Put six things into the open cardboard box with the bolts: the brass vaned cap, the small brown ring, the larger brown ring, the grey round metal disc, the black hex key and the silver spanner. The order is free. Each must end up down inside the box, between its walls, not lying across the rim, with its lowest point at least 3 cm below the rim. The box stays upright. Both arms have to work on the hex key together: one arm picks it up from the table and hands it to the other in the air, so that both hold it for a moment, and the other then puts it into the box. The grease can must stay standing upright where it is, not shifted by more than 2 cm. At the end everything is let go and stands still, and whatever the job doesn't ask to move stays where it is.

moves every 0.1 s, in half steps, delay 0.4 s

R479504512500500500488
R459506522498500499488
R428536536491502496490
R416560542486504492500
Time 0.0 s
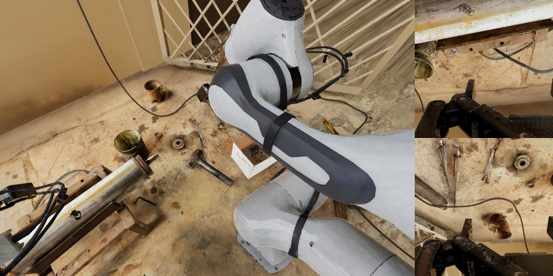C557 R505613361473588540419502441088e576568229 L389615277471588537417496444088e483570161

R415584541480504490500
R423590533478504489500
R436596525475504486500
R440602520474506485500
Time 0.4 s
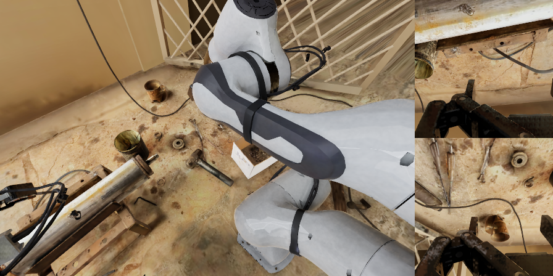C557 R495618365476590536419501442076e571560238 L389615277471588537417496444088e483570161

R445606517472506484500
R448606516473506482500
R453608513473506482500
R455610514475506484500
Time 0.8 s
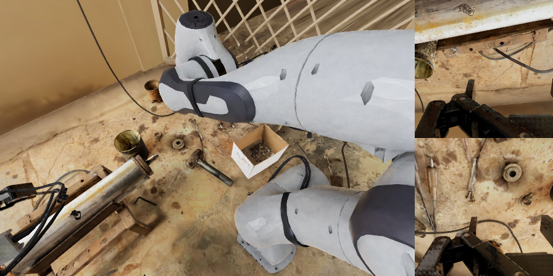C557 R480639371486597520417499444076e555545263 L389615277471588537417496444088e483570161

R458612513476504485500
R457612511481504486500
R463602510486504489500
R470592507489502492500
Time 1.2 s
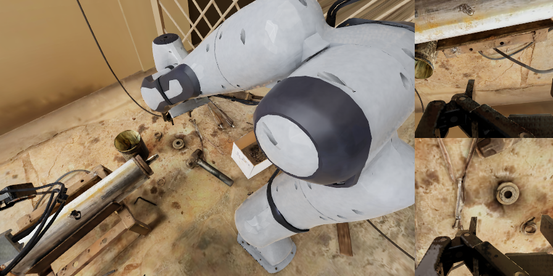C557 R470663373498600500415499448076e537544289 L389615277471588537417496444088e483570161

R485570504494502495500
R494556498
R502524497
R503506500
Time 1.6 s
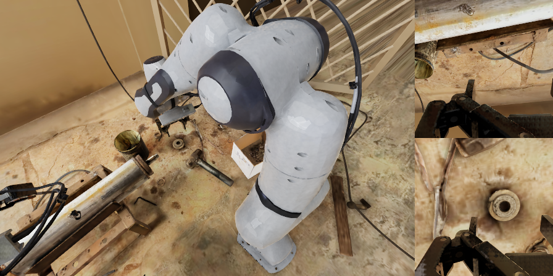C557 R462687375507599486413500450076e522552309 L389615277471588537417496444088e483570161

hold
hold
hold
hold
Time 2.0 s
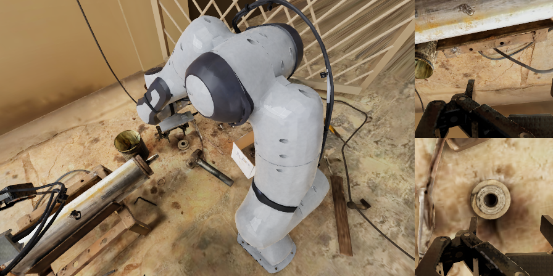C557 R461696374509598484413500451076e517556316 L389615277471588537417496444088e483570161

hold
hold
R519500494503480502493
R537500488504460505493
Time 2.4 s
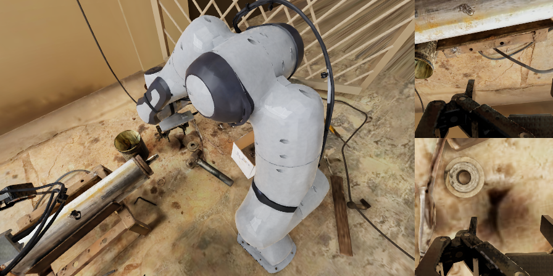C557 R461696375509598484413500451076e517556316 L389615277471588537417496444088e483570161

R549500484505454506495
R547500487504452505500
R543502489504452505500
R542502487505454506500
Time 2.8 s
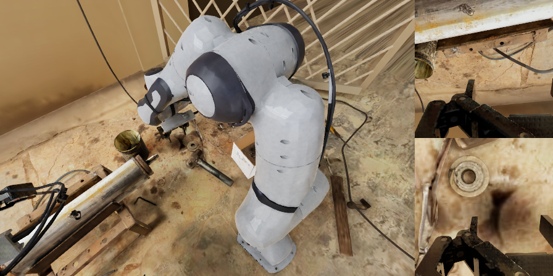C557 R463696374510599486419500442071e518555315 L389615277471588537417496444088e483570161

R542502487505456506500
R538506486504458505500
R522520494502478504500
R511532498
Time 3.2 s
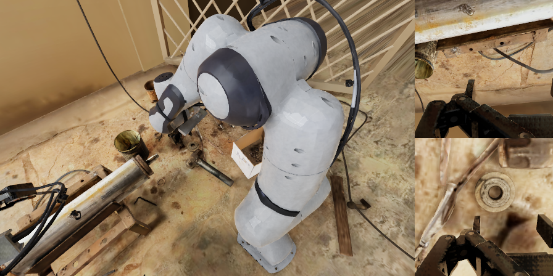C557 R473696371510599493445499417068e523552310 L389615277471588537417496444088e483570161

R503538500
R502538501
R500530503
R499526502
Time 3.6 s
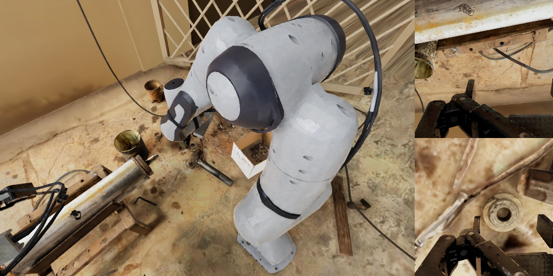C557 R479699369508600497465500406068e526550308 L389615277471588537417496444088e483570161

R499514502500500500460
R499506502500500500460
R499498502500500500460
R500500500500500500460
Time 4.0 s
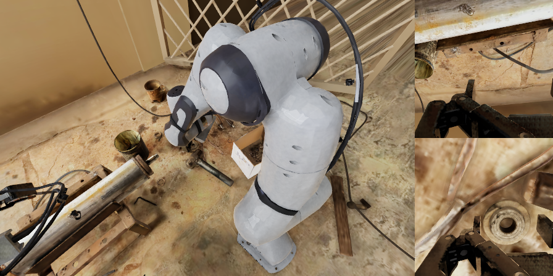C557 R480706369508600497465500406068e523552313 L389615277471588537417496444088e483570161

R500500500500500500460
R500500500500500500460
R497470500
R493440502500502500490
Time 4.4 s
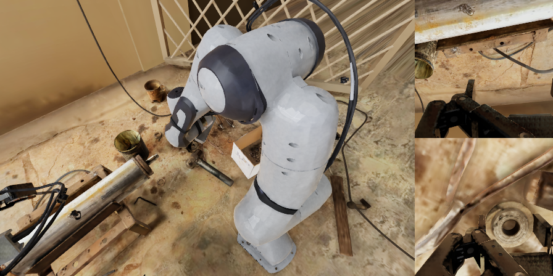C557 R480707369508600497465500406058e523553314 L389615277471588537417496444088e483570161

R507398500499510502490
R524384495495518504490
R566392489492524504490
R589408484492526504490
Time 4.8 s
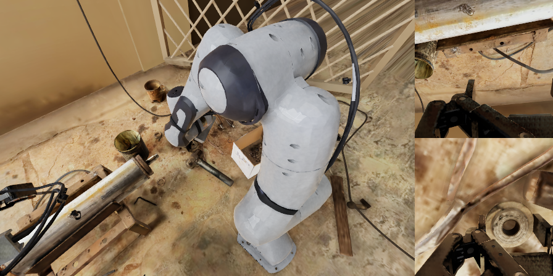C557 R480704369508600497464500407058e524552311 L389615277471588537417496444088e483570161

R610424483493530502490
R612430481493534502490
R612436476490536503490
R614442475490536503490
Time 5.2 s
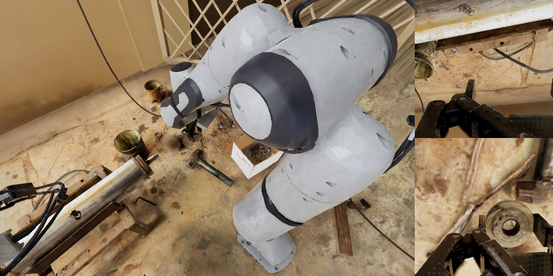C557 R488682368506600492450496413058e535545294 L389615277471588537417496444088e483570161

R617452470490534500490
R620458467488534499490
R621480458488536499490
R620500452491534498490
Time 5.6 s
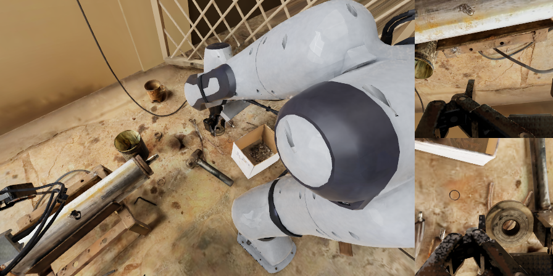C557 R513667364501599485429490430058e546543276 L389615277471588537417496444088e483570161

R598548446492530497490
R576580445492528497490
R543606459492522497490
R524610475494518498490
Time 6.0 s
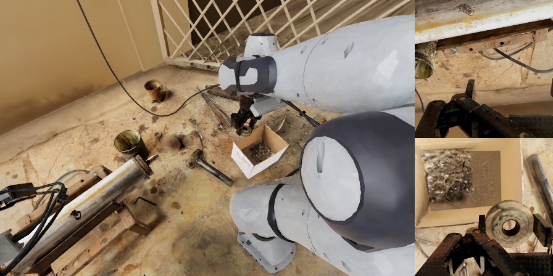C557 R538661357496597477413486453058e550544265 L389615277471588537417496444088e483570161

R504594488497510498490
R499580492500506500490
R495562494
R496558495
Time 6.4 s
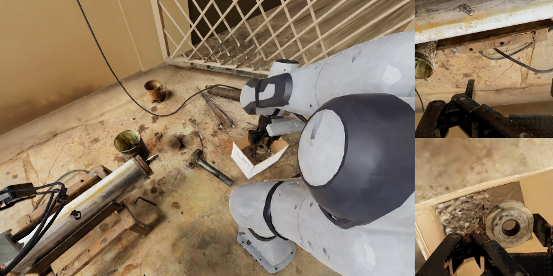C557 R552678345493596471405485472058e550544268 L389615277471588537417496444088e483570161

R497534500500500500514
R498510503502500501511
R499494504502500501511
R500496500502500501506
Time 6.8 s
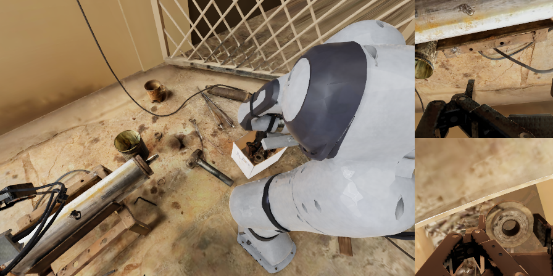C557 R552695343493595471404486476058e550543283 L389615277471588537417496444088e483570161

hold
hold
hold
R502470504
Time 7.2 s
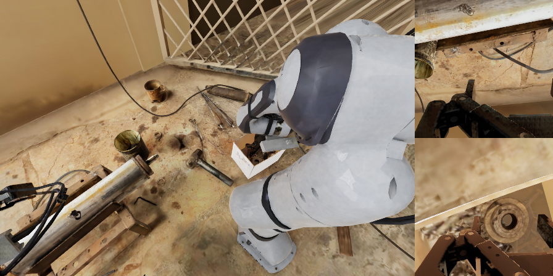C557 R552697343493595471404486476069e549543287 L389615277471588537417496444088e483570161

R501440508
R501396516
R497380520500500497500
R472384537501498496500
R447396551
R413428560500498497496
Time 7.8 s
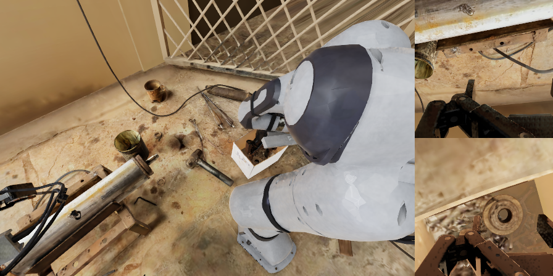C557 R552689345492596472404485476069e550543279 L389615277471588537417496444088e483570161

R402446564501498498500
R387478555502498497500
R381490549502500497500
R375504544502498497500
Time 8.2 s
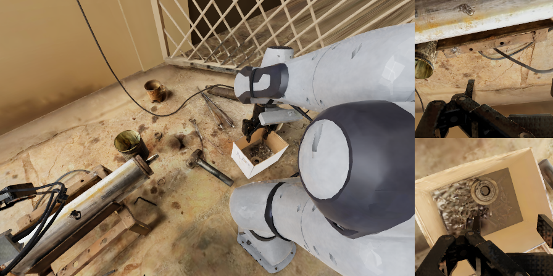C557 R545666354495596474404488474069e550544266 L389615277471588537417496444088e483570161

R375510544502498497500
R375518541502498497500
R374522538502498497500
R374524536502500497500
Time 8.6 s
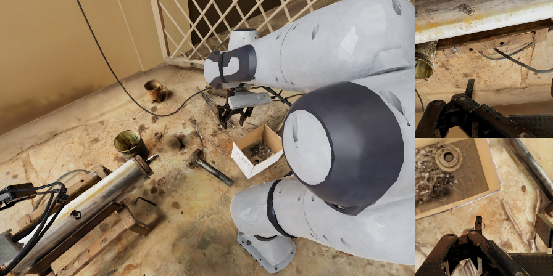C557 R521661365497597476404490472065e546543276 L389615277471588537417496444088e483570161

R374524536502500497500
R375528534504498495500
R376532535504498495500
R379538535502498497500
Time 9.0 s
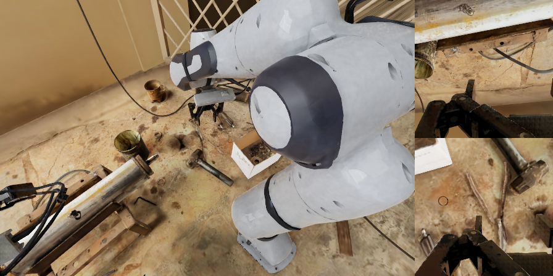C557 R494665373500598478405493470065e538544291 L389615277471588537417496444088e483570161

R379540535502498497500
R383550533
R384558528502498497500
R401568526
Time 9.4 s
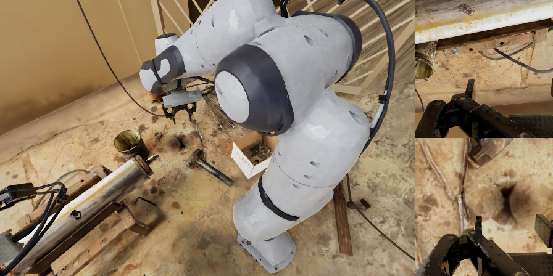C557 R467671380503598481405497469065e527549307 L389615277471588537417496444088e483570161

R413568523502500497500
R446560512
R473552502
R496526499
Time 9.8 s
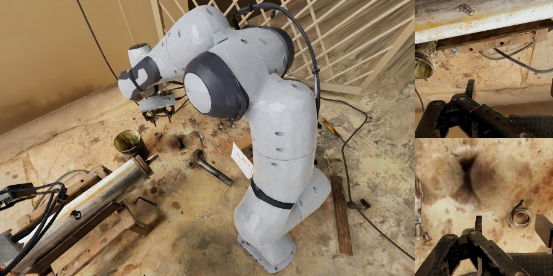C557 R443683385505598482406499467065e514560321 L389615277471588537417496444088e483570161

R499504502
R497494500
hold
hold
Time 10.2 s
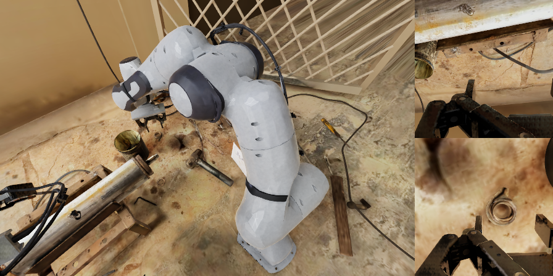C557 R434695387506598483406500467065e506570328 L389615277471588537417496444088e483570161

hold
hold
hold
hold
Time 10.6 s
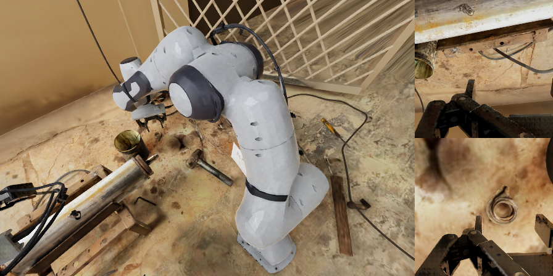C557 R434695388506598483406500467065e506571328 L389615277471588537417496444088e483570161

hold
R499522494
R500544490
R502554491
R504542495
R502522497
R500516497
R500510500502500501460
R502506501502500501460
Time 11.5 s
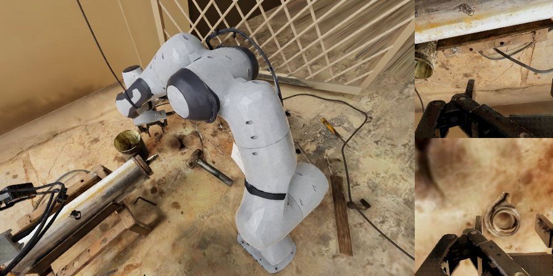C557 R434704386506598483406500467065e504573329 L389615277471588537417496444088e483570161

R502500501502500501460
R503500500500498500460
R502498501500498500460
R501498498500500500460
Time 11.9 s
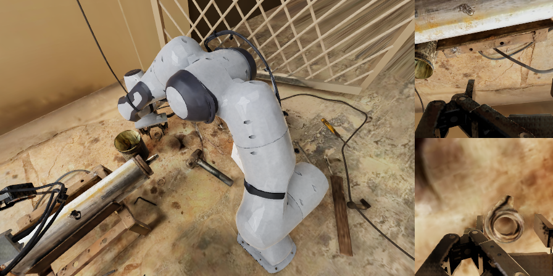C557 R434707385506598483406500467058e504575330 L389615277471588537417496444088e483570161

R500498500500500500460
hold
hold
R502472504
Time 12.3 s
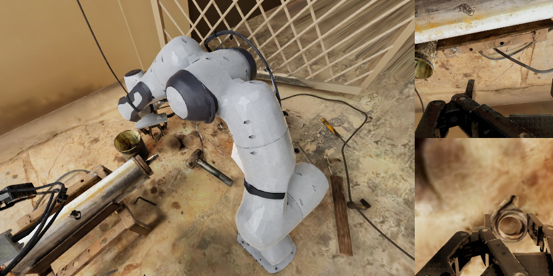C557 R434707385506598483406500467045e504574330 L389615277471588537417496444088e483570161

R504446505
R542424491
R578424473
R606432462
R604432458
R602436457
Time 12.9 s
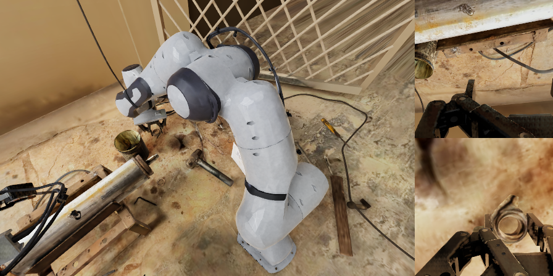C557 R435699386506598483406501467045e506570327 L389615277471588537417496444088e483570161

R604438458
R608442459498498506490
R608444456497498510490
R611448455498498513490
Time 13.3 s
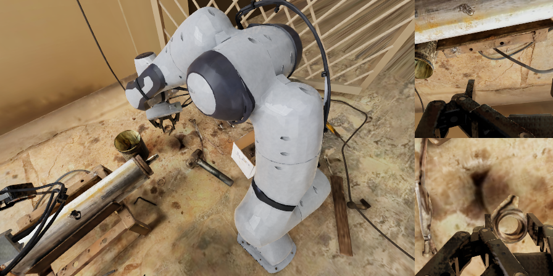C557 R455684379507598483406501467045e519555315 L389615277471588537417496444088e483570161

R612452454499498512490
R613460455499498512490
R615466456498496513490
R618474456499496514490
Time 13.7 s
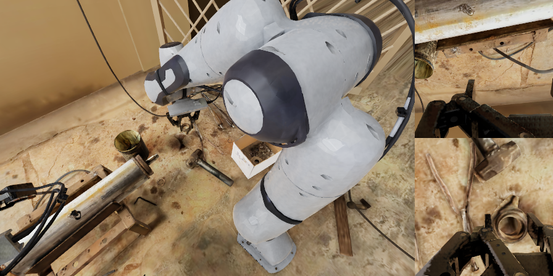C557 R478671371502598482406496466045e533545297 L389615277471588537417496444088e483570161

R618480456502498514490
R619490454505498514490
R622498456505496514490
R621510461506496512490
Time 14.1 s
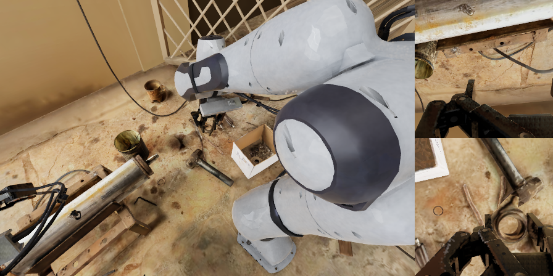C557 R502663362494598481407488464045e546543276 L389615277471588537417496444088e483570161

R621520465507496510490
R599552481508496509490
R581578498510498510490
R526598525507498508490
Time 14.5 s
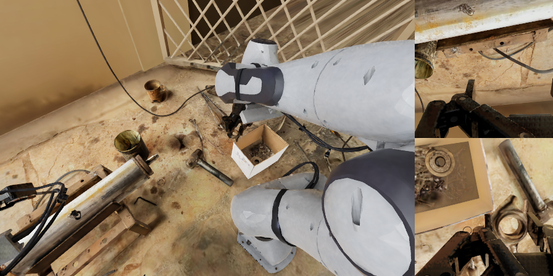C557 R528661353485597483410479462045e554546257 L389615277471588537417496444088e483570161

R489598542505498506490
R467586538
R480576523503500502490
R492558507
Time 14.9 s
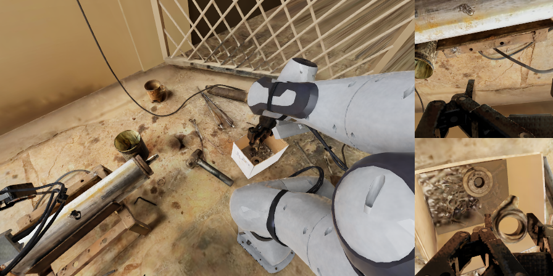C557 R547672350478597489412475460045e556547255 L389615277471588537417496444088e483570161

R493554500
R494532498502500501514
R499510502502500501511
R500496503502500501511
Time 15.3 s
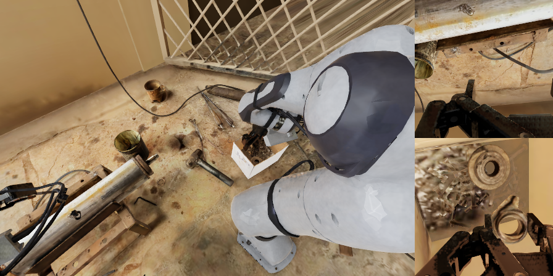C557 R543690356477597490413474458045e554543279 L389615277471588537417496444088e483570161

R501498498500500500506
hold
hold
hold
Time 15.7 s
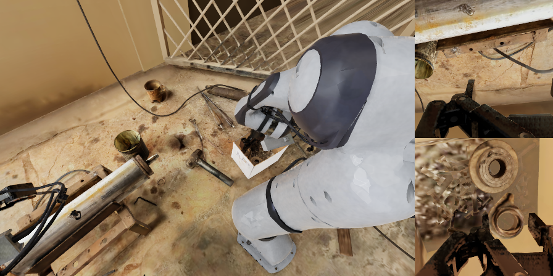C557 R543695356476597491413474458054e553543287 L389615277471588537417496444088e483570161

hold
R503470500
R508438503
R504392495
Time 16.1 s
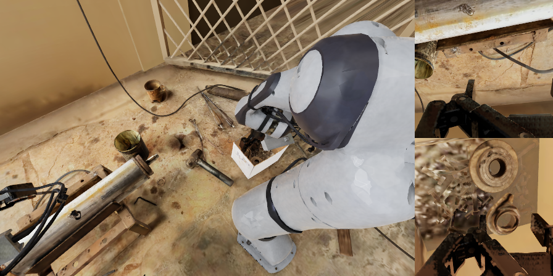C557 R543695356476597491413474458056e553543285 L389615277471588537417496444088e483570161

R498376486
R464380471496502499500
R440392460491504498500
R401432466480508497500
R375460477471514498500
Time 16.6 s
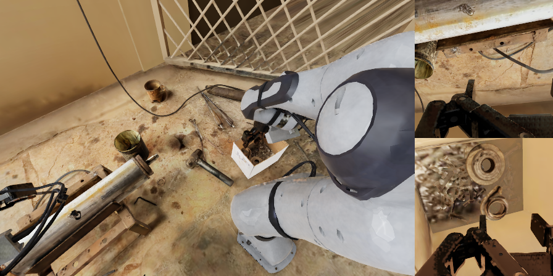C557 R543680356476597491413474458056e557544269 L389615277471588537417496444088e483570161

R360496490464516495500
R362508497460518493500
R369522495457520491500
R371530496456520489500
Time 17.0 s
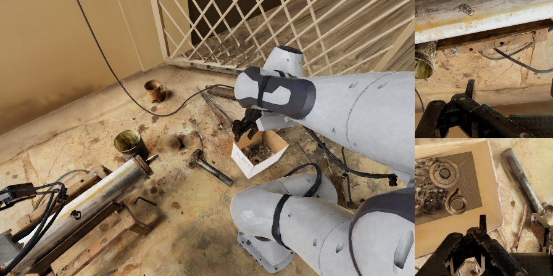C557 R528661348476596483410472466056e558549251 L389615277471588537417496444088e483570161

R373546493455520487500
R377552491455520484500
R381562489456516482500
R383566490459514482500
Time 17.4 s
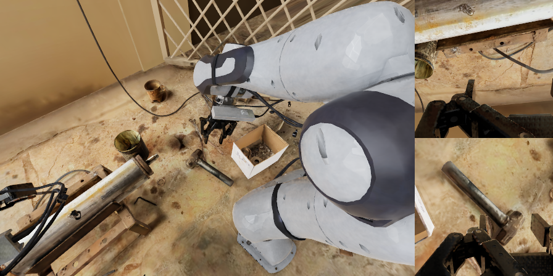C557 R500664346479588458405471488056e548543277 L389615277471588537417496444088e483570161

R387570488463512482500
R390572487468510483500
R400568480477508488500
R409566475484504491500
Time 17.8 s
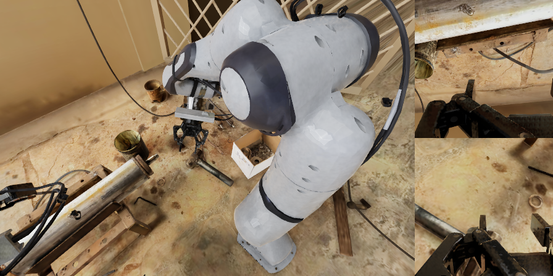C557 R475676342482572433402484509056e529549306 L389615277471588537417496444088e483570161

R446550465494502495500
R474538461
R497516478
R499502494
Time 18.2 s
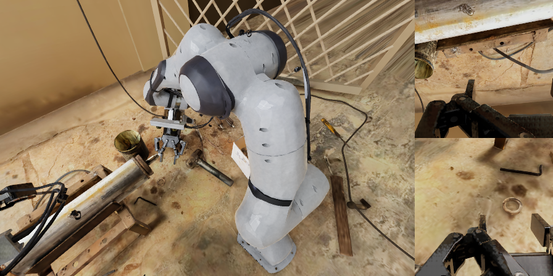C557 R453692338485558420402499518056e513564325 L389615277471588537417496444088e483570161

R496496505
hold
hold
hold
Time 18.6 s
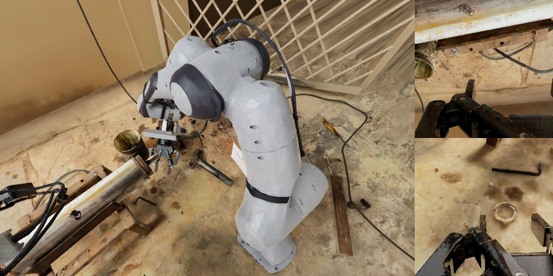C557 R448699331486557419402501518056e508568327 L389615277471588537417496444088e483570161

R496512479
R490522460
R489530454
R489526464
R494516481
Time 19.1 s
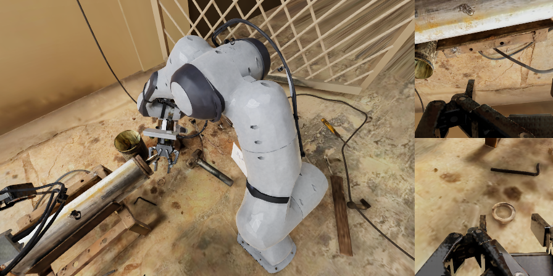C557 R448699331485557419402501518056e508568326 L389615277471588537417496444088e483570161

R496514485
R498508493502500501460
R498504496502500501460
R499500502500500500460
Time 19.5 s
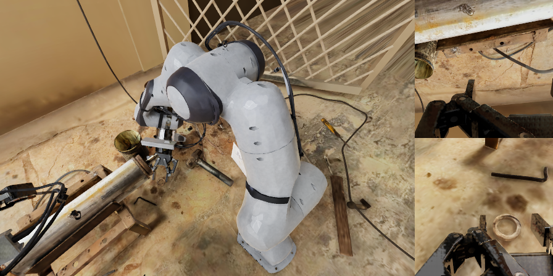C557 R446703323486557419402501518056e506569325 L389615277471588537417496444088e483570161

R500500500500500500460
R500500500500500500465
R500500500500500500465
R506484522500500500465
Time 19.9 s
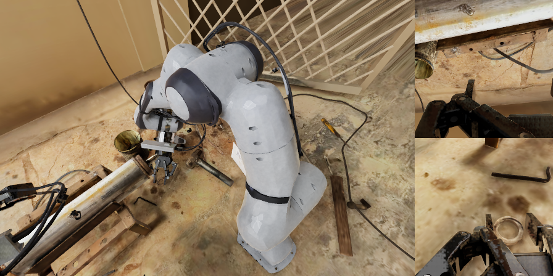C557 R446705322485557419402501518039e505569325 L389615277471588537417496444088e483570161

R515468544
R549442554
R580432547
R604428535
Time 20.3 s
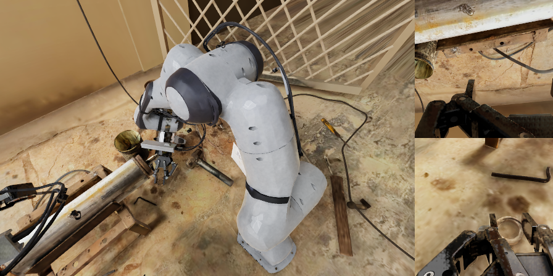C557 R446704322485558419402501518035e506568325 L389615277471588537417496444088e483570161

R607430530
R609436524509490502490
R610440523516480502490
R612440516520472500490
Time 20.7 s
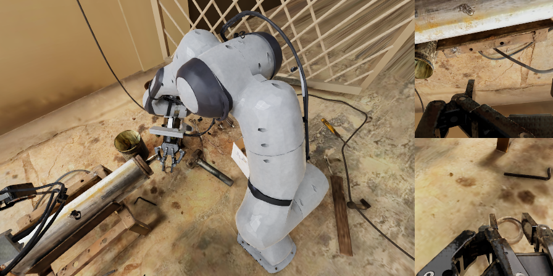C557 R458693332485557419402501518035e513563323 L389615277471588537417496444088e483570161

R617442517522468501490
R620446517523464502490
R619446514524462501490
R619450514524458498490
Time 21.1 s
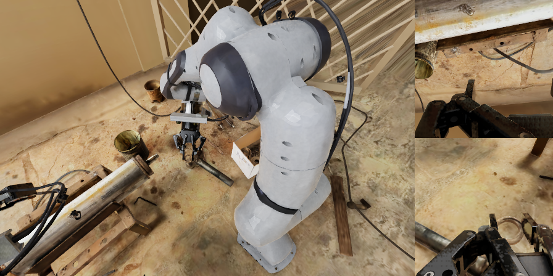C557 R481679338493563423400499508035e525553314 L389615277471588537417496444088e483570161

R622454516522456497490
R626466519521454496490
R627472520519454494490
R628496523518454493490
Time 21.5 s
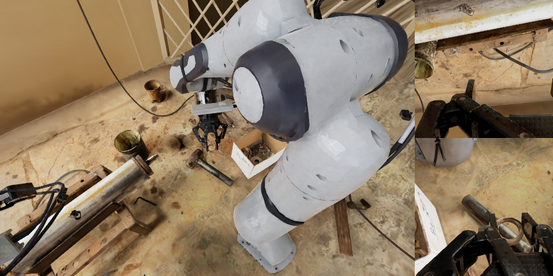C557 R506667342512576436402499480035e537545297 L389615277471588537417496444088e483570161

R628514526516456495490
R618552523515458494490
R606572519513462492490
R574594508509468492490
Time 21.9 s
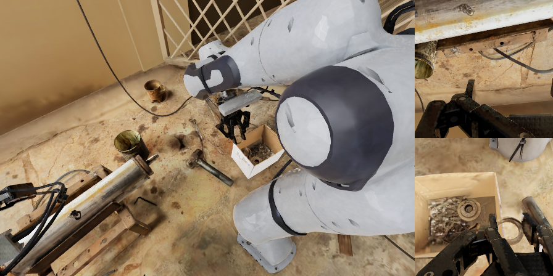C557 R533660347534583456415508448035e547542281 L389615277471588537417496444088e483570161

R554598505508474493490
R532590501506484495490
R524578498504492498490
R520562500
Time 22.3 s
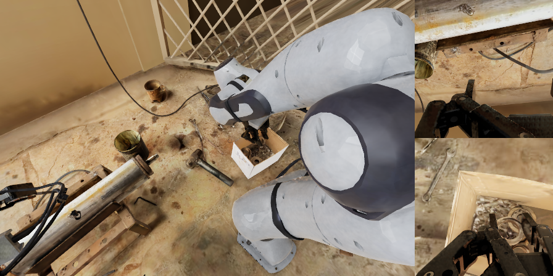C557 R556670351549584476434518427035e551543275 L389615277471588537417496444088e483570161

R517556500
R507532500500498500514
R500508503501498498511
R499496504503500500511
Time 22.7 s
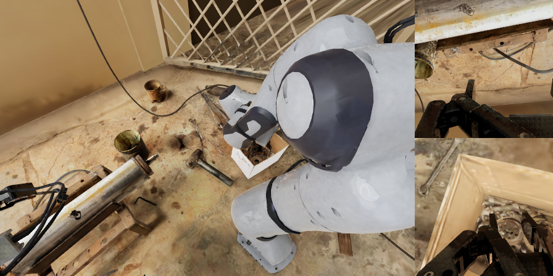C557 R563688350554583484443522421035e548543285 L389615277471588537417496444088e483570161

R500498500500500500506
hold
hold
hold
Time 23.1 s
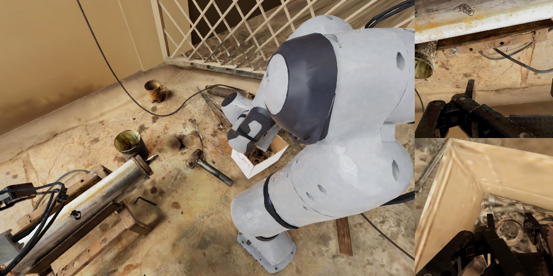C557 R565694350554583484443522421043e546543292 L389615277471588537417496444088e483570161

R486450505 L521484508494498501460
R474400508 L541466515489494502460
R471366506 L587478530476486502460
R480378497 L613506539466482502460
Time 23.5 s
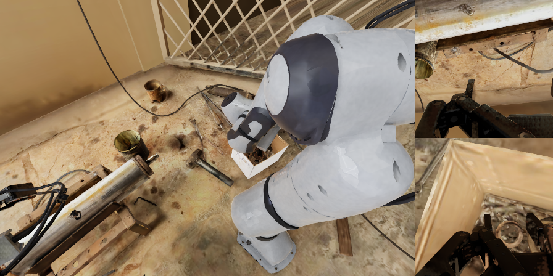C557 R565693350554583484443522421046e546543290 L389615277471588537417496444088e484570161

R487386500 L622544544461478506468
R488380503 L612560536462476507478
R493428500 L607574530466476509488
R500484497 L606574532470476513500
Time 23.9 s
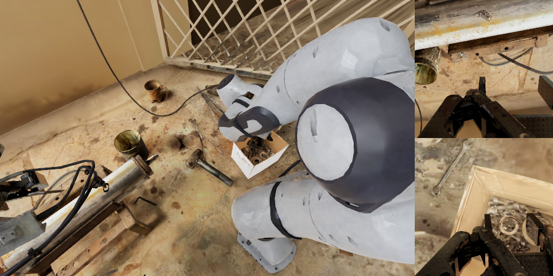C557 R561673352554583485443522421046e552543273 L401612281468592524421488440059e485568164

R501516498 L602580531484476515500
R500504503 L597584530494476518500
R500496503 L585598526510478520500
L580606527520478520500
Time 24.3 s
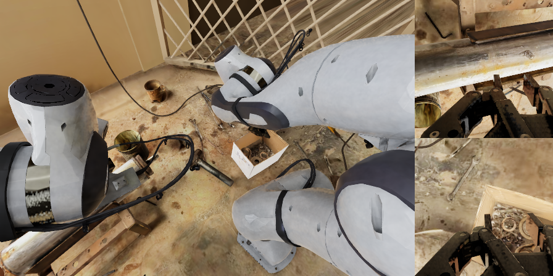C557 R559654352553583484443522421046e556546259 L426626288461592493433466434032e486560177

L556622522532478517500
L541630518540478517500
L512638514545480516500
L496640509546482515500
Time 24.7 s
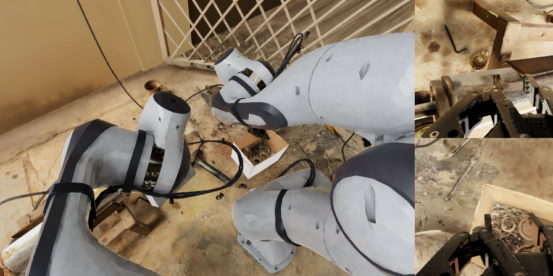C557 R559656352554583484443522421046e556545261 L446645294451586485451459423032e489556188

L481630508541486508500
L481622508535488506500
L477590510522492504500
L470566510510496503500
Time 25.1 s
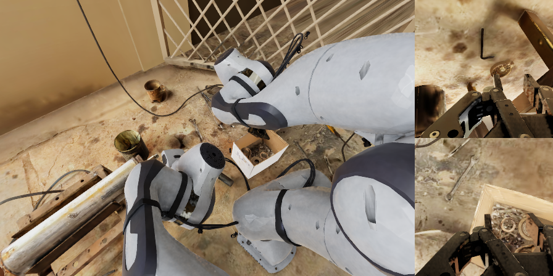C557 R559656352554583484443522421046e556545261 L452672297442581502469480407032e497560193

L481526508
L498510503
L507498500
L504500498
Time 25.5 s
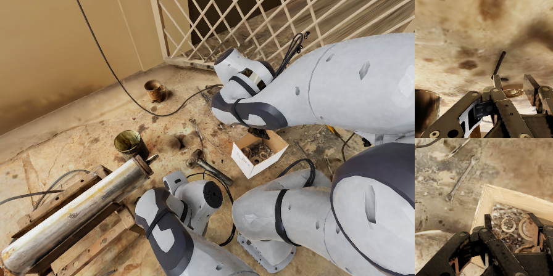C557 R559656352554583484443522421046e556545261 L447694298437577514476499403032e508566204

hold
hold
L485516504500496500500
L470534507500492500500
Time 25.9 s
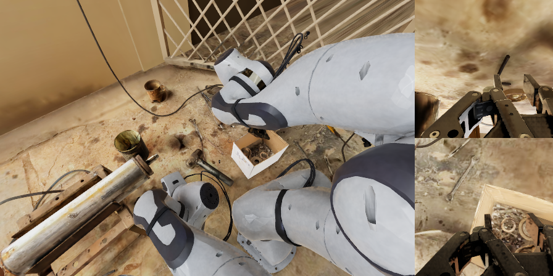C557 R559656352554583484443522421046e556545260 L446696299437577515477500403032e510568209

L466540512
L473536512
L486524505
L488518503
L495508504
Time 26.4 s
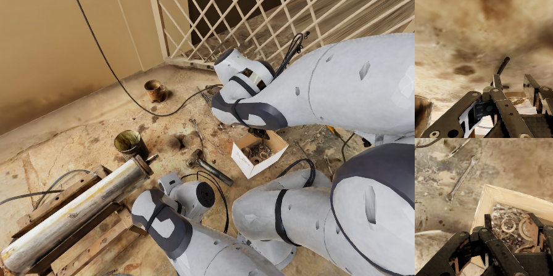C557 R559656352554583484443522421046e556545260 L442701299437577512480500402032e512570215

L500504503
hold
hold
hold
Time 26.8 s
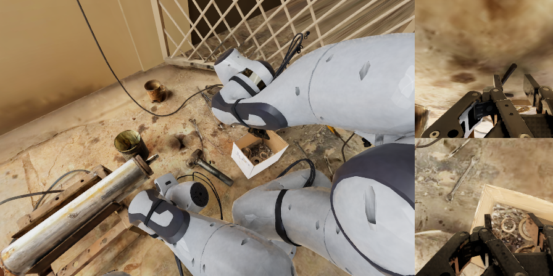C557 R559656352554583484443522421046e556545260 L438705300437577512480500402032e514573223

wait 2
L500502500
L500504500
L500504500
L499504502
L499504502
L500500500
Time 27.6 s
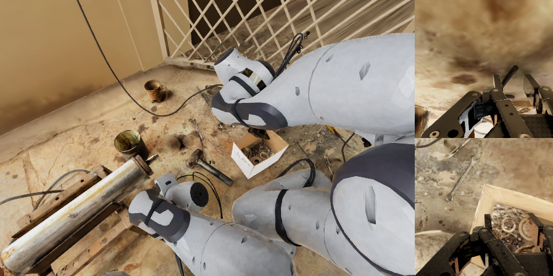C557 R559656352554583484443522421046e556545260 L438706301437577513480500402032e514573223

hold
hold
hold
L500500500500500500468
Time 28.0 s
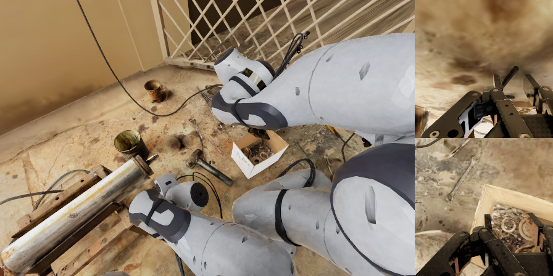C557 R559656352554583484443522421046e556545260 L438706301437576513480500402032e514573224

L500500500500500500468
L500500500500500500472
L500500500500500500482
L500500500500500500486
L500500500500500500486
R489478504 L518478499500500500486
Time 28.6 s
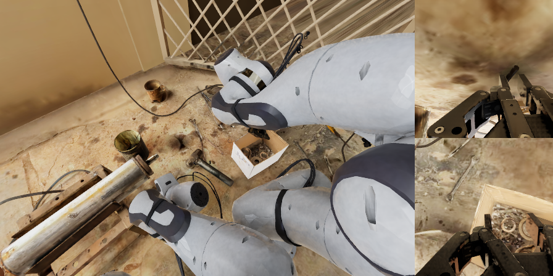C557 R559656352554583484443522421046e556545260 L438706301437576513480500402017e514573223

R477454508499502502500 L537454500
R436438515494514515500 L561420518502502494490
R404442521488522526500 L566404535506506489490
R387450528483530532500 L563396552510512473490
R384458528479536534500 L561398558517518460490
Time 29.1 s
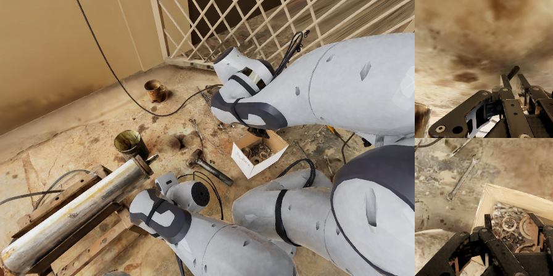C557 R558653353554583485443522421046e556545261 L440703301437576513480500402015e513572220

R384458526477540540500 L558400563523524450490
R382458524475542541500 L557404565525526446490
R379460525473540540486 L557404570525528444490
R380462528472538537486 L558402576524530441490
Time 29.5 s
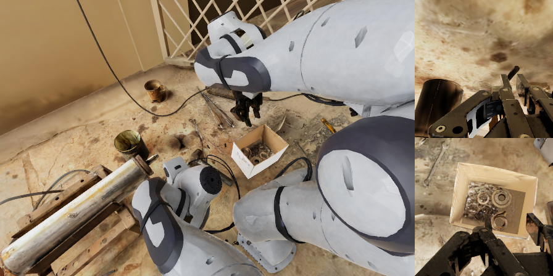C557 R538642357532590470427504432046e553544269 L455683311449583523474511404015e502562203

R381462526475534534489 L558396583526530442490e342456527
R383462523477530530500 L562388591527530438490e348470536
R393474513483520520500 L561386593525526444490e377482541
R405488507489510512500 L555388596521524448490e408488546
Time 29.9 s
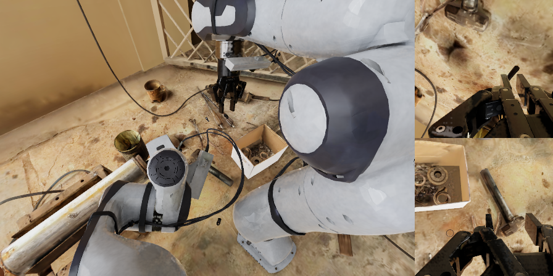C557 R513634362493587451414470460039e547543284 L467663325487589544467538414015e477548199

R437514488495504504500 L546408579514516468490e452494537
R468530476 L531436556507508488490
R492524481 L511482516
R495504494 L499496504
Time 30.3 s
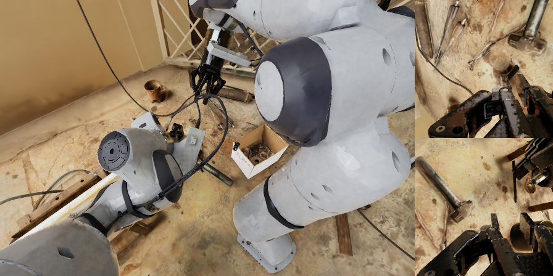C557 R490628366467575443416450482032e543544294 L478644339523580556471560426015e456543203

R498494503 L492504501
L496500502
hold
hold
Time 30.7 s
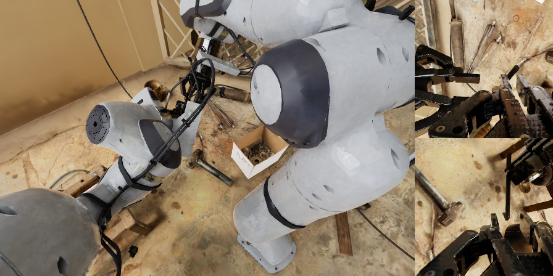C557 R484632363466574442416449484032e541544295 L485633349535574558473567430015e451542208

hold
L496500502
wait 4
R490512487
R481524476
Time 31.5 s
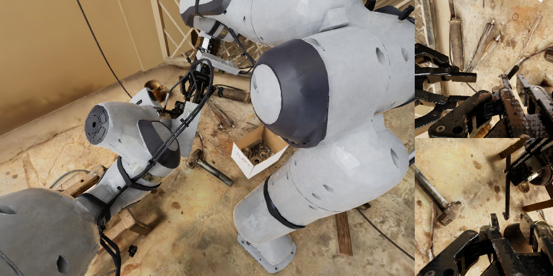C557 R483632363466574442416449484032e541544295 L484633349534574558473567430015e451542208

R479532472
R482528474
R487518480
R490518483
R494510491503500500468
R500504497503502500468
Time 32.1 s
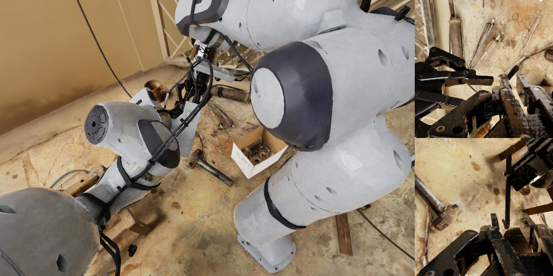C557 R480636359466574442416449483032e541544294 L484633349534574558473567430015e451542208

R500498500501502498471
R501500498500500500481
R500500497500500500490
R500500497500500500493
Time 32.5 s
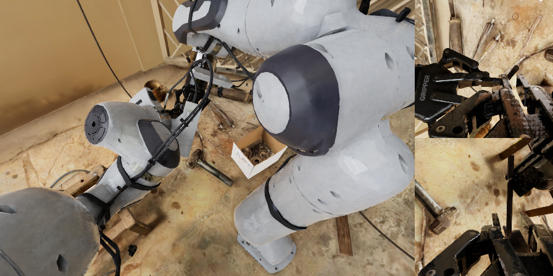C557 R478639356466574442416449483024e541543292 L484633349534574558473567430015e451542208

R500500497500500500493
R498500496500500500493
hold
hold
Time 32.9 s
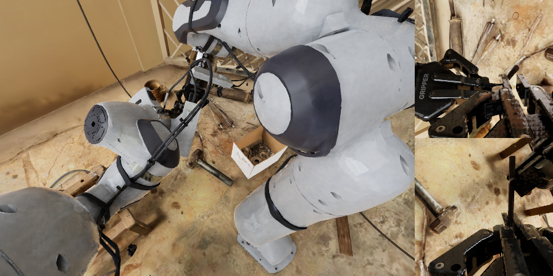C557 R479639356466575442416449483006e542543292 L483633349534574558473567430015e451542208

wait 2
L503500500500500500522
L503500500500500500522
L503500500500500500522
R503500502 L494498501500498500512
R520480520 L478478486
R531458536 L468458469
R580462533510492507493 L428458459494504508500
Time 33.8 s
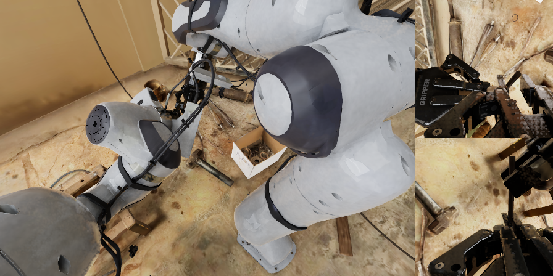C557 R478639356466574442416449483006e542543292 L485634348535574557473566430029e451543207

R620486520519482512493 L396474465488508516500
R643518499528478516493 L374486481478514523500
R635528496534474518493 L384482486474520528500
R624552490540468517493 L382484487469524532500
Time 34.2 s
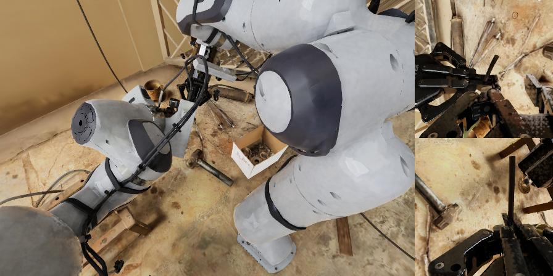C557 R483634360466575444416448482006e543543291 L479628345534575557472566430037e451543202

R623566489542466517493 L381488486468524533500
R612580481542466514493 L380490488464526531500
R605588476542464514493 L381488486464526531500
R590602473540464510493 L378488486466524525500
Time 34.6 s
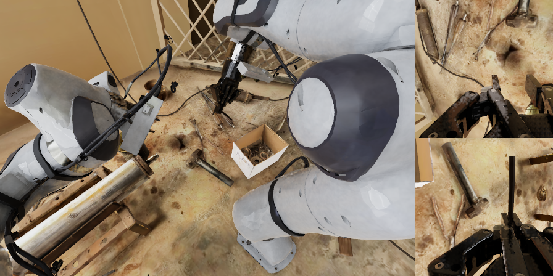C557 R511637362465582455429446455006e551543280 L455625340525588541452548426037e453544198

R582610471537466508493 L379490485470522520500
R566612469531472506493 L385488484479516512500
R556608472525478504493 L391486486487508508500
R532596481514488501493 L415486484495504504500
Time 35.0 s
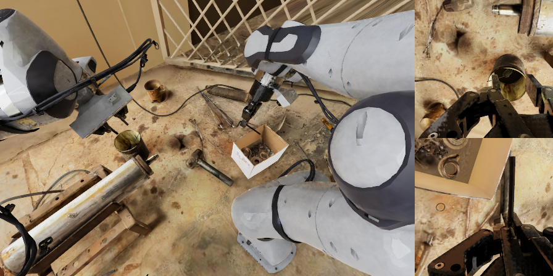C557 R534654358466590473451458424006e559545266 L429623337508599514430516430037e451542210

R514586491506496499493 L435488487
R498570499 L472492494
R493562500 L491496498
R494534501500500500514
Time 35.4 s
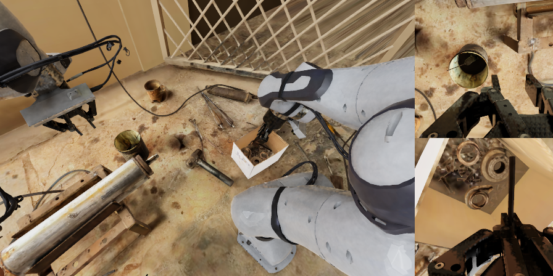C557 R547676351466593485468474409006e562546264 L406621333500600500423500436037e447543221

R500510503500500500511
R502496504502498501511
hold
hold
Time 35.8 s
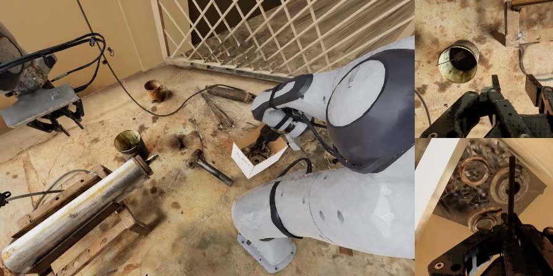C557 R547690350467593486469475408006e561544276 L400620332500600499423500437037e446543222

hold
hold
hold
hold
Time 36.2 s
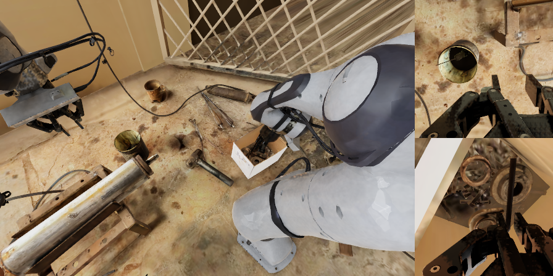C557 R547691350466593486470475408017e561544277 L400620332500600499423499437037e446543222

hold
R508468503
R511438506
R516406505484530491500
R519400502467560480500
R525416514459568472500
R528430523462568471500
R537454530463568470530
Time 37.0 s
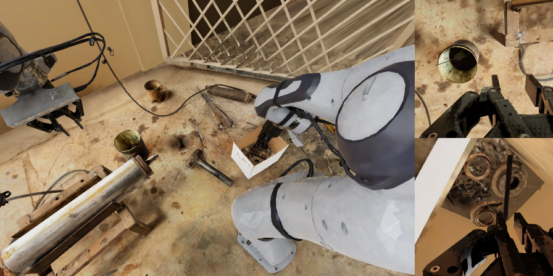C557 R549682351467593486465474410017e561545270 L400620332500600499423499437037e446543222

R539462534465570466530
R540472537468570463528
R540478537470568463519
R541488535471568461510
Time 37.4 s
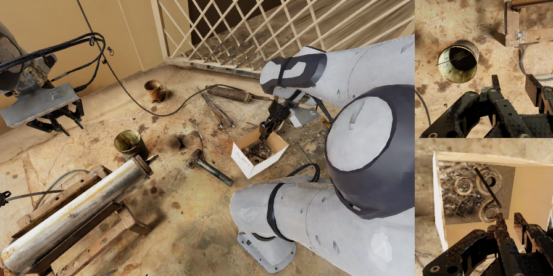C557 R554666355475594476421466449019e557544267 L400620332500600499423499437037e446543222

R542494537473570460500
R539502534475568456500
R540506533478566456500
R541512528480566453500
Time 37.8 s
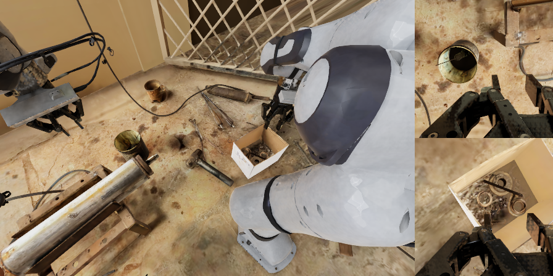C557 R563660362484592465401485505048e552543281 L400620332500600499423499437037e446543222

R541518528481566451500
R536522525483564450500
R536524525484564448500
R538528523488562446500
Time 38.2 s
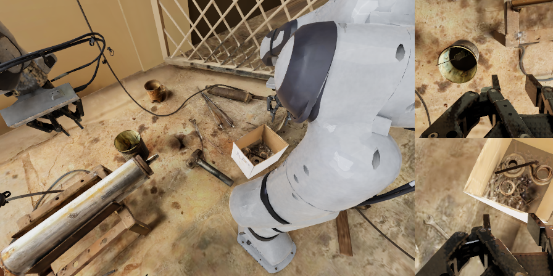C557 R572662369493589455419521555048e550544297 L400620332500600499423499437037e446543222

R538530523489562444500
R536532519490560443500
R537534520491558441500
R537538520495558439500
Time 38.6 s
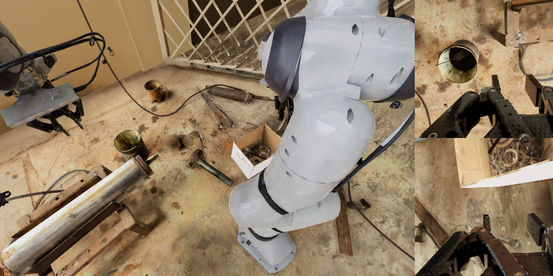C557 R581667374503584446469552580048e549549312 L400620332500600499423499437037e446543222

R538540519497556438500
R540546517498554436500
R538552516501552436500
R536566512503550435500
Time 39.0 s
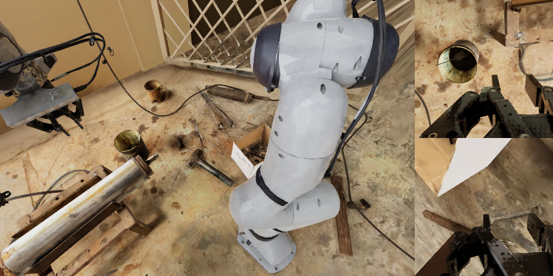C557 R590675378512578438532556576048e547557326 L400620332500600499423499437037e446543222

R535574506506548435500
R527566490503532455500
R518552479502516477500
R506520485503508492500
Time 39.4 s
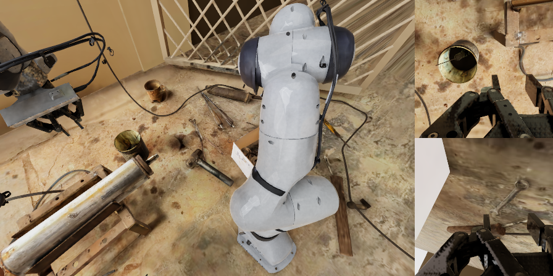C557 R599685381521569431581527552048e544568339 L400620332500600499423499437037e446543222

R501504496
R493498502
R496498499
R497500498
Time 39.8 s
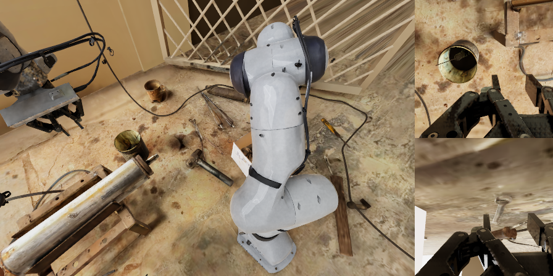C557 R604698379527564428594500534048e541578347 L400620332500600499423499437037e446543222

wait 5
R503516482
R508530466
R513536462
R513528470
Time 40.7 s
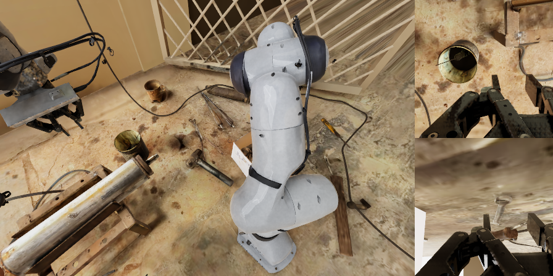C557 R604697379526564428594500534048e541578347 L400620332500600499423499437037e446543222

R509516482
R507514488
R505506496
R506502499
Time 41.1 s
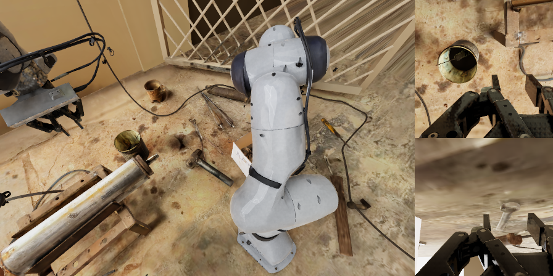C557 R606703372525564428594501534048e541578347 L400620332500600499423499437037e446543222

hold
hold
R502504501
R502504501
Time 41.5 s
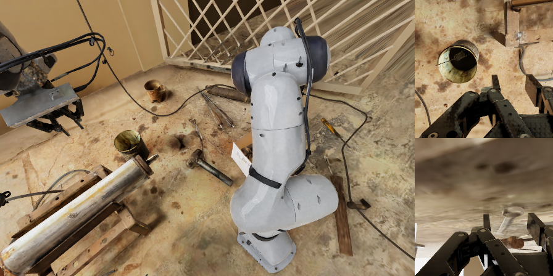C557 R606705370525565428594501534048e542578347 L400620332500600499423499437037e446543222

R502506501
R502504501
R502504501
R502506501
R500506503
R499506502
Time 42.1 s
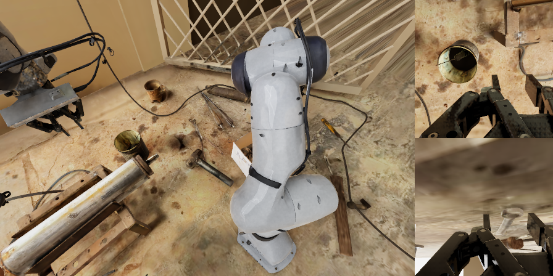C557 R607705370526564428594500534048e542578347 L400620332500600499423499437037e446543222

R499508502
R499508502
R500500500
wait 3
R500498500500500500460
R500498500500500500460
R500498500500500500460
R498500499500500500464
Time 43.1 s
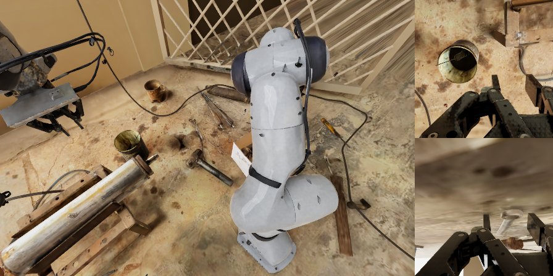C557 R607706370526564428594500534048e541578347 L400620332500600499423499437037e446543222

R498500499500500500473
R498500499500500500475
R500500500500500500475
R500500500500500500475
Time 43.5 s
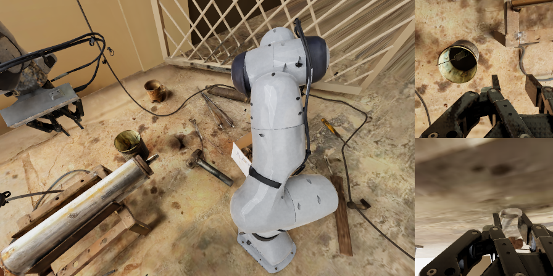C557 R607705370526564428594500534026e541578347 L400620332500600499423499437037e446543222

R499488502
R499474502
R499446504
R502430507
R501422508
R501424508
R502456504
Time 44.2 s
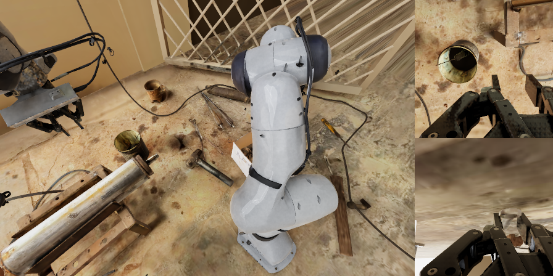C557 R607702370526565428594500534025e541576346 L400620332500600499423499437037e446543222

R502486501
R504504498
R503502502
R502498504
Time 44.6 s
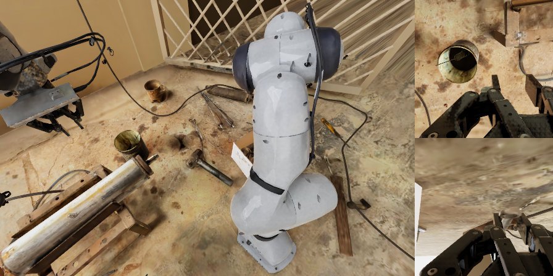C557 R607687372525565428594500534025e541569340 L400620332500600499423499437037e446543222

R502498501
hold
hold
R496468495499498504490
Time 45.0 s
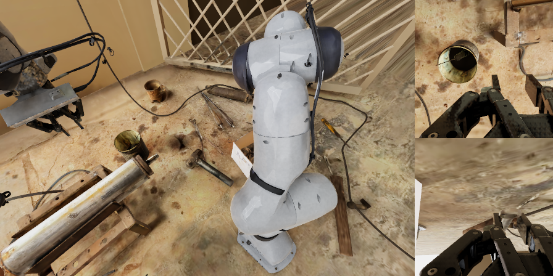C557 R607687372526565428594500534025e541569339 L400620332500600499423499437037e446543222

R492436491500496507490
R472402471498490523490
R456394452496482539490
R443402435497476548490
R439410432498472553490
R430422423497468558490
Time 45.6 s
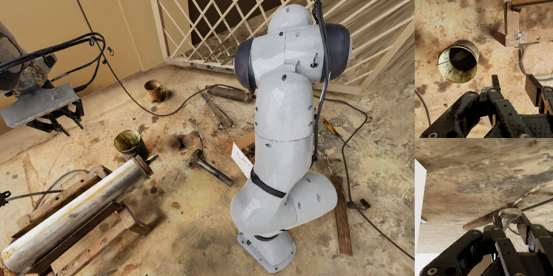C557 R605678371524566428593506536025e542564334 L400620332500600499423499437037e446543222

R429430425499466559490
R426442425502466561490
R424450428503466562490
R421460436505466561490
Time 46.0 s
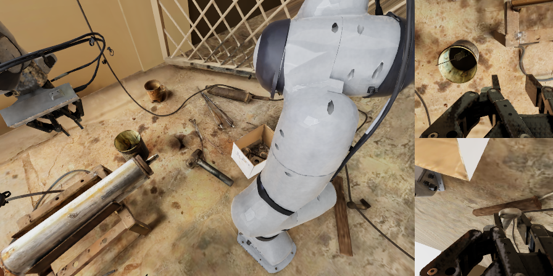C557 R592658358511571430575540552025e548549310 L400620332500600499423499437037e446543222

R415468439505464561490
R412478444506464559490
R413484450507466560490
R411492456510466560490
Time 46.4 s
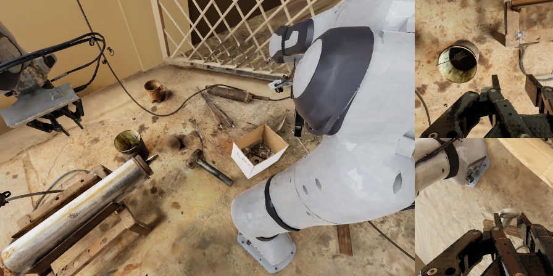C557 R576646342495573432533566568025e555543286 L400620332500600499423499437037e446543222

R408496459510466560490
R406504462513466560490
R407508468515466561490
R407514471517468560490
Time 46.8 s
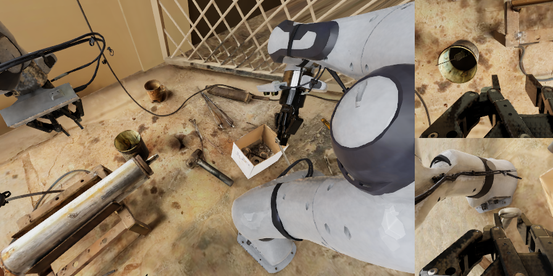C557 R557642331480571432481565574025e561545271 L400620332500600499423500437037e446543222

R406518472517468560490
R406524472520470560490
R405528474520470560490
R403534473523470560490
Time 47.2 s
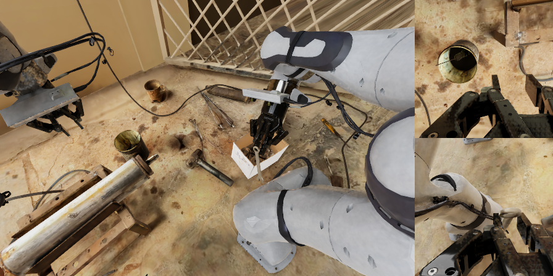C557 R537642323466565432436537567025e568547263 L400620332500600499423500437037e446543222

R400538473526470559490
R397544471527472558490
R398548469527474560490
R395558467529476559490
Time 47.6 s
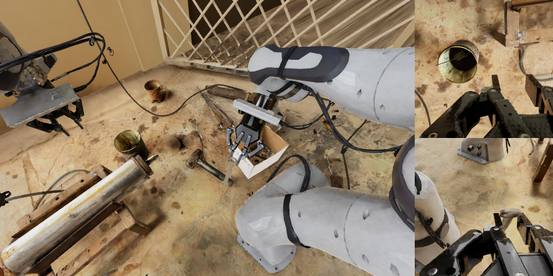C557 R517647316455557431414492550025e574549264 L400620332500600499423500437037e446543222

R395564467531476556490
R395568464530478550490
R396570465528482546490
R411568469524486535490
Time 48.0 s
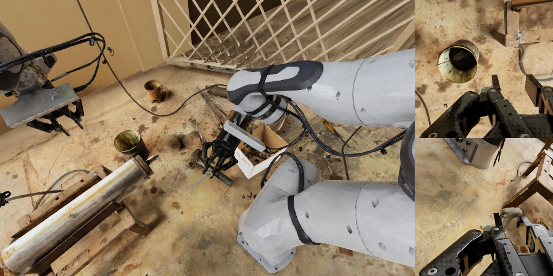C557 R495657309446548431420445524025e576549273 L400620332500600499423500437037e446543222

R422562474520490527490e318484544
R439548482512494517490e333496510
R452540484506498509490
R473516492
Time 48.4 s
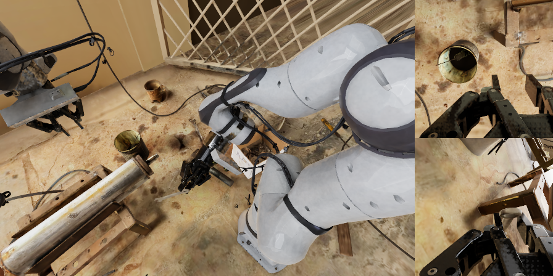C557 R474670300440542432444417498025e562546292 L400620332500600499423500437037e446543222

R490500503
R500494507
R500496503
hold
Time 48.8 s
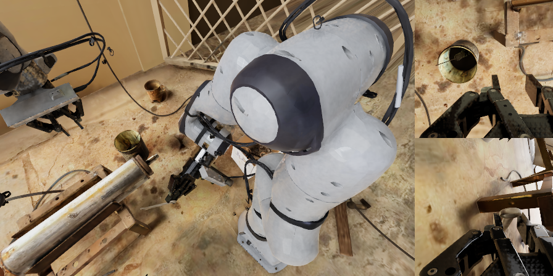C557 R463681295439542432453413488025e533545296 L400620332500600499423500437037e446543222

hold
hold
hold
R486502492496504499490
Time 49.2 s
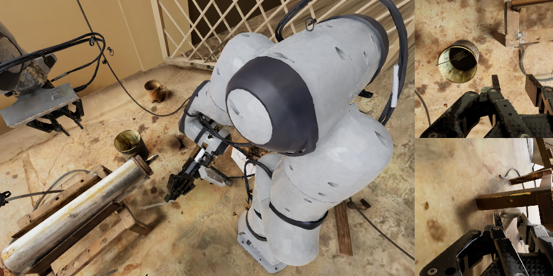C557 R462680296438541433454412488025e531545296 L400620332500600499423500437037e446543222

R472504484493510500490
R460514480488512499490
R457518481486512499490
R454518488481512498490
R453516490478512499490
R455512494476510499490
R457514498476510499490
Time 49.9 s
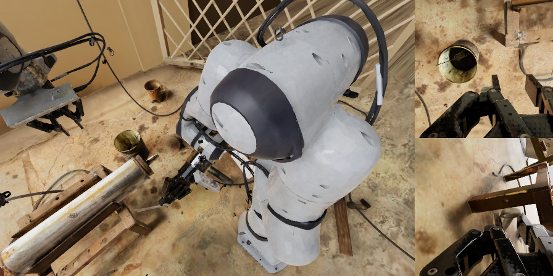C557 R457681293434537434453412498025e524547294 L400620332500600499423500437037e446543222

R459512502477508498490
R460512500477508498490
R463510502480508497490
R466512505481508498490
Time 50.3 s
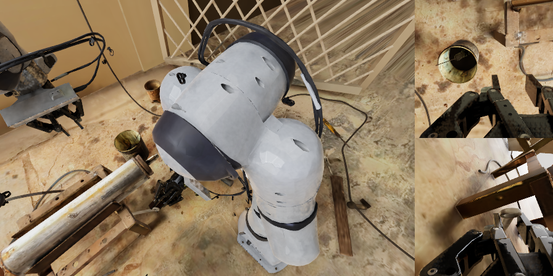C557 R447684290429527434452414517025e506553292 L400620332500600499423500437037e446543222

R470508503484506498490
R475508504487504498490
R486506502494502498490
R495502504
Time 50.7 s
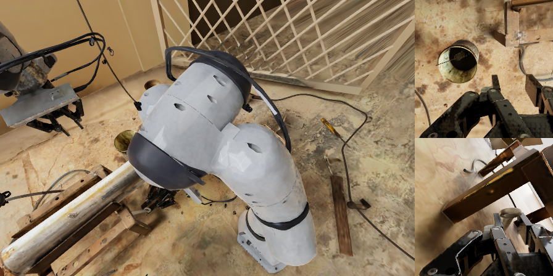C557 R439686290426517435451419534025e495561293 L400620332500600499423500437037e446543222

hold
hold
hold
hold
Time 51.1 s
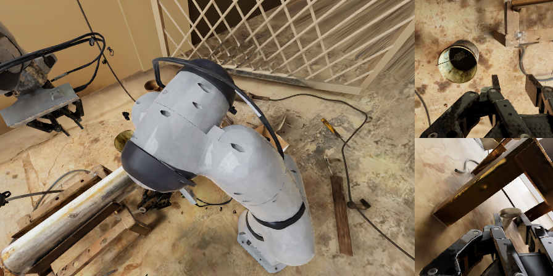C557 R435687290425514435451423540025e490565294 L400620332500600499423500437037e446543222

R492502504499508502490
R485502506497514500490
R482502501498516499490
R482500501498516499490
R479498502498518499490
R482500501498520499490
R485502504497524498490
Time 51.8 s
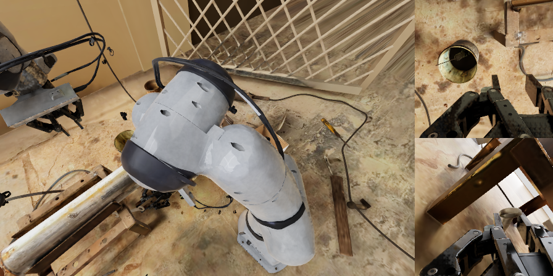C557 R433687291421513440454423545025e491565294 L400620332500600499423500437037e446543222

R486500505497526498490
R498500509498526499490
R506500509498524499490
R515500514500520500490
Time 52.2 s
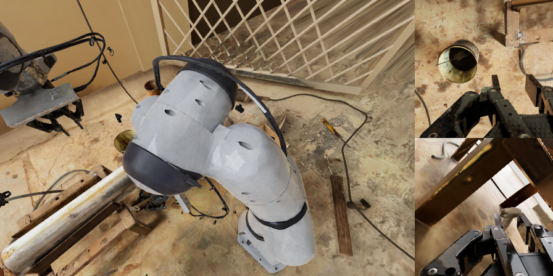C557 R429687292413512452460424552025e492563292 L400620332500600499423500437037e446543222

R516500515500518500490
R520498517500514500490
R522500517503512500490e512494517
R526498519503510500490e512494521
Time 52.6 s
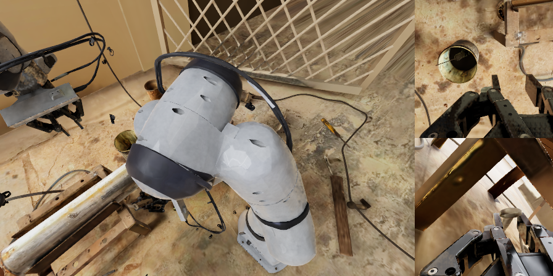C557 R429687294406512468470426560025e494561291 L400620332500600499423500437037e446543222

R527500520502508501490
R517500510
R514500508
R516502509503500500490
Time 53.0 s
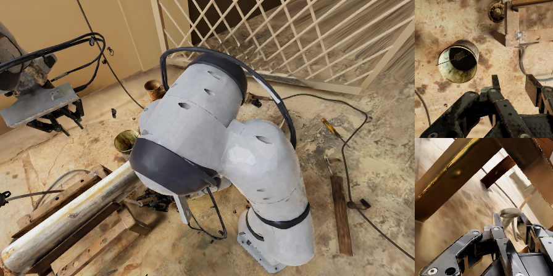C557 R433687298403513477476426563025e496560292 L400620332500600499423500437037e446543222

R519502512
R516502509
R512502507
R514502508500502500490
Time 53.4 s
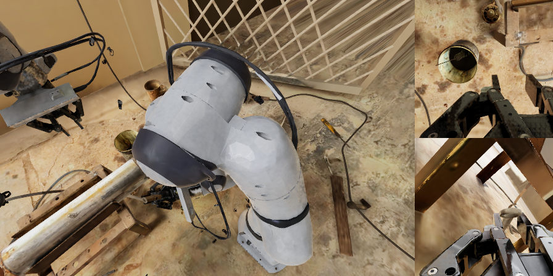C557 R437687300403512480477425563025e497560294 L400620332500600499423500437037e446543222

R514502508e505500516
R514502508e508498516
R506500505
hold
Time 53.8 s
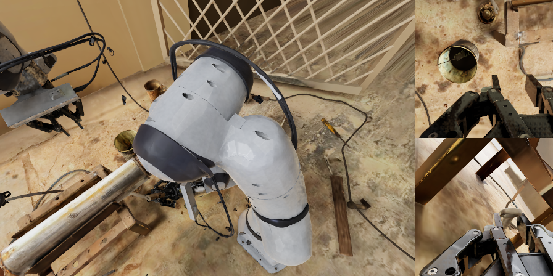C557 R440687302403513480478425562025e497560296 L400620332500600499423500437037e446543222

hold
hold
hold
hold
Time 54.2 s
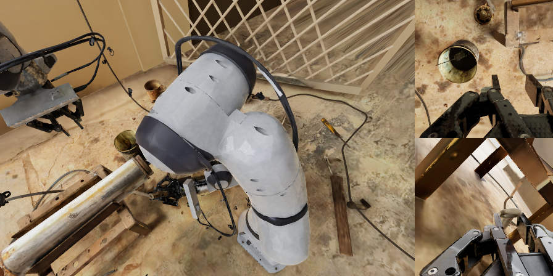C557 R442687304403513481478425563025e498560298 L400620332500600499423500437037e446543222

R500496507498502496490
R500494517494504491490
R499488524491506488490
R500488523491504488490
R503488522493504490490
R504488525494504488490
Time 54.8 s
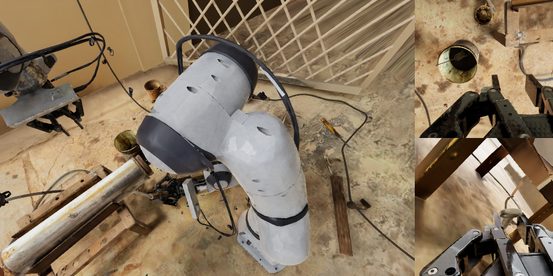C557 R441687304403514482477426564025e499559298 L400620332500600499423500437037e446543222

R507488528494504488490
R508488526493502490490
R511492528493500490490
R514492531494500488490
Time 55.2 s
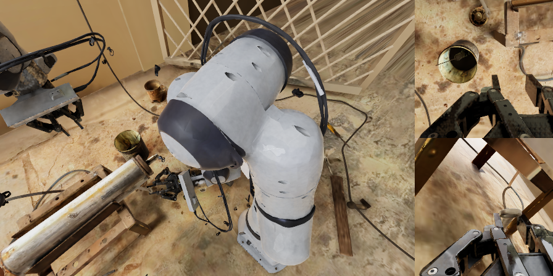C557 R441684309404521485474432569025e510552296 L400620332500600499423500437037e446543222

R519490532496500489490
R524490528497500490490
R528494526498498493490
R530496527499498494490
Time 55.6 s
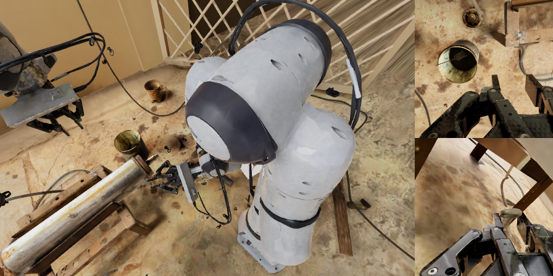C557 R443682315405528485470438572025e520548296 L400620332500600499423500437037e446543222

R532496524501498496490
R530498520
R520498510500498497490
R518500509
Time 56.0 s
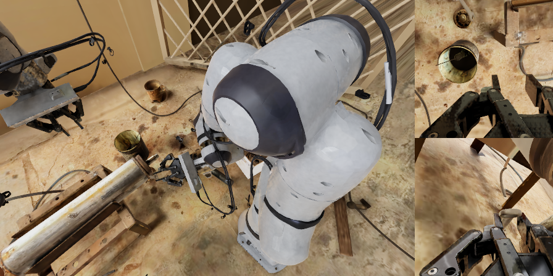C557 R447680321407534484466441573025e528546296 L400620332500600499423500437037e446543222

R518500509500498497490
R520498513
R516498509501500498490
R514500505
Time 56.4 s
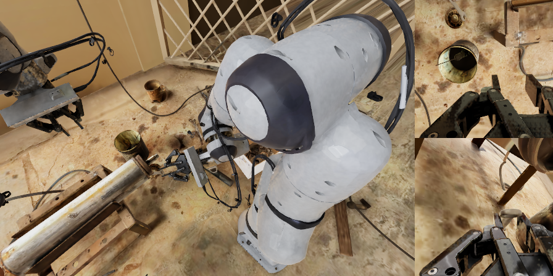C557 R452680324408536483464441572025e533545297 L400620332500600499423500437037e446543222

R515500506501498498490
R518500509
R514500508
R506500502
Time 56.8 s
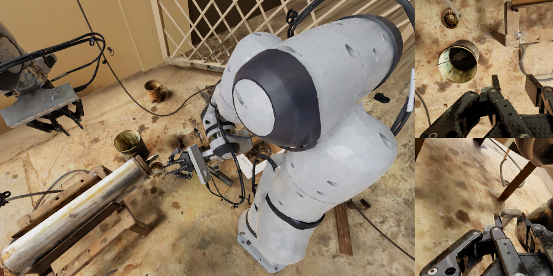C557 R455680326409537483463441572025e535545297 L400620332500600499423500437037e446543222

hold
hold
hold
R508488513516488502490
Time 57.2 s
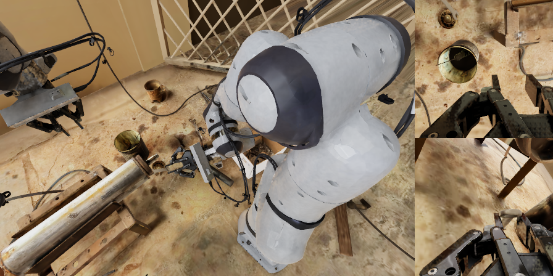C557 R458680327409538483462441571025e537545297 L400620332500600499423500437037e446543222

R514474528532476504490
R521468553543472502490
R523472552548470499490
R519484554551468495490
R516488559552468497490
R513498562551470495490
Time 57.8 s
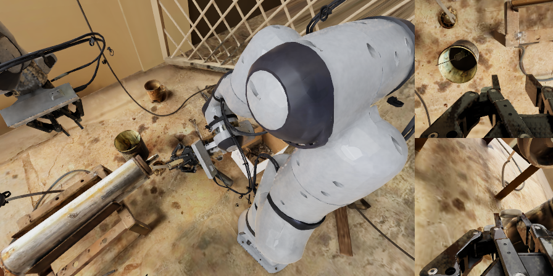C557 R459676331411540479455429555025e540544296 L400620332500600499423500437037e446543222

R510504560549472494490
R505510561550472497490
R501512563551470498490
R499518564551470498490
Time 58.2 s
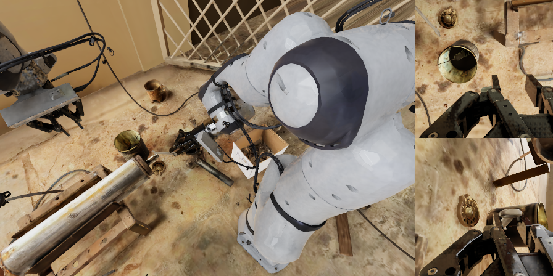C557 R463673344417551476446417512025e546544295 L400620332500600499423500437037e446543222

R494518565551470498490
R491526563552470501490
R486532562550468503490
R487538558549468504490
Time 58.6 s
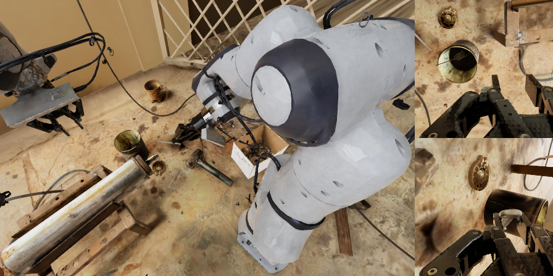C557 R464674357423561480447422467025e540544297 L400620332500600499423500437037e446543222

R485538554549468504490
R489542549551470505490
R488546546550470507490
R489550544548470506490
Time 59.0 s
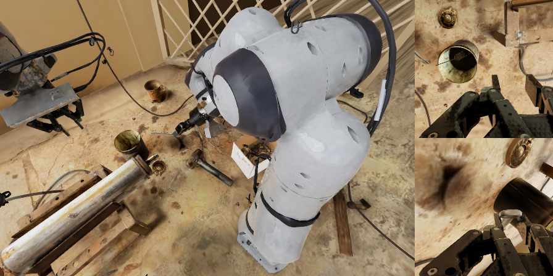C557 R462679370427567487460443428025e528547301 L400620332500600499423500437037e446543222

R491554543546470505490
R490548533536478505490
R495544524526484505490e472532534
R499534514515492504490e485524526
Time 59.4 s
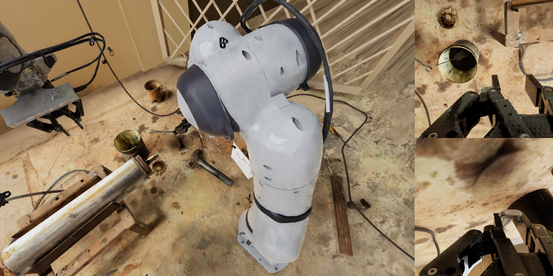C557 R460688380427568495482474405025e514553307 L400620332500600499423500437037e446543222

R499526512506496502490
R498516503503498500515
R496508502503500500515
R499502502502500501515
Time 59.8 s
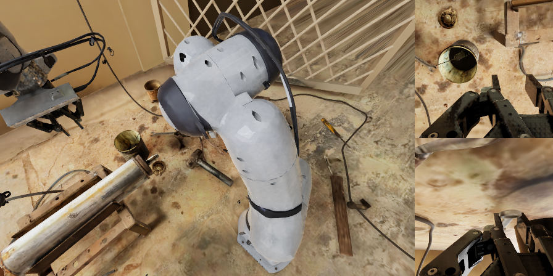C557 R458698386426567500498497400025e505560313 L400620332500600499423500437037e446543222

R503500500500500500509
hold
hold
hold
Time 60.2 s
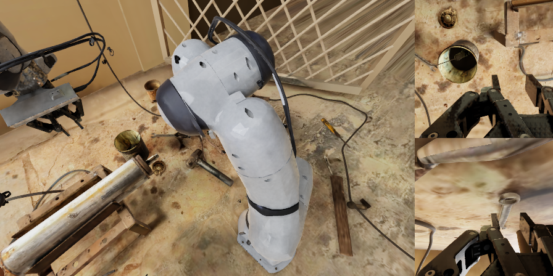C557 R458701387425566501499500400035e504562315 L400620332500600499423500437037e446543222

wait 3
R518480493490506500500
R534460488480512500500
R532448474461524496540
R519454462443536493540
R500468453438538489540
R495474456440538487536
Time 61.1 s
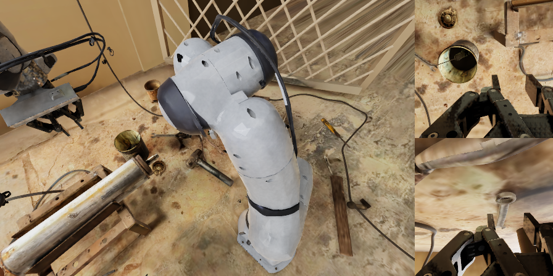C557 R460699386425567500496494400040e506561314 L400620332500600499423500437037e446543222

R494480461441538486527
R492482464441538486518
R489486462442540484510
R487488460442540481500
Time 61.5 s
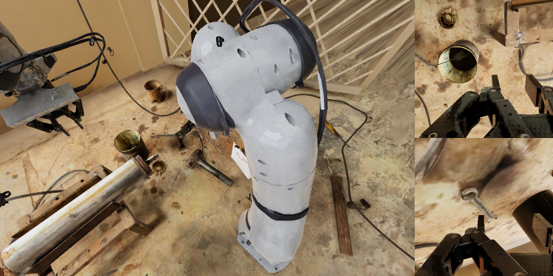C557 R463690378428568491469456416065e516553308 L400620332500600499423500437037e446543222

R484490461443538480500
R485494464444538478500
R484500465445540477500
R482504464446540475500
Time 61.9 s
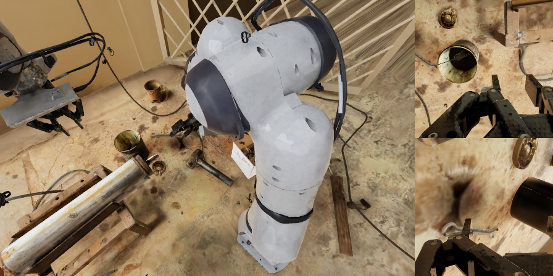C557 R461686370431570481442431457087e519551305 L400620332500600499423500437037e446543222

R479510464446540472500
R481516466446540472500
R478522466447540471500e477512510
R476524465448540469500e476514509
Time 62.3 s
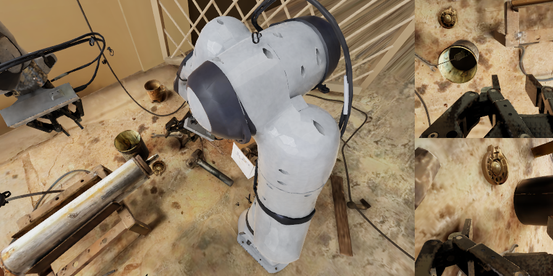C557 R458685361436571472425435508087e519550303 L400620332500600499423500437037e446543222

R472528464451540466500
R468534459452540464500
R461542461470524477500
R463542470487512490500
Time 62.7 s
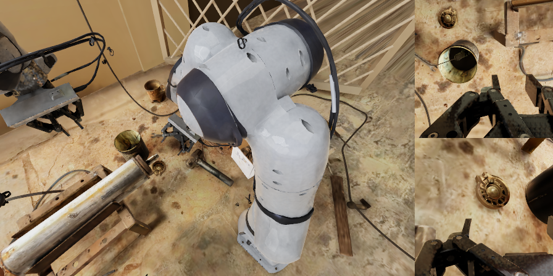C557 R454689353441571462424465555087e515552303 L400620332500600499423500437037e446543222

R481526488495506496500
R494508498
R496496505
hold
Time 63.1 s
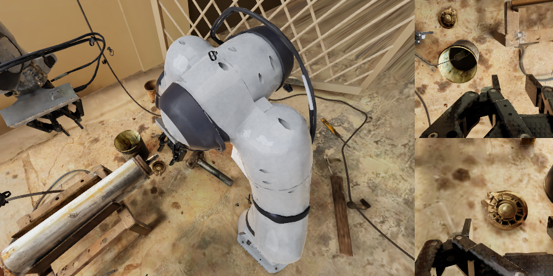C557 R448696345446571455435499576087e508555304 L400620332500600499423500437037e446543222

hold
hold
hold
R485514494496484505500
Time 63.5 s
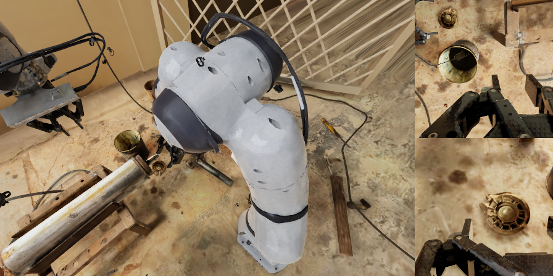C557 R446698344446571455437500577087e505557304 L400620332500600499423500437037e446543222

R471526488492468507500
R468538489494474505500
R474532488498488503500
R485516484
R488510489
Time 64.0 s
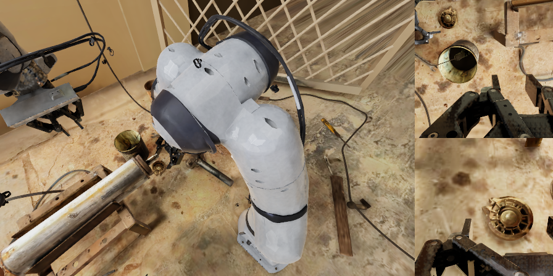C557 R444699342448569450430500572087e503559305 L400620332500600499423500437037e446543222

R494510495500500500460
R498506499500500500460
R499500504502500501460
R500498503502500501460
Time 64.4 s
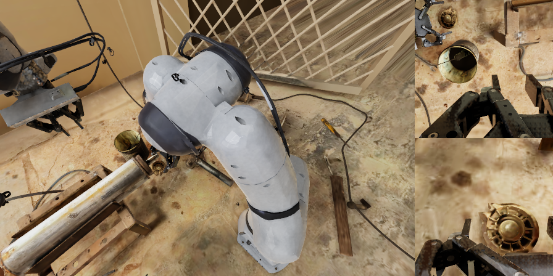C557 R440705339452567443424500565087e496565308 L400620332500600499423500437037e446543222

R499500502500500500460
R499500502500500500460
R512484517500500500460
R526468532
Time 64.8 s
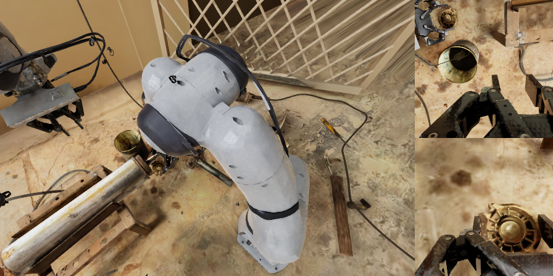C557 R439706339452567443424500565069e495566308 L400620332500600499423500437037e446543222

R557444537
R576432532
R596426522
R602422521
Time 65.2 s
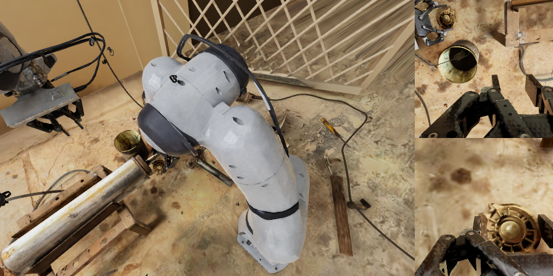C557 R441705341452567443424501565069e497565308 L400620332500600499423500437037e446543222

R608422519507492498490
R608422519512484497490
R606424515518480496490
R609430514518478496490
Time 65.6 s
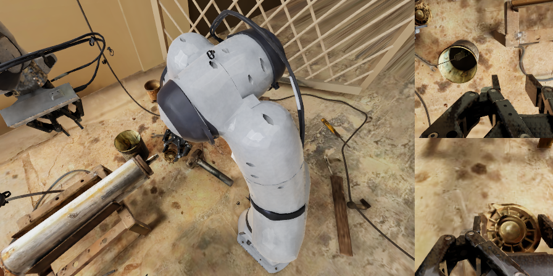C557 R458691348452567443424500565069e509557308 L400620332500600499423500437037e446543222

R614434510519476494490
R617436510520472493490
R620442502520470493490
R624450498518470493490
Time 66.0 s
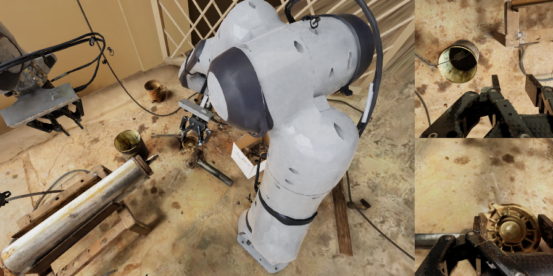C557 R481675352460573445417496555069e531547302 L400620332500600499423500437037e446543222

R628464493518470493490e577506433
R627472490518468493490e561510431
R628498486516468492490
R626516484514470491490
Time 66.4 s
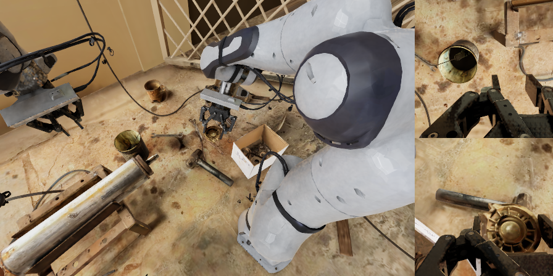C557 R506662354475583450407493535069e556544291 L400620332500600499423500437037e446543222

R611554478512474494490
R594578478511476496490
R558598479508480496490
R532596484506484495490
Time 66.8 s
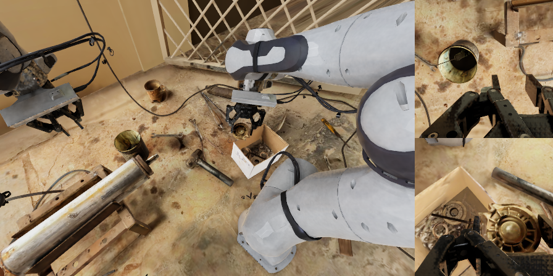C557 R534659353491590456401496511069e569546278 L400620332500600499423500437037e446543222

R508582489502492497490
R500570490
R498556493
R499554492
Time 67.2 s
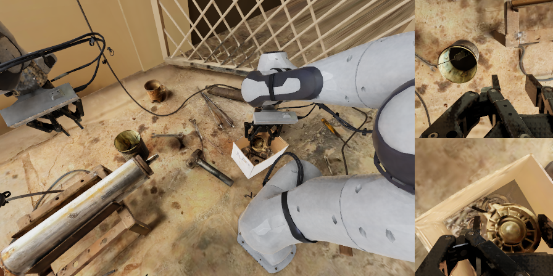C557 R551675348502592462400500495069e572547275 L400620332500600499423500437037e446543222

R498532496502500501514
R497510500502500501511
R496500502503500502511
R498500499502500501506
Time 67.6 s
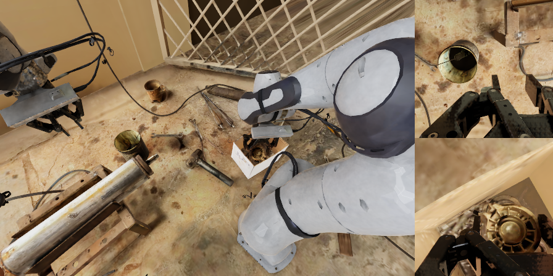C557 R552689345504593462400501493069e565545284 L400620332500600499423500437037e446543222

hold
hold
hold
hold
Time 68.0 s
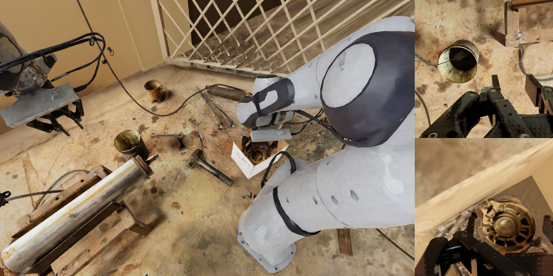C557 R552691345503593463400501493080e563545287 L400620332500600499423500437037e446543222

hold
hold
hold
hold
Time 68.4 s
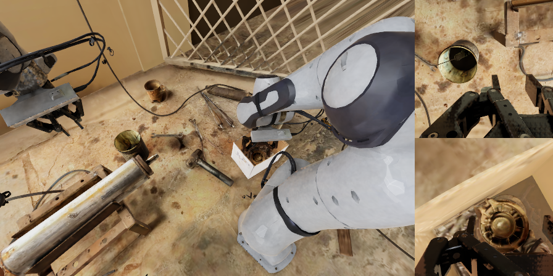C557 R552691345503593463400501493080e564545285 L400620332500600499423500437037e446543222

hold
R499472504
R499442512
R496402519500492503500
R493386522501484506500
R454398531504472511468
R421418539506464512468
R390454540508458513471
R383470543508454513481
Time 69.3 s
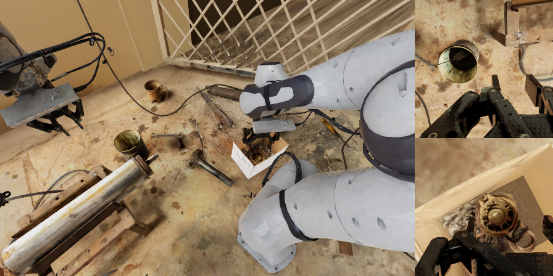C557 R551678348503594465401499489080e571547277 L400620332500600499423500437037e446543222

R383492543508452516490
R381500543511448516500
R378512544512446514500
R379518542510444513500e418482556
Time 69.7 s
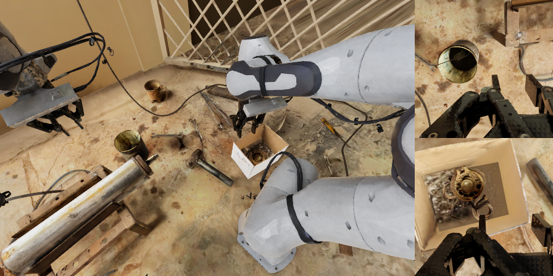C557 R534662357503596472408492461053e575549275 L400620332500600499423500437037e446543222

R382528542510444510500e398484553
R382534542511446508500
R383540540511448508500
R386542540511450508500
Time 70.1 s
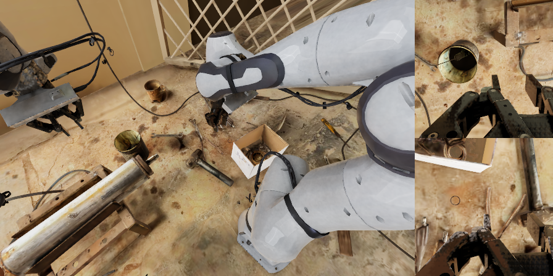C557 R508663365502598482433488427048e566546286 L400620332500600499423500437037e446543222

R386546542509454504500
R384550538508458503500
R385552541508466503500
R387554538506472502500
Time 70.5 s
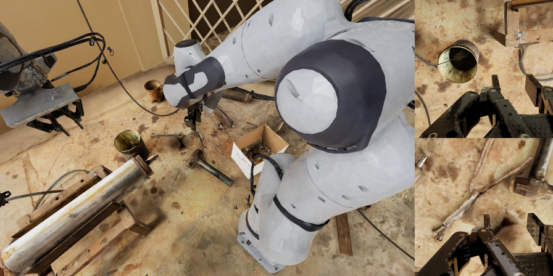C557 R483670374501600492469493405048e543544295 L400620332500600499423500437037e446543222

R402556534502484501500
R410560533
R447558521
R471552508
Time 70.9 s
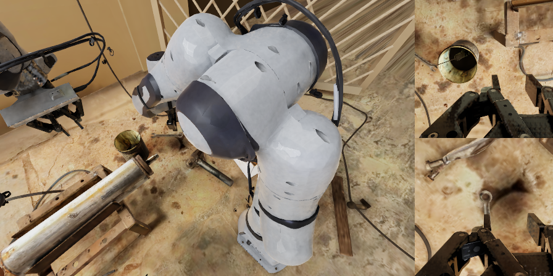C557 R459681381500600499498499400048e514551298 L400620332500600499423500437037e446543222

R493526500
R494506501
R496498499
hold
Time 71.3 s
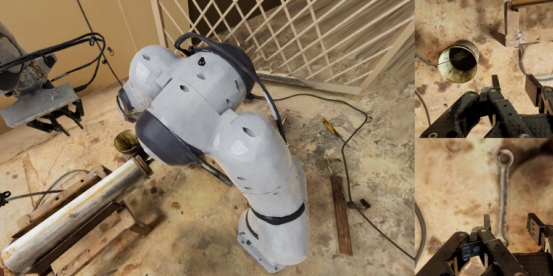C557 R445693387501600500502500400048e496562302 L400620332500600499423500437037e446543222

hold
hold
hold
R498524499500502500500
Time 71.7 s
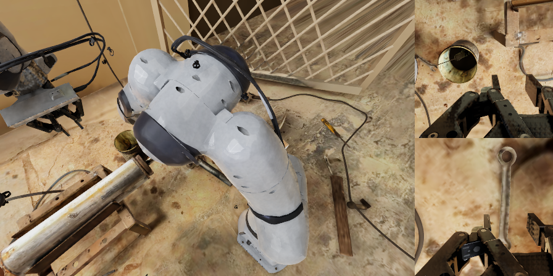C557 R444695387500600500502500400048e495563303 L400620332500600499423500437037e446543222

R498546499500504500500
R499554502
R498542503
R496522502
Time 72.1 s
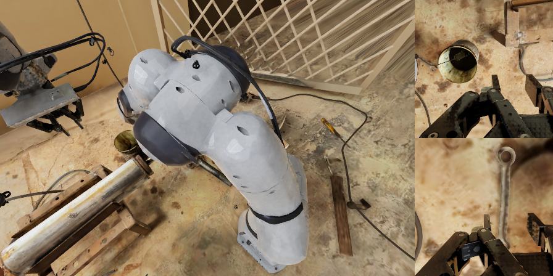C557 R444696387500600499502499400048e495564303 L400620332500600499423500437037e446543222

R499518502
R499510502502500501460
R497504500502500501460
R498498499500500500460
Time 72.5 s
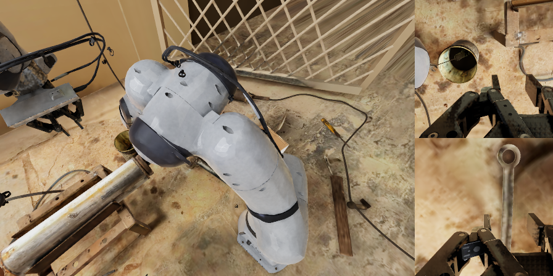C557 R444705386500600499501499400048e491568305 L400620332500600499423500437037e446543222

R501500498500500500464
R501500498500500500473
R500500500500500500473
R500500500500500500473
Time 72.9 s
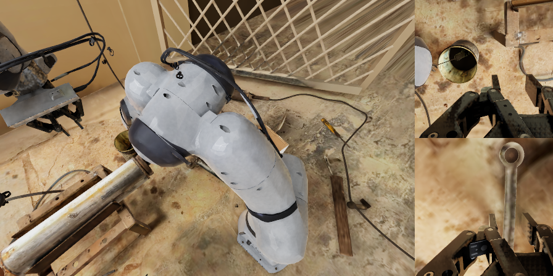C557 R444707387500600500501500400031e490569306 L400620332500600499423500437037e446543222

R508474496
R515446494
R549418474
R578414459
R600418450
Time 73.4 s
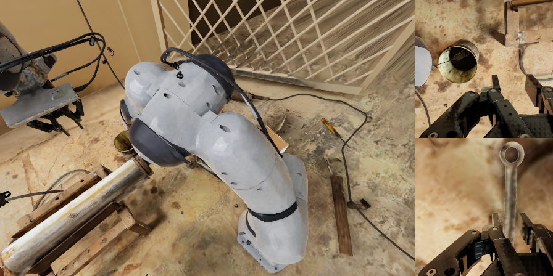C557 R444706386500600500501500400027e491568305 L400620332500600499423500437037e446543222

R596416452
R597418450500502503490
R601422448498502506490
R607426450497502508490
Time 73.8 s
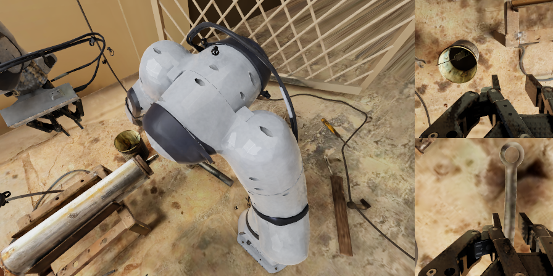C557 R455691381500600499501499400027e505556300 L400620332500600499423500437037e446543222

R609428454497504508490
R611434455498504506490
R611440455497504508490e651536411
R612446456497504508490e629550394
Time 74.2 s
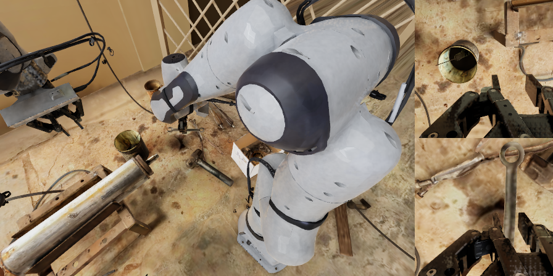C557 R476674371496600498500498400027e540545295 L400620332500600499423500437037e446543222

R617450457497502508490
R618460458498502509490
R621466461497502510490
R626488469497502508490
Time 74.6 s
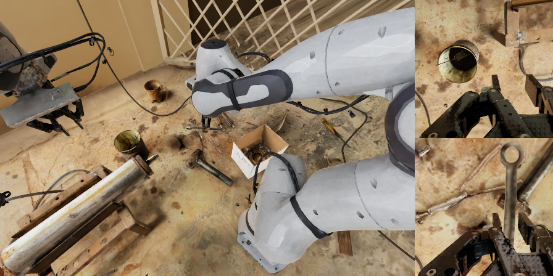C557 R499661362490599495497495400027e578550282 L400620332500600499423500437037e446543222

R626504474497502508490
R614546490498502506490
R604574501498502506490
R574596508
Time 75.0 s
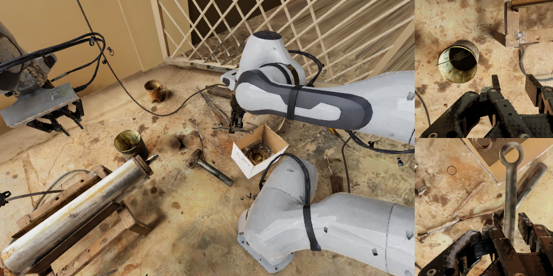C557 R525652354483598493495492400027e596564258 L400620332500600499423500437037e446543222

R556598512499500502490
R522592507
R502582504
R489568502
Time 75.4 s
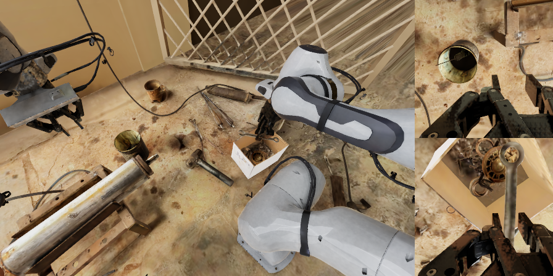C557 R549663352478597491493489401027e597571246 L400620332500600499423500437037e446543222

R493562500
R496534502502500501514e510500523
R496510502502500501511e514510505
R500496503502500501511
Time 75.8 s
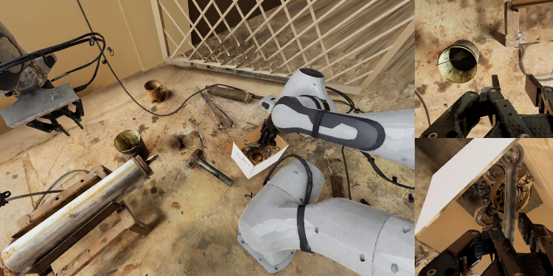C557 R553681353478597490493488401027e597567254 L400620332500600499423500437037e446543222

R500500500500500500505
hold
hold
hold
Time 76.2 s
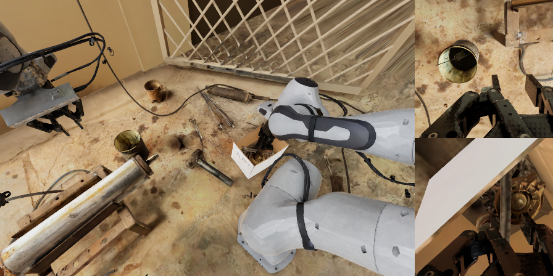C557 R553687353477597490493489401036e598565259 L400620332500600499423500437037e446543222

hold
R502460501
R506418502
R508392499
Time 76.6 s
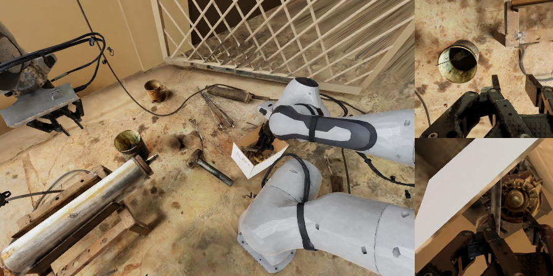C557 R553687353477597490493489401038e598566257 L400620332500600499423500437037e446543222

R508398496
R500404497
R501400498
R502442497
R502484494
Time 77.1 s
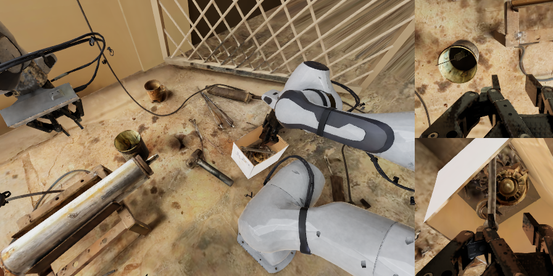C557 R554671354477597491493489401038e598570249 L400620332500600499423500437037e446543222

R496508495
hold
hold
hold
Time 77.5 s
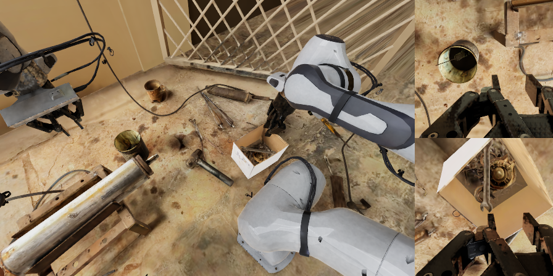C557 R554655354478597490493489401038e598573244 L400620332500600499423500437037e446543222

hold
hold
hold
hold
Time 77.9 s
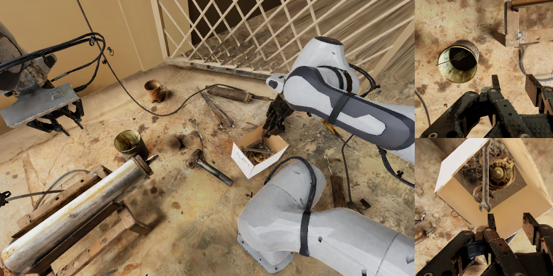C557 R554656353477597490493488401038e598573244 L400620332500600499423500437037e446543222

hold
hold
hold
hold
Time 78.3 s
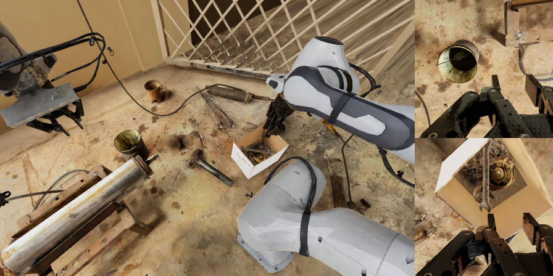C557 R554656354478597490493489401038e598573244 L400620332500600499423500437037e446543222

hold
hold
hold
hold
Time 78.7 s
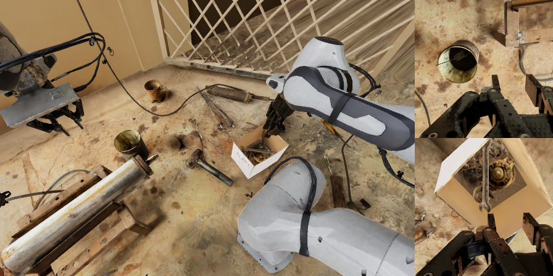C557 R554656353478597490493489401038e598573244 L400620332500600499423500437037e446543222

done
